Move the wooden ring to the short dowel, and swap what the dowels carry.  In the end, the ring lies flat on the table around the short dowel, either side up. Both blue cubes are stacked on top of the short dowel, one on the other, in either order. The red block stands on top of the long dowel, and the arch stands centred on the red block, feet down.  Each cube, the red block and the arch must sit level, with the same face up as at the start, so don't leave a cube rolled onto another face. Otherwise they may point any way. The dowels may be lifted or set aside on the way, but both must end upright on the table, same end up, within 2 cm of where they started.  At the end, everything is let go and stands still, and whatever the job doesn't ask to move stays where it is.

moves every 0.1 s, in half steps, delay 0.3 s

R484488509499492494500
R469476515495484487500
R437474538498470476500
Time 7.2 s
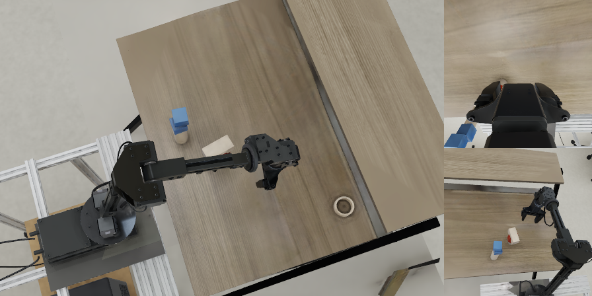C574 R517782318478597504484493598056

R413474554498456469500
R417484552499456473500
R434490545501458477500
R460508527501472486500
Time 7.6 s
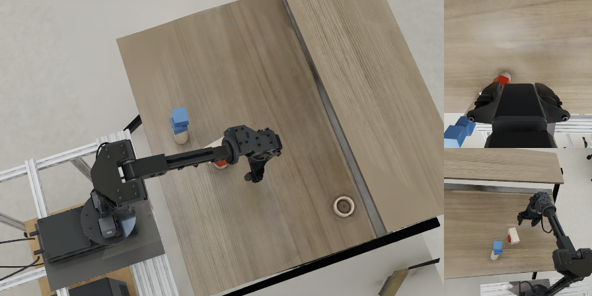C574 R508780322485599501472495596056

R481520515501484490500
R493516504500494496500
R497504499
hold
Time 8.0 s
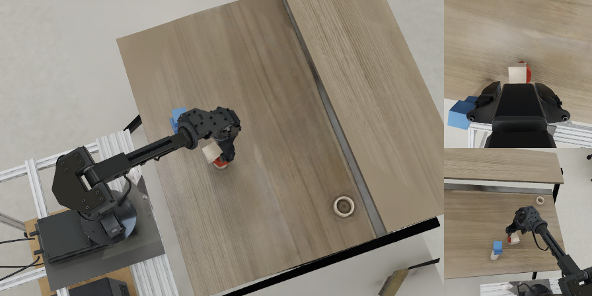C574 R496780330497600500452498588056

hold
hold
hold
hold
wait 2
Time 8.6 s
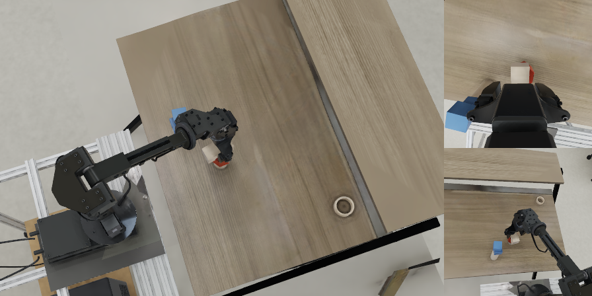C574 R495781331498600500451499587056

R503526494497502499500
R506548490496504500500
R502546492
R500536496
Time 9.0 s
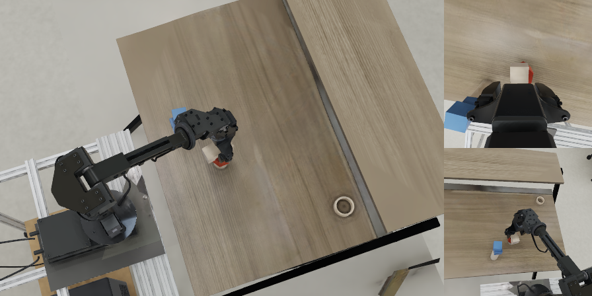C574 R496782331500600500450500587056

R501522497499502503464
R501510497499502503464
R499506498499502503478
R499504498499502503491
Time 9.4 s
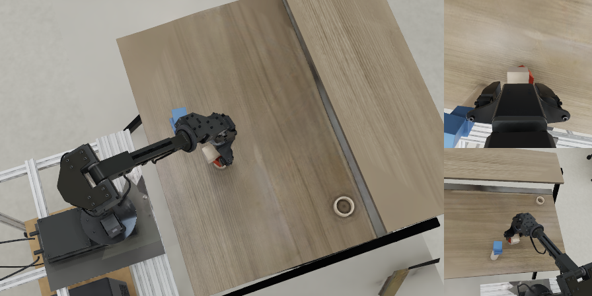C574 R496788330501600500450501587050

R501504497499502503491
R501504497499502503491
R500482504500498500490
R499458514501496497490
R494474554499488498490
R495498593500480500490
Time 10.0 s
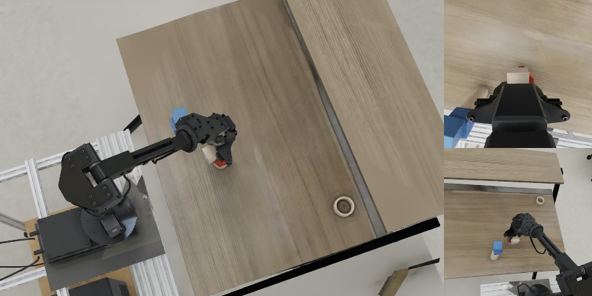C574 R496788330501600500450501587030

R488514608500470500490
R485534603498468501490
R485554582498470501490
R487572565498472501490
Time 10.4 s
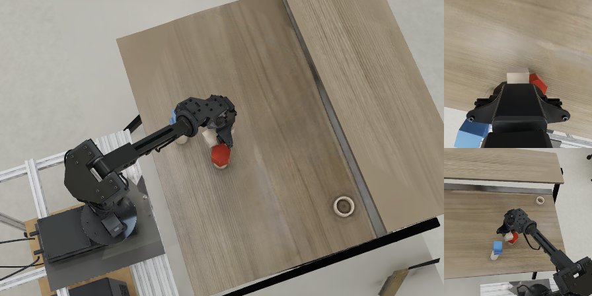C574 R496786341502600500444501583030

R488580535498478504490
R492578514498484504490
R495554503498490501490
R497532502
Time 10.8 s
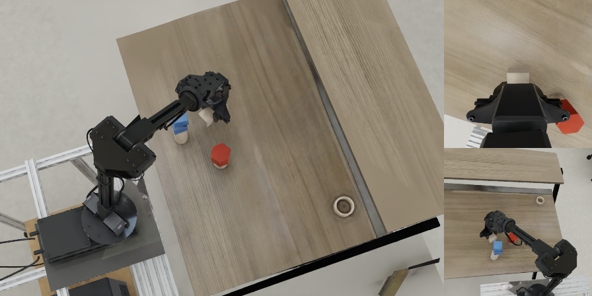C574 R493797355500600499431501573030

R498512504
hold
hold
hold
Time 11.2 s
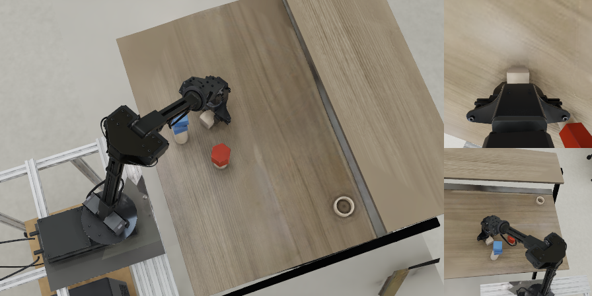C574 R493806357500600499428501570030

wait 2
R498500501500498500514
R498500501500500500514
R501498502500500500510
R502500499
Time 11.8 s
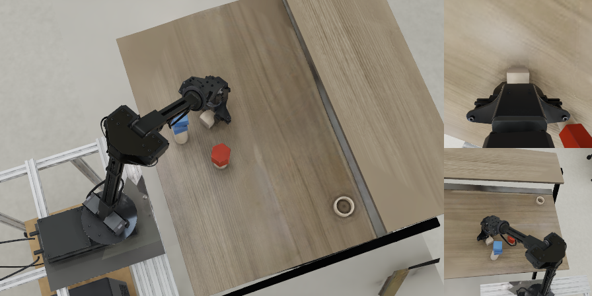C574 R493806357501600499428501569031

hold
hold
hold
R508474498502502499514
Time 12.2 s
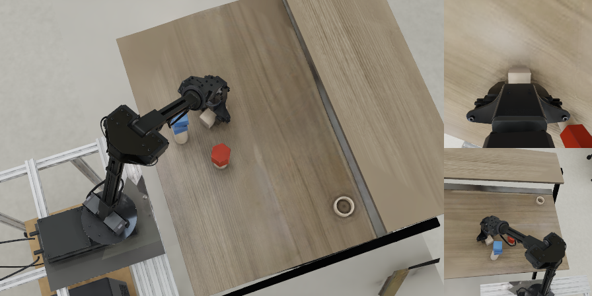C574 R493806357501600499427501568042

R514450497502504496514
R509426492503520498507
R502410487505536501500
R506410455505542501500
R510416421503542501500
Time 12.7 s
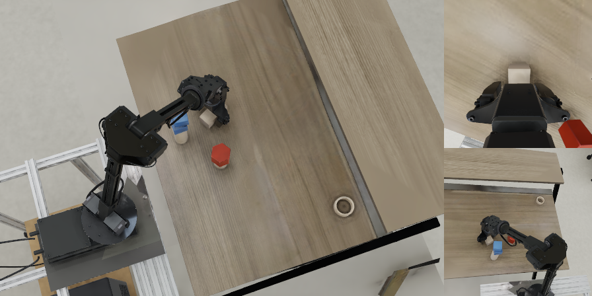C574 R492803356499600497428501569054

R517442405503544498500
R519470400505542497500
R514490416503536498500
R511496434503530498500
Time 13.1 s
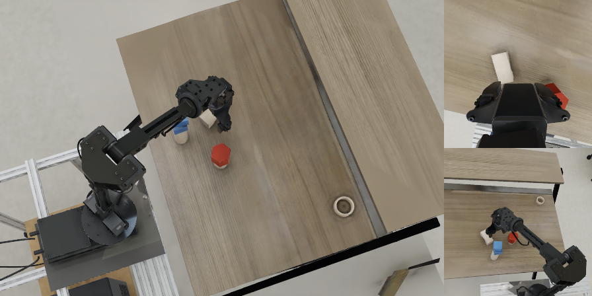C574 R495787346500600498446502584055

R506514462503520501500
R504528479500514504500
R500518493500506504500
R499506498
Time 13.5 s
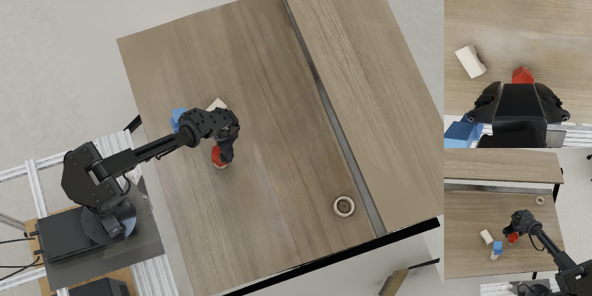C574 R497786330500600498463502593055

hold
hold
R498524501
R496546500503506501500
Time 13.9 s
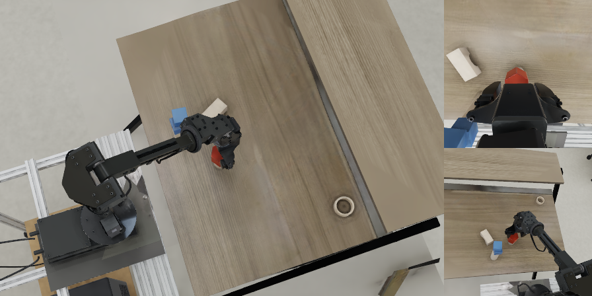C574 R498788329500600498465502594055

R495548499
R497536499
R498518501501504502474
R497508499501504502474
R498500501501504502485
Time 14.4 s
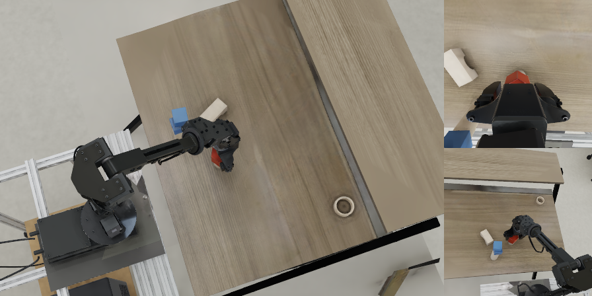C574 R498795329501600499465501594055

R500500500503504501491
R500500500503504501491
R500500500501504502491
R507476500502504499490
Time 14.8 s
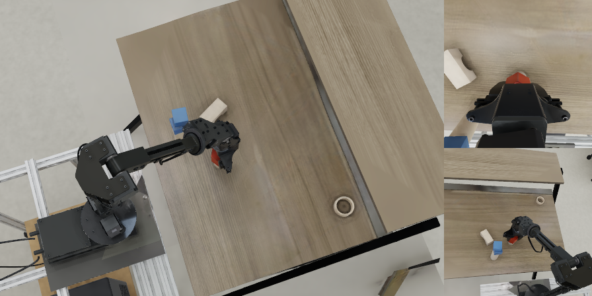C574 R498797329500600499466501594039

R514450501502506496490
R546462492502508499490
R585478491502510499490
R583510485498514501490
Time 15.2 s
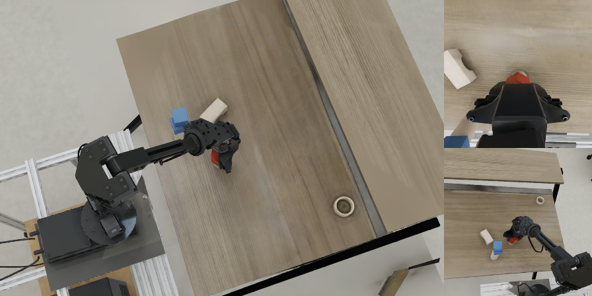C574 R497796329498600498468501595039

R565536484498514504490
R537556488498512504490
R519568494499510503490
R507552496
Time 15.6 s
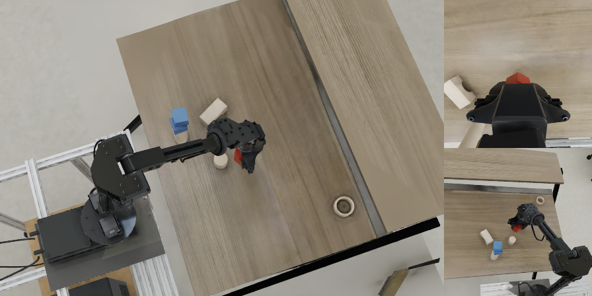C574 R511793327500600500476500597039

R501534497
R503514501
hold
hold
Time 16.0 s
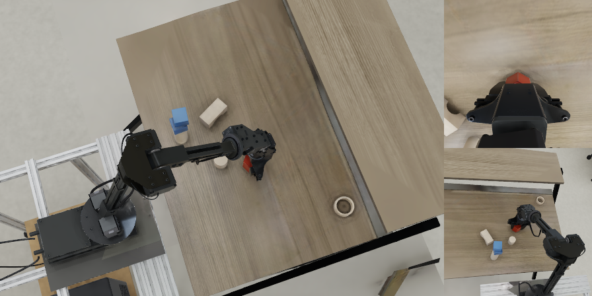C574 R515804326499600499480501598039

R503496501
R503496501
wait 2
R500498500500500500518
R500500500500500500518
R500500500500500500512
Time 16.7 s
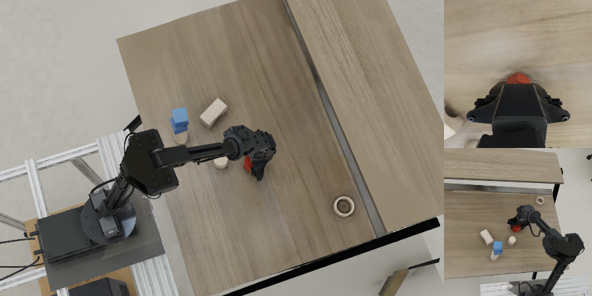C574 R516805326499600499480501598039

hold
hold
hold
hold
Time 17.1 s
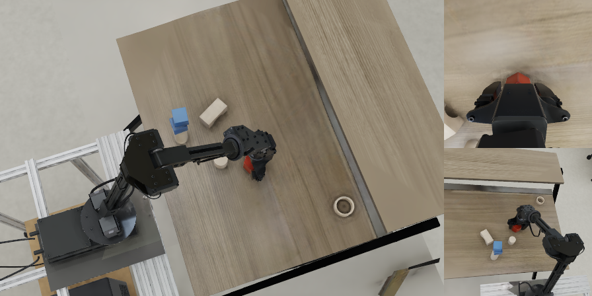C574 R516805326499600499480501598055

R502474499502498499500
R504448500503496498500
R503440498
R505432497
R543460478507502473500
R585488459512504449500
R609506438509508439500
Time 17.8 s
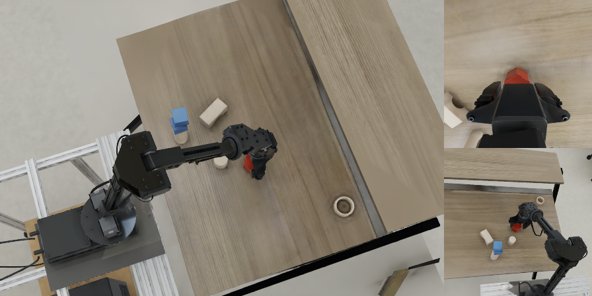C574 R515798326497600500481500598055

R617514426507510436500
R617510426504512435500
R611512425501514437500
R598512437500512447500
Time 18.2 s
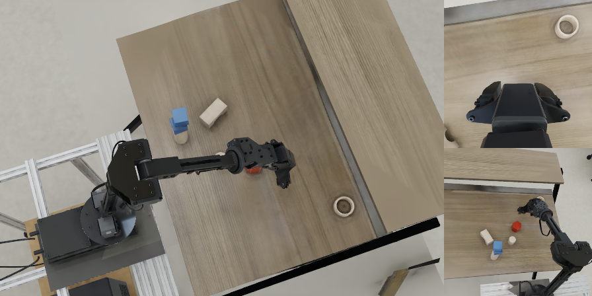C574 R535792319537592509483497599055

R582518446500512456500
R566520458500510463500
R548524468499506473500
R530530480499504482500
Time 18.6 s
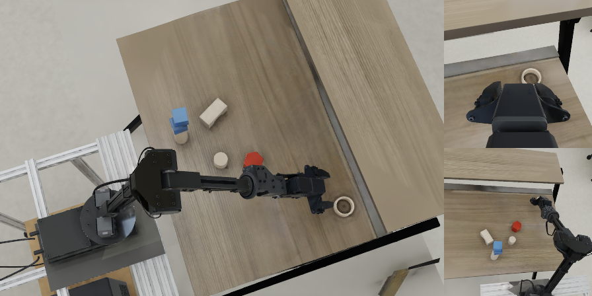C574 R557792307574567506492500600055

R513538490499500489500
R504526500
R501514502
hold
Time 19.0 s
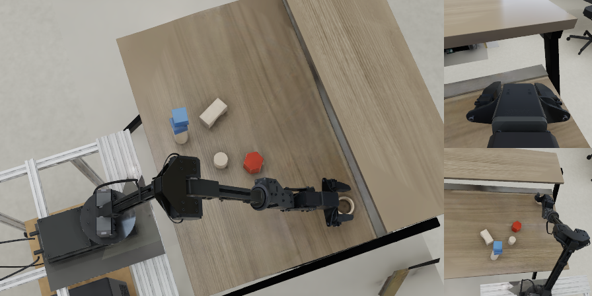C574 R566795301586551502497500600055

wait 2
R504512507
R505526513497496499500
R501536511
R500536507
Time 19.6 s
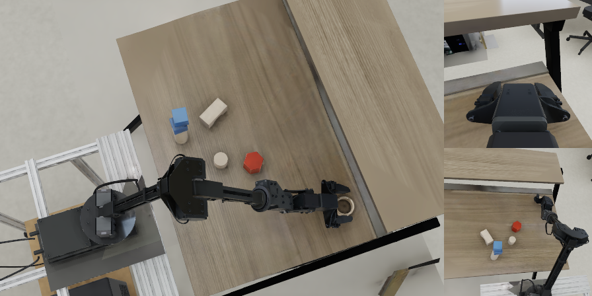C574 R567798301586550502497500600055

R499520505498498501477
R499508505498498501477
R500502504500498500487
R500502507500498500491
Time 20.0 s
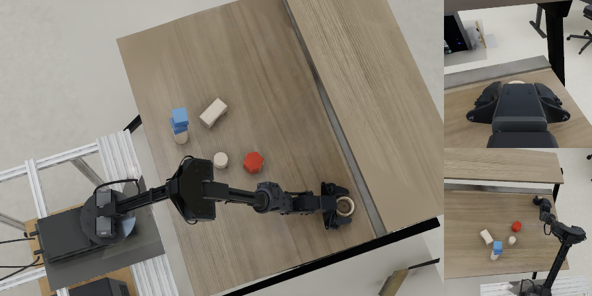C574 R567803301586551502497500600050

R500500504498498501491
R500500504498498501491
R490478510
R481452511499498503490
R440444528504494502490
R399440541509492500490
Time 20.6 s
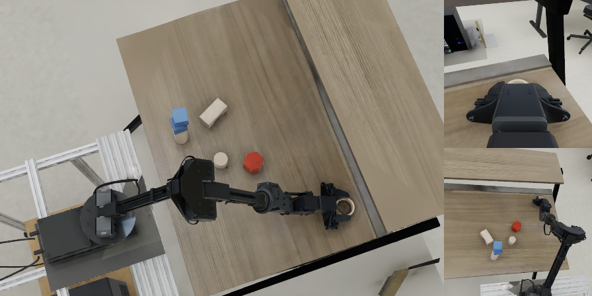C574 R567804301586551502497500600042

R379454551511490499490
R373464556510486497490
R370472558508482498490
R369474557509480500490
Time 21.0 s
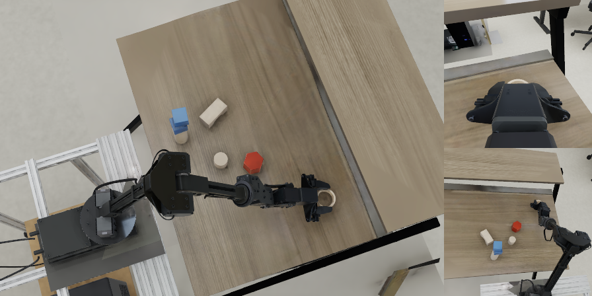C574 R553796306584553506494497600042

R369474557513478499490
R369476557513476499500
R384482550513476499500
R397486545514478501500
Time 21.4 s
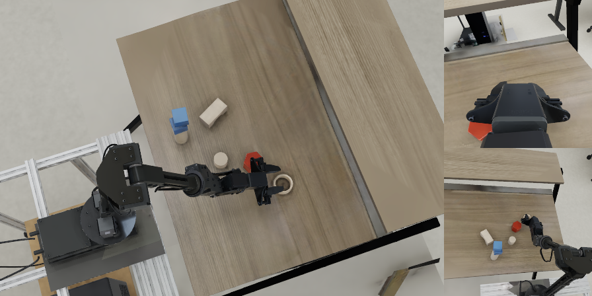C574 R526793316583553519484490598034

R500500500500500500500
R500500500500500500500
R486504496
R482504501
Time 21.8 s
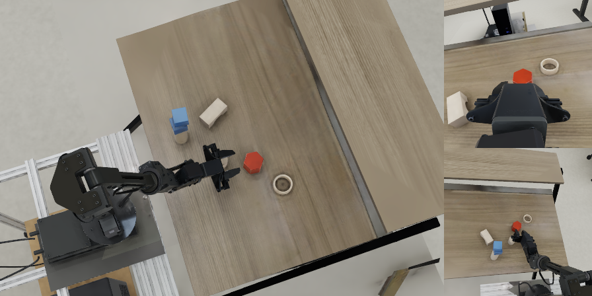C574 R506790325579552534470483594032

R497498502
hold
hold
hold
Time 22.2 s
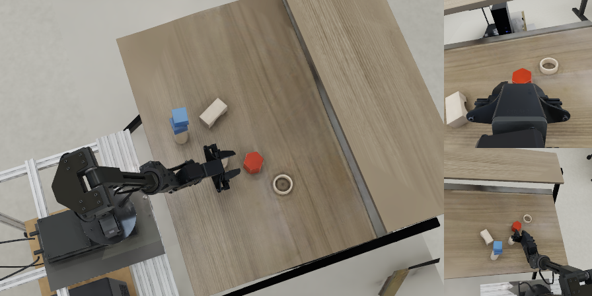C574 R506791324578553533471483594032

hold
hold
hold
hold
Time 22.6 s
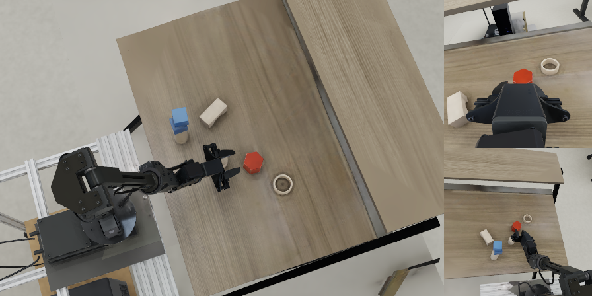C574 R506791325578552534471483594032

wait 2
R520490491493502504524
R541478483486506508524
R574486472478510517513
R596498462474510527500
R598510458476510527500
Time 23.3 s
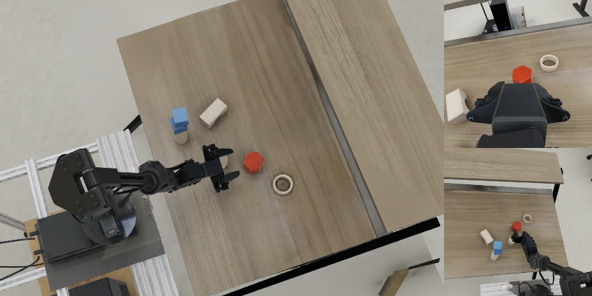C574 R506791324576557532472484595048

R586524458477508529500
R568532466483506526500
R554538474487502521500
R531546482494502517500
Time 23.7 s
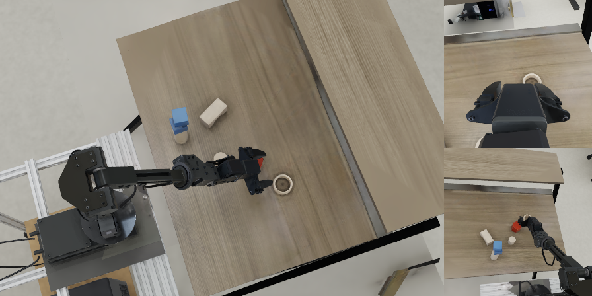C574 R524789319568571518478496598055

R516548488495502512500
R505534493498502508500
R503514494
R503504494
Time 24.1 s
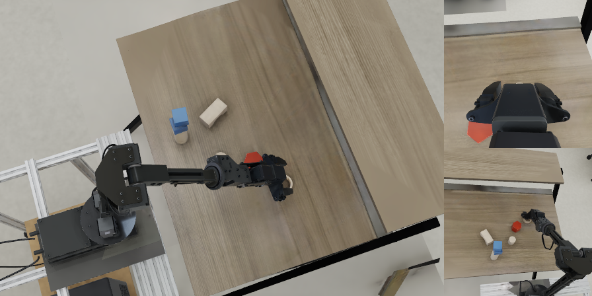C574 R533795315559580512479500598055

R504502495
R503502494
R504502495
R502502496
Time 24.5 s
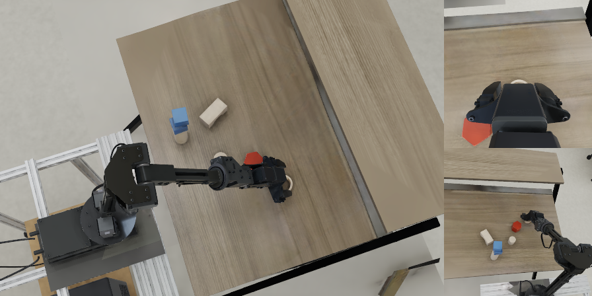C574 R533798315556582511479501598055

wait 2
R501518497
R501534497
R496540498499502503500
R489540497499502505500
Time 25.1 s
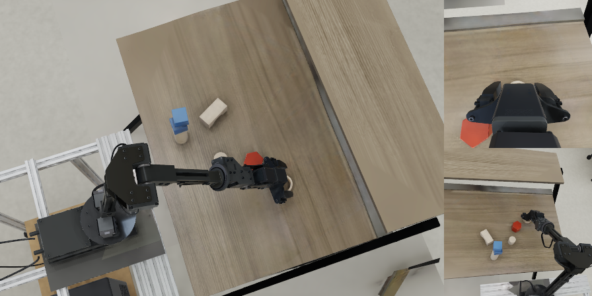C574 R533799315557582511480501598055

R492524498498500504477
R496508500498500501477
R498502501500500500487
R498500501500498500491
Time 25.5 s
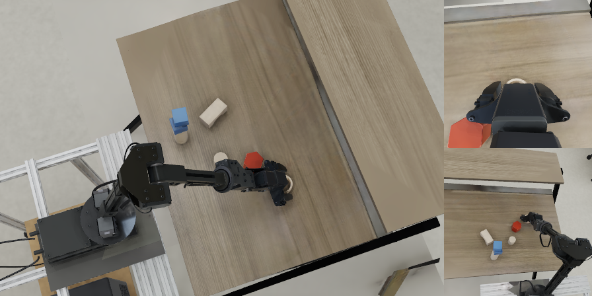C574 R534805314556582510480501598050

R498502501500498500491
R498500501500500500491
R500470507503500498490
R503438514
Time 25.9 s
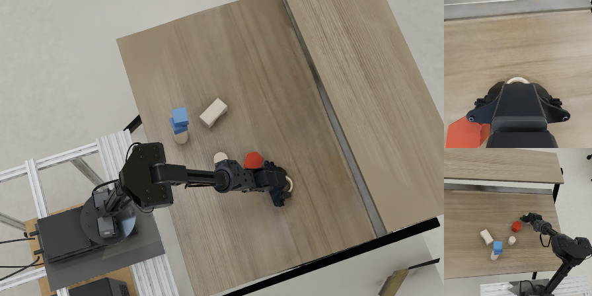C574 R534805314555583510480501598042

R466420522507502500490
R430406526510502501490
R400430543513496499490
R385462552518494499490
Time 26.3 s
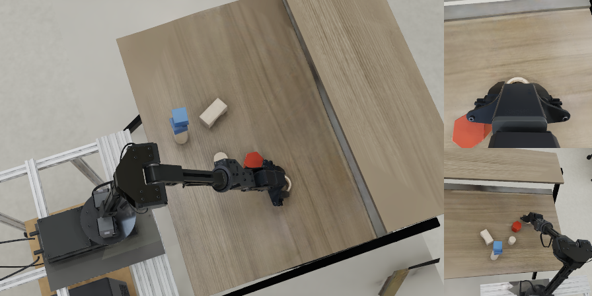C574 R532801314554584510482499598042

R389488552517492502490
R405496547518492499490
R430508535513492499490
R450514526507490500490
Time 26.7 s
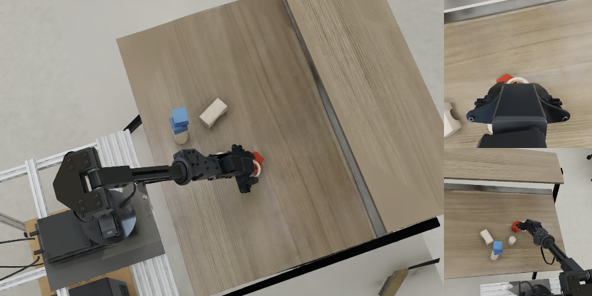C574 R512791321551584518484489598042

R476524514503494501490
R490530506499496503490
R495522503
R494512501
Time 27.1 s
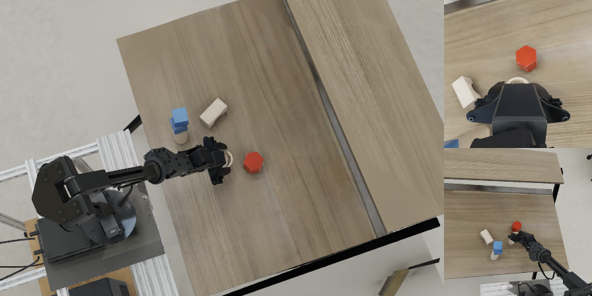C574 R500793327550582526481481596042

R497502502
R497500502
hold
R498500504
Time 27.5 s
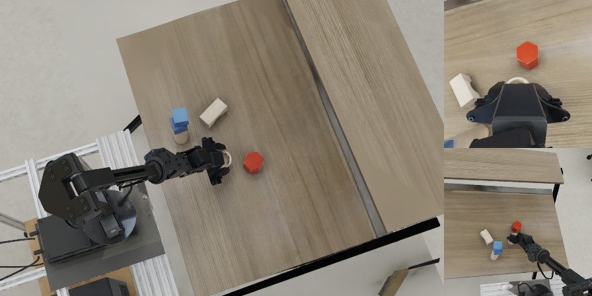C574 R500796327550583526481481596042

hold
hold
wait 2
R501502502503502501490
R503504505505506501490
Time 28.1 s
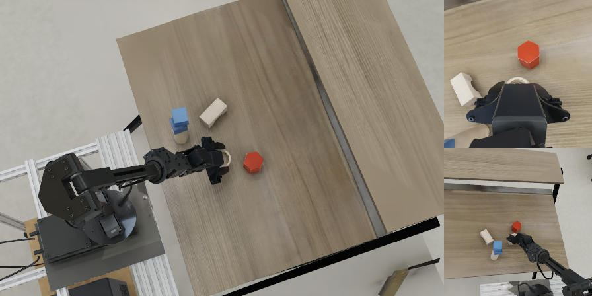C574 R499796328550583527480481596042

R502506503
R501510502
R499508505501500502490
R495508507500498504490
R494510506496490500490
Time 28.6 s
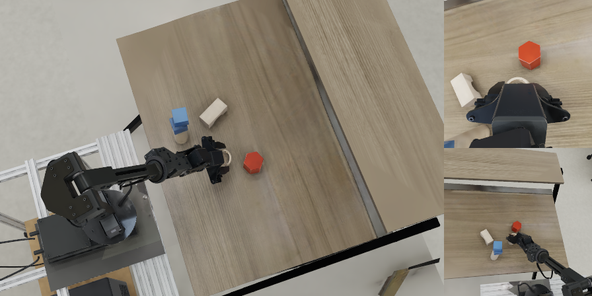C574 R500796328550582527480480596042

R494514501491484496490
R496514500488480495490
R497516499485476495490
R500516500485472490490
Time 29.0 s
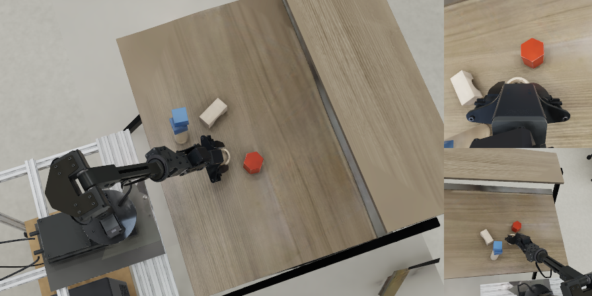C574 R499798329549583528478481596042

R500514500489480493490
R500514500491486496490
R500514500490484494490
R499514498491488496490
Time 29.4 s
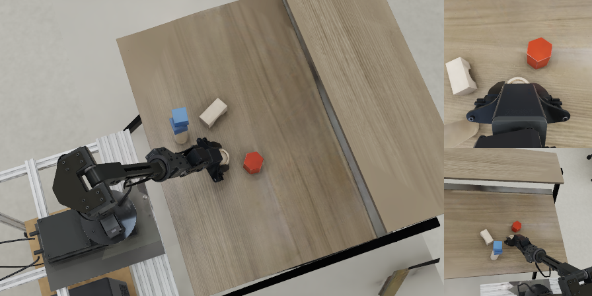C574 R498801329549583528461492592042

R500514500
R503516501
R500516500
R499508498
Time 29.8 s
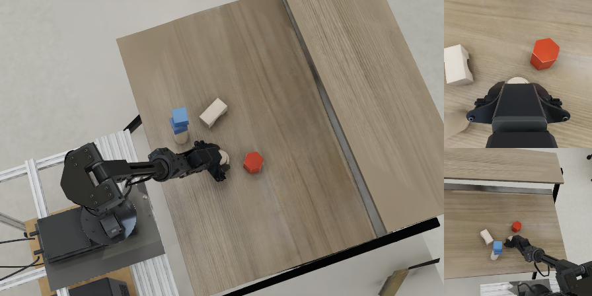C574 R498803330549583528451500587042

hold
hold
hold
hold
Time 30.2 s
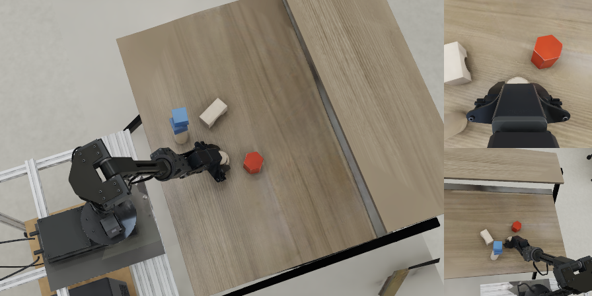C574 R498805330548583528451500587042

R500502500500500500515
R500500500500500500515
R500500500500500500510
hold
hold
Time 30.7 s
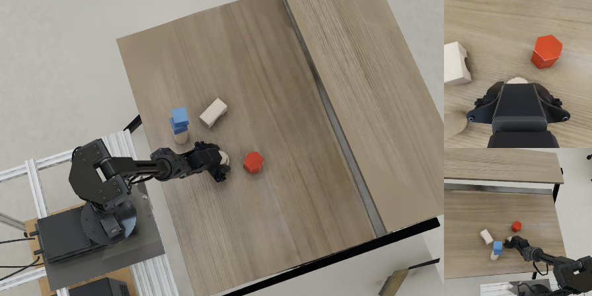C574 R498805330549583528451500587049

hold
R503474505501498497500
R508450509502498496500
R507428508502504503500
R503414505502510512500
R500388509500514521500
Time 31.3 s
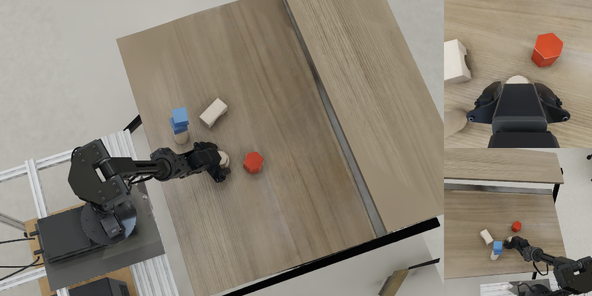C574 R497804329547584527450500587055

R494368513496516530500
R480364525496516532500
R464372534495518535500
R440418553489516536500
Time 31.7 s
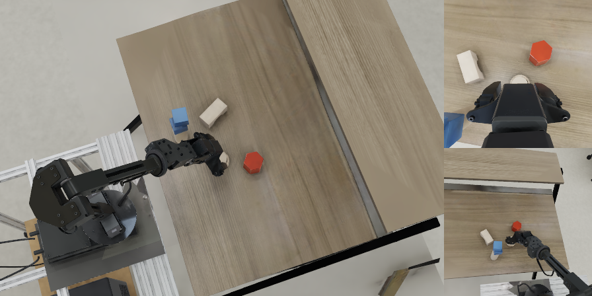C574 R496788329533592520458495591055

R423458567485514534500
R426490561482506524500
R443506549481504511500
R467520526485500506500
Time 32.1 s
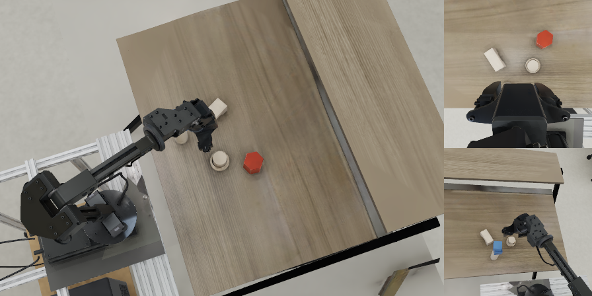C574 R487767336510599511477492597055

R483530510490496503500
R494520501
R500506500
hold
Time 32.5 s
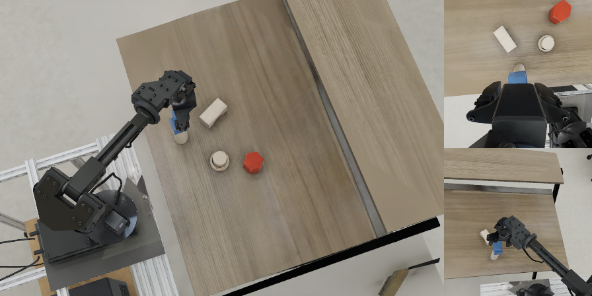C574 R477769344500600501481499598055

hold
R503518498
R505538497500504500500
R502538496
R502530496
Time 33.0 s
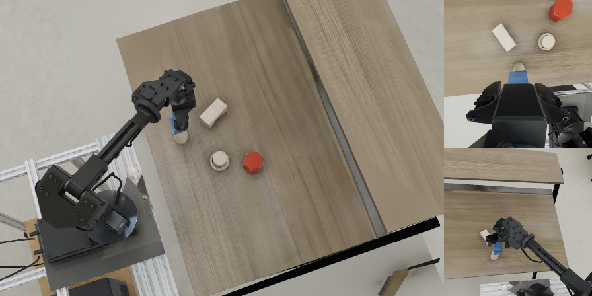C574 R477771345500600500481500598055

R502514499500502500465
R503504498500502500465
R504500500500502500478
R502500499500502500491
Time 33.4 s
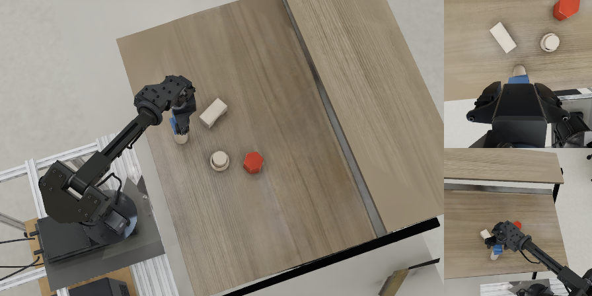C574 R477777345500600500480500598048

R502500499500502500491
R503500498500502500491
R509472495502504499490
R514442492503508498490
R547476462503520501490
R579518437502530503490
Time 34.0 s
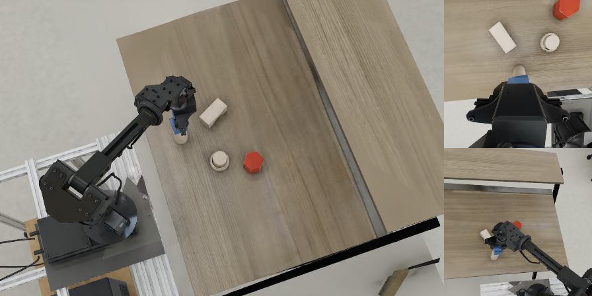C574 R477777344500600499481501598030

R585556426499540503490
R579576432500544500490
R545596454499536505490
R521604472499532505490
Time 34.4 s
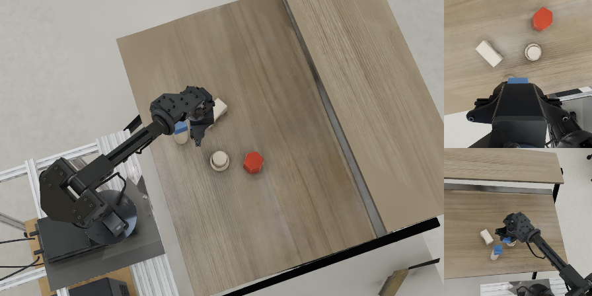C574 R488776336501600500496500600030

R505576488499518505490
R497542499500504504490
R498516501
R498504501
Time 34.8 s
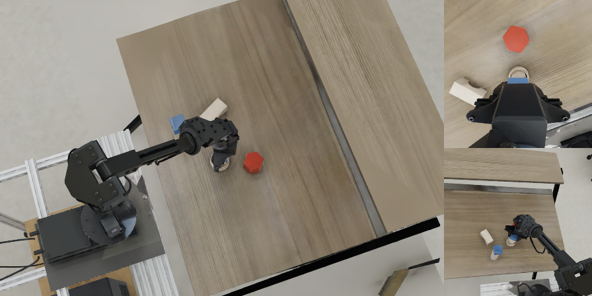C574 R497794328501600499518501598030

hold
hold
hold
R496502505500496500490
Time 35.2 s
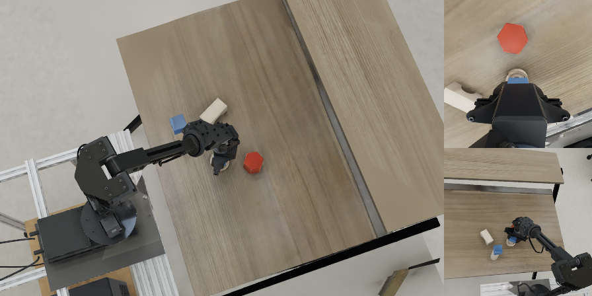C574 R497797328500600499519501598030

R492506507498492501490
R494506506
R498506504
R498504504
R498504504
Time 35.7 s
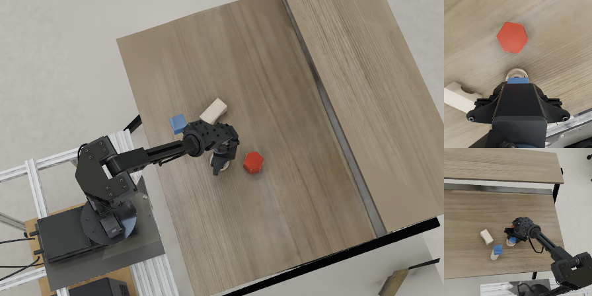C574 R497798328499600499520501598030

R499502503499498498514
R498502501499498498514
R498500501500498500509
hold
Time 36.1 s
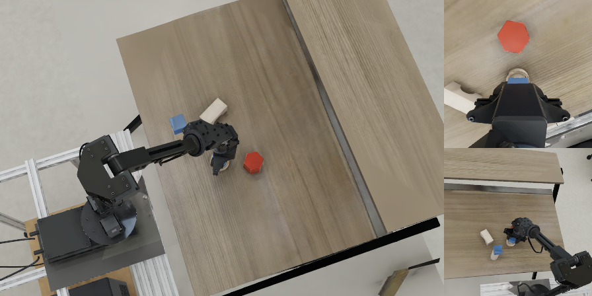C574 R497799328499600499519501598032

hold
hold
R505474501501500497514
R512450498501502495514
R498430508502486496508
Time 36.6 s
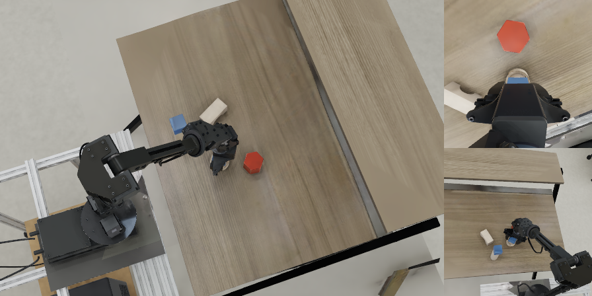C574 R497799328499600499519501598042

R483416519502472496500
R458408535502462496500
R438404549504456495500
R427412553505454497500
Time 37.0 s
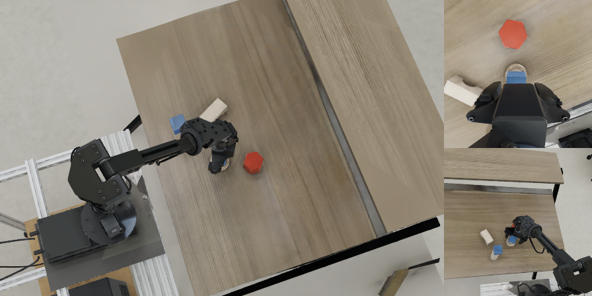C574 R495792328498600498515502599055

R425424554505456497500
R435464544503462498500
R446498535502468499500
R467526519498478501500
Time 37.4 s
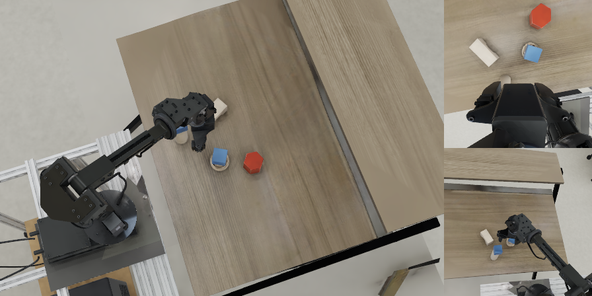C574 R484775337498600499487501599055

R486542508497486502500
R497528502497492502500
R498510501
hold
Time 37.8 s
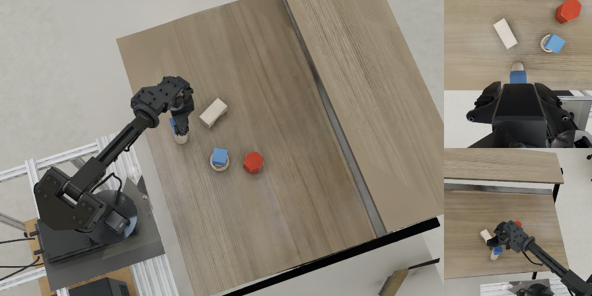C574 R476774343500600501470499595055

hold
hold
R504520495
R509540492499500498500
R505542493
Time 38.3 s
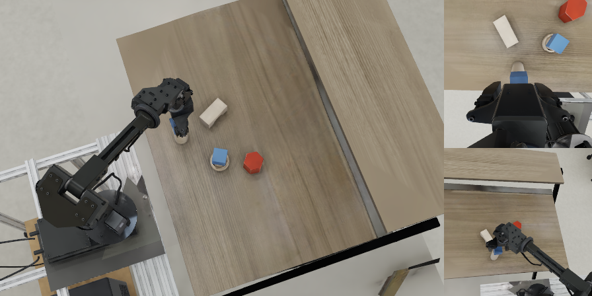C574 R475777343499600500468500595055

R502532496
R502516496497502499465
R502506496499502498465
R503500498499500498478
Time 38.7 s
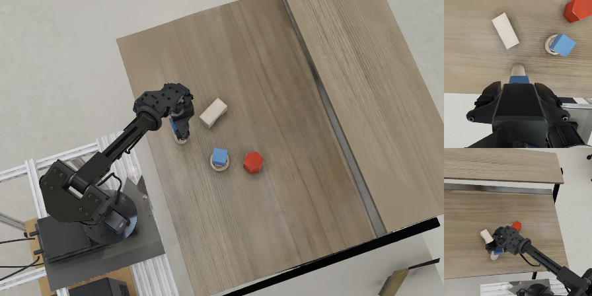C574 R475783344499600500466500594055

R503500498500500500491
R502500496500500500491
R503500498500502500491
R511476496502510496490
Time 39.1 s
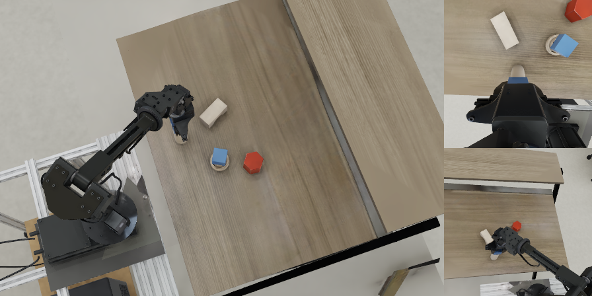C574 R475784343499600500466500594029

R521454493504518495490
R555474471504540500490
R587500450505558501490
R590518439502562503490
R579524441499556503490
R553532456499540503490
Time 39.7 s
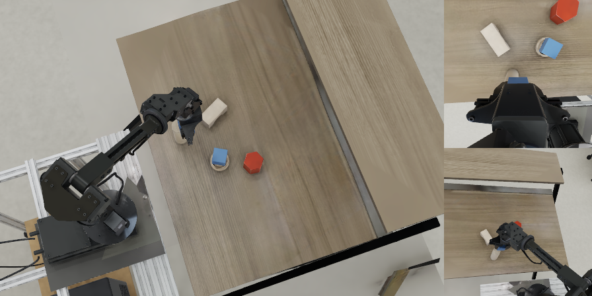C574 R482782339500600500481500598029

R532538470499530503490
R513534486500516504490
R504526495501506502490
R500514500
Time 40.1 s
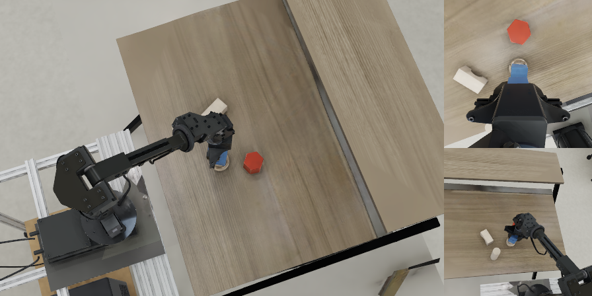C574 R495787329500600499514501599029

R498504501
hold
hold
R498504504500498500490
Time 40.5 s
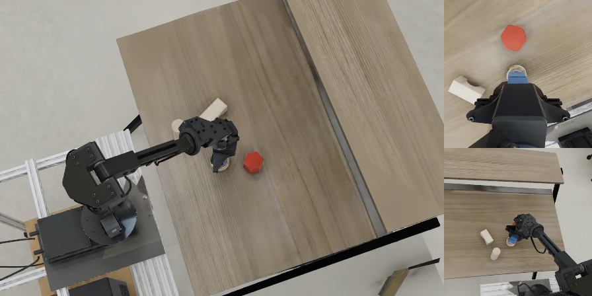C574 R497791328500600499518501598029

R496506505500494500490
R496506505
R499504505
R499502503500498500514
R499502503500498500514
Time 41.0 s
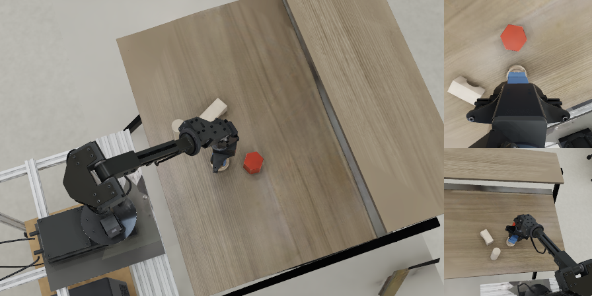C574 R497791328500600499518501598029

R498500504500498500510
hold
hold
hold
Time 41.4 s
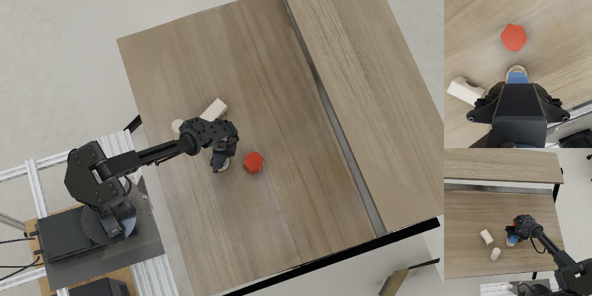C574 R497792328500600499518501598041

hold
R507476496501504497514
R513450495501506495514
R525436495503492498507
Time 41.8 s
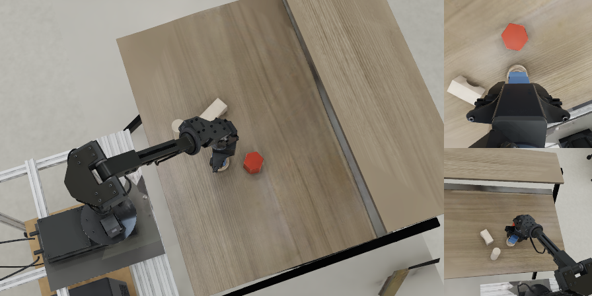C574 R497792328500600499517501599042

R537426500507478496500
R562484492503472498500
R584540486501470502500
R573564483499476505500
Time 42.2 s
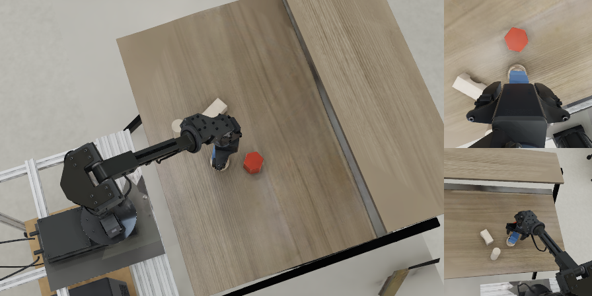C574 R499785328499600499511501599055

R556568484497482506500
R528552489498488504500
R509546492500494504500
R501524495
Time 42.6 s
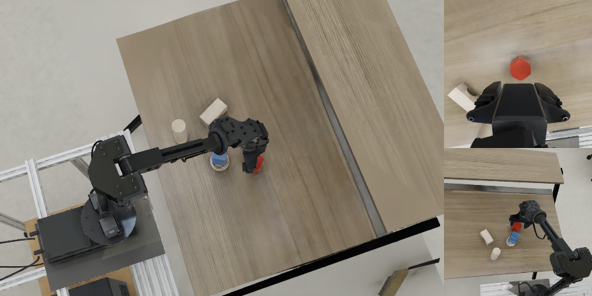C574 R512790327500600499488501599055

R502506496
hold
hold
R501524497
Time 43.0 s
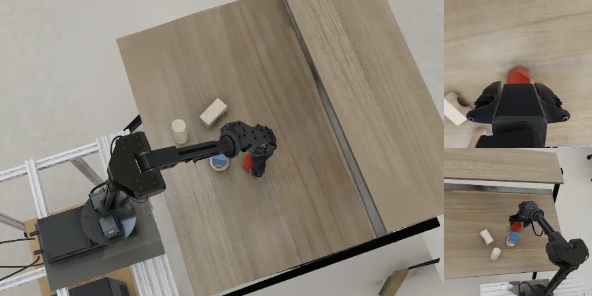C574 R515796327499600499483500599055

R501546497
R496548498
R498538497
R499518498498500501474
R499506498498500501474
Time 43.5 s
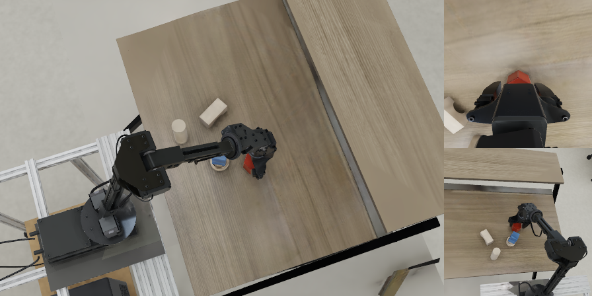C574 R516801327500600500483500599055

R498502497500502500486
R499502498500500500491
R501500497500500500491
R499500498500500500491
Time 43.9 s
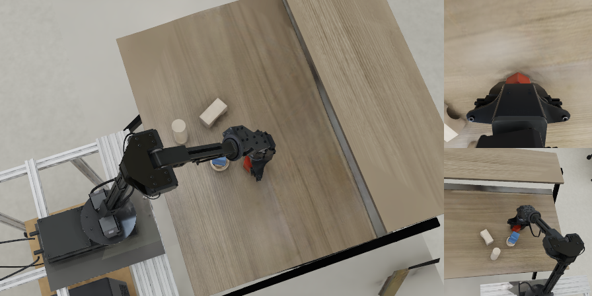C574 R516805327499600500483500599039

R505470501498494497490
R509440504497488495490
R501406506500480496490
R496382505500474493490
R477372513500474493490
R459372521500474496490
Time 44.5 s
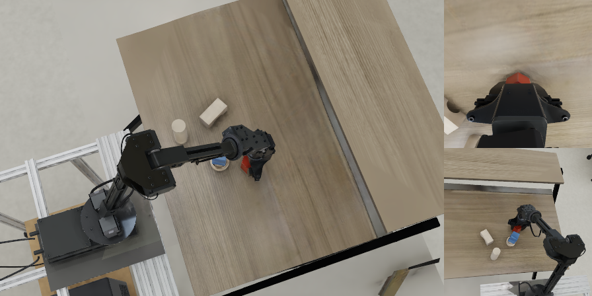C574 R514801326496600499480501598039

R425408534500472496490
R399442544500470496490
R382474551501466497490
R382494556502466496490
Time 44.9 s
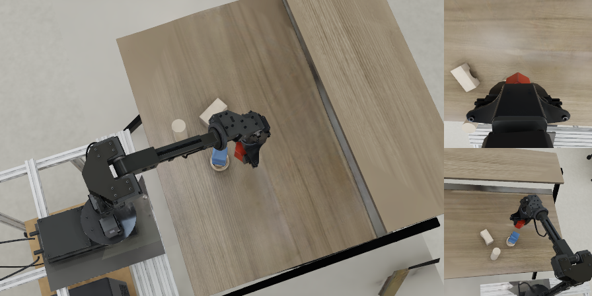C574 R509779329498600499464500593039

R397502550502470496490
R412504543502472496490
R436516530501478497490
R459526521499482498490
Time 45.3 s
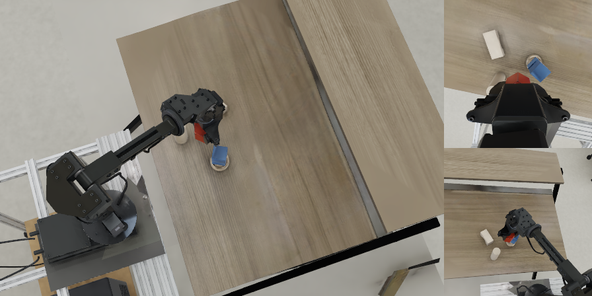C574 R487775338498600498446500584039

R480526509497490499490
R493522504
R500510500
hold
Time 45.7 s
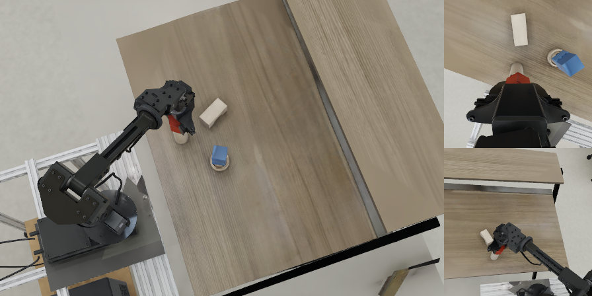C574 R475779343499600499436500577039

hold
hold
R500504500500500500490
R498510501503500501490
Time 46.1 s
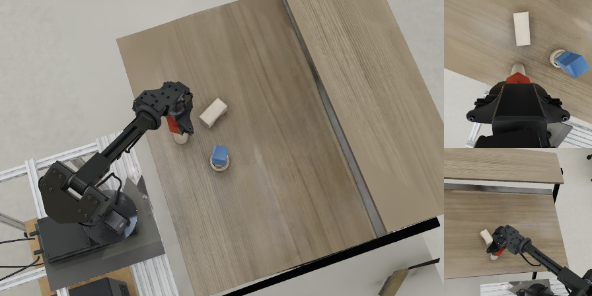C574 R475781344499600499435500576039

R498510501
R500506500
R500502500501500502518
R500502500501500502518
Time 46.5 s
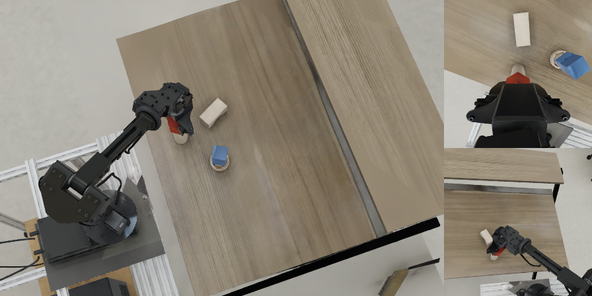C574 R475782344500600500435500576039

R500502500498500501512
hold
hold
hold
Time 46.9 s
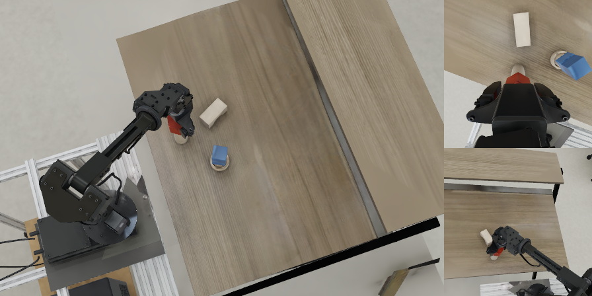C574 R475782344500600500435500576054

hold
R503474501502502499500
R507448500505502497500
R519438510503498498500
R530438520502496499500
R558468536499494498500
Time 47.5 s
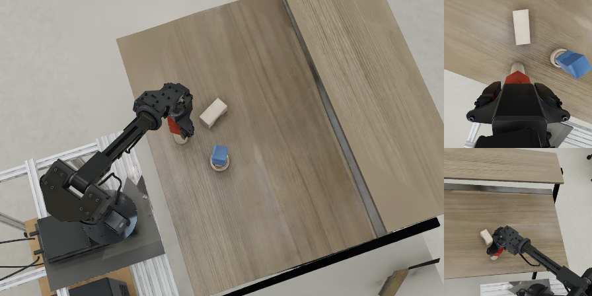C574 R475782343498600498435501576055

R580492551499494498500
R575550547497494502500
R562590536498494504500
R536612519498494504500
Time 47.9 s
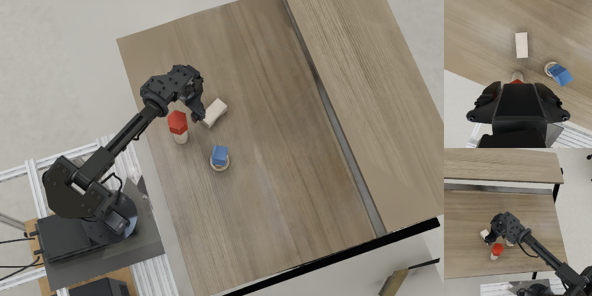C574 R483771350501600502432500573055

R514624504495494503500
R503594498497496502500
R498566497
R502530499
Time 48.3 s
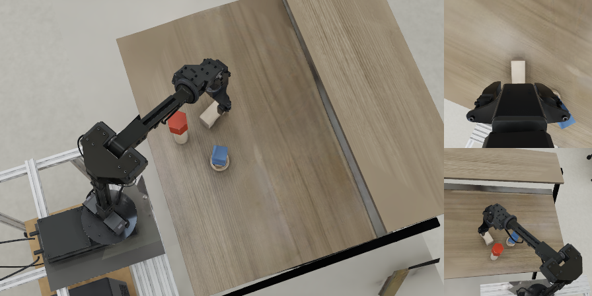C574 R494787357501600501429500570055

R502510499
hold
hold
hold
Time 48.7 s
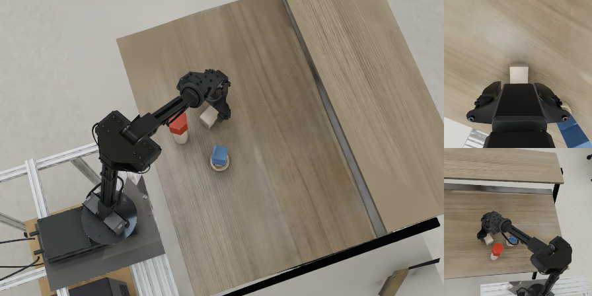C574 R493799357499600499428500569055

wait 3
R499520498
R499540498
R498544497
R499536498
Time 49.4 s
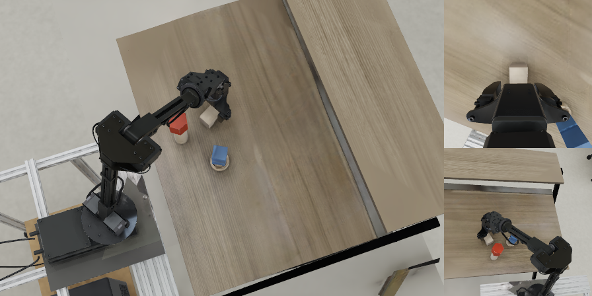C574 R494799357500600500428500569055

R500516500498500501465
R499506498499500503465
R500500500500500500478
R500500500500500500491
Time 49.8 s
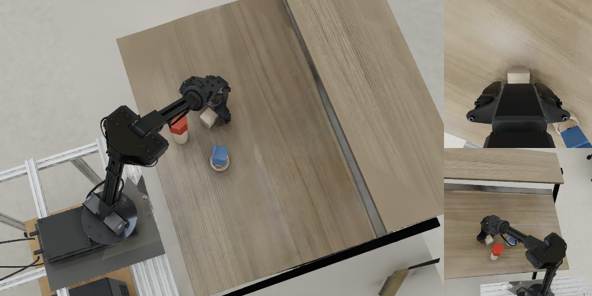C574 R493806357500600500428500569048

R502498499500502500491
R500500500500500500491
R500468507502502499490
R501438513502504496490
R497408506502506496490
R499380505504508495490
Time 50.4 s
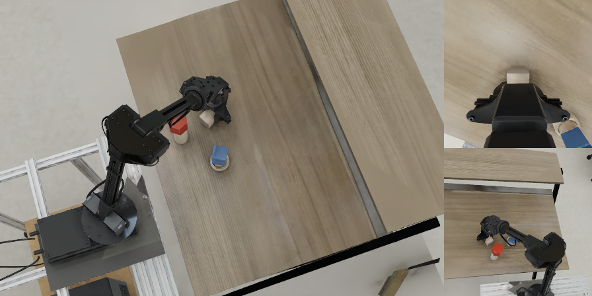C574 R493807357499600500427500569030

R490366499505508497490
R484362493505508497490
R461378476502510496490
R440396463502510496490
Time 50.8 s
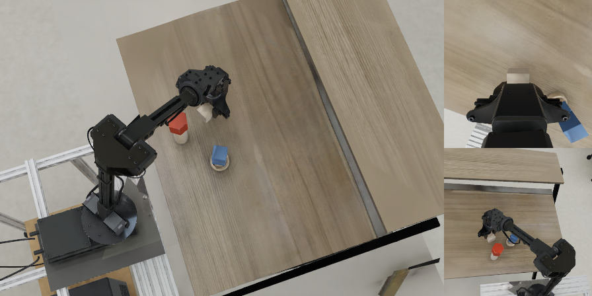C574 R492791356498600497431500572030

R430440457505506497490
R427480457505504497490
R443506466
R465514479503500498490
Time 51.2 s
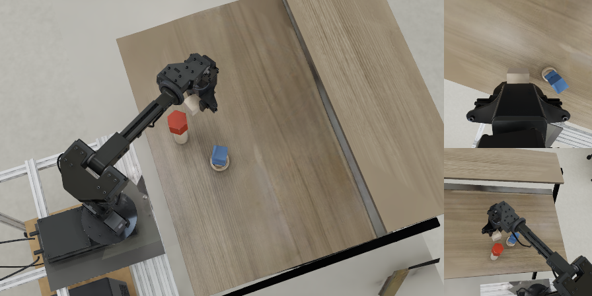C574 R485769351499600499436500577030

R482522492
R493526500500500500490
R497514502
R497502502
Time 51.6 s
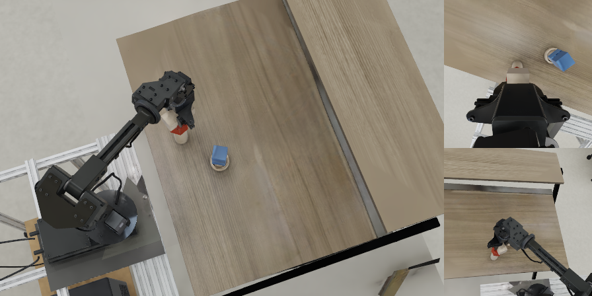C574 R476771344499600498438501578030

hold
R498498504
R498498504
hold
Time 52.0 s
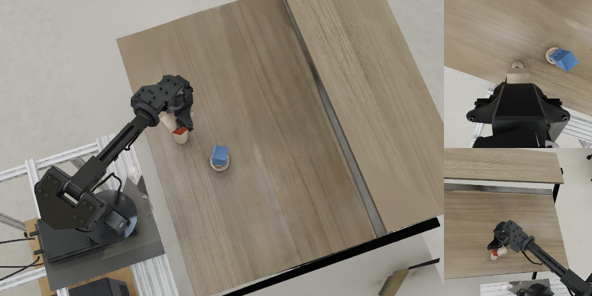C574 R475773344499600499438500578030

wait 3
R501504497
R502508496
R502508496
R502506499
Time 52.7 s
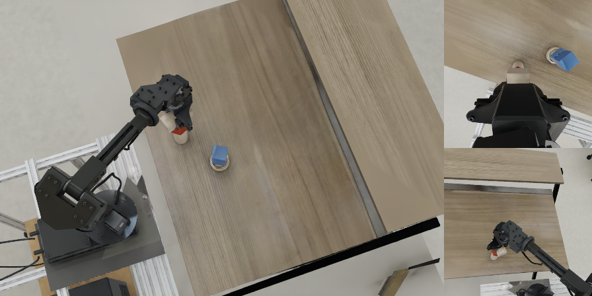C574 R475773344499600499438500578030

R502502499500500500514
R502502499498500501514
R502500499500500500510
hold
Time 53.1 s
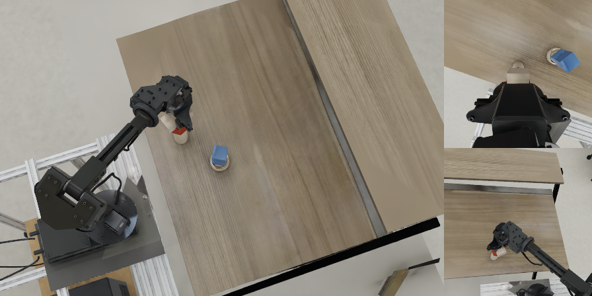C574 R475774344500600500438500578031

hold
hold
hold
R500472500502498499514
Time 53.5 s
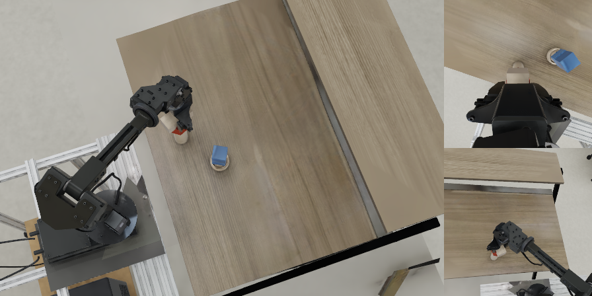C574 R475774344500600500438500578042

R499444503503498498514
R487436485502500499507
R477436467
R472464463
R474488467502500499500
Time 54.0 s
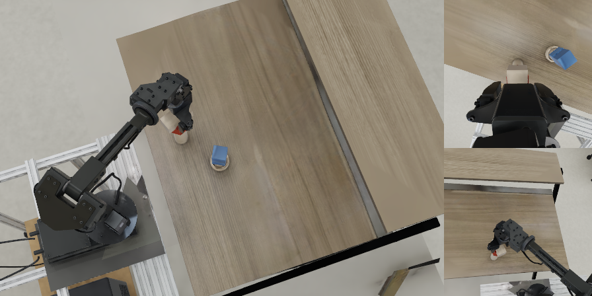C574 R474770343499600498438501578054

R485496478
R492498491
R496498498
R496498498
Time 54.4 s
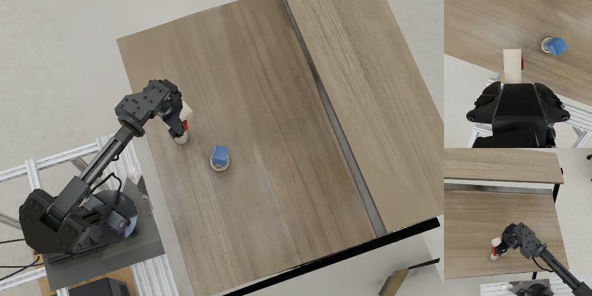C574 R471763337500600500438500579055

R498498497
R498498497
hold
hold
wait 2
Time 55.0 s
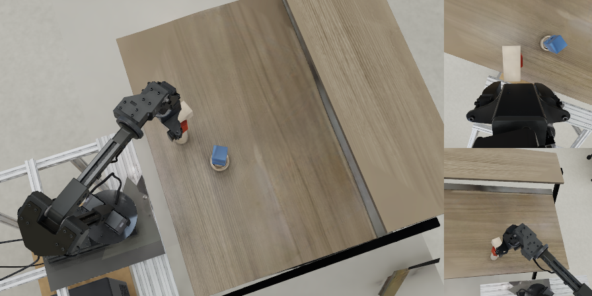C574 R470763337500600500438500579055

hold
hold
hold
hold
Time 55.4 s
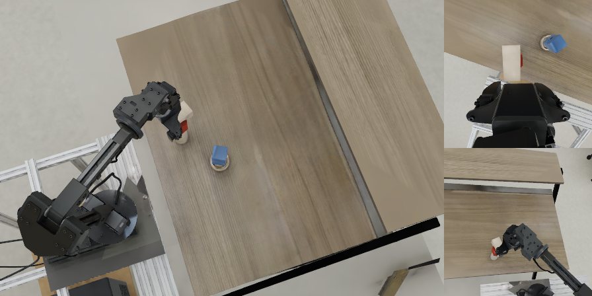C574 R470763337500600500438500579055

hold
hold
hold
hold
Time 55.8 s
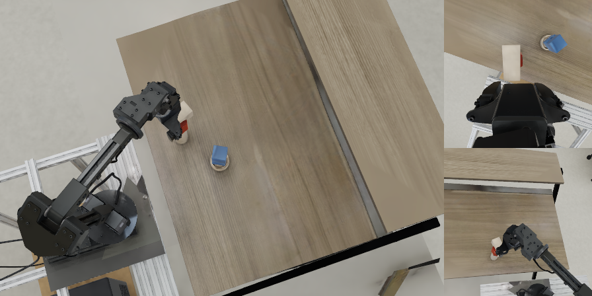C574 R470763337500600500438500579055

hold
hold
hold
hold
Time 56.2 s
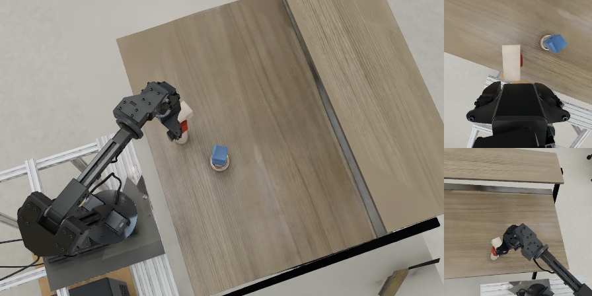C574 R470763337500600500438500579055

done
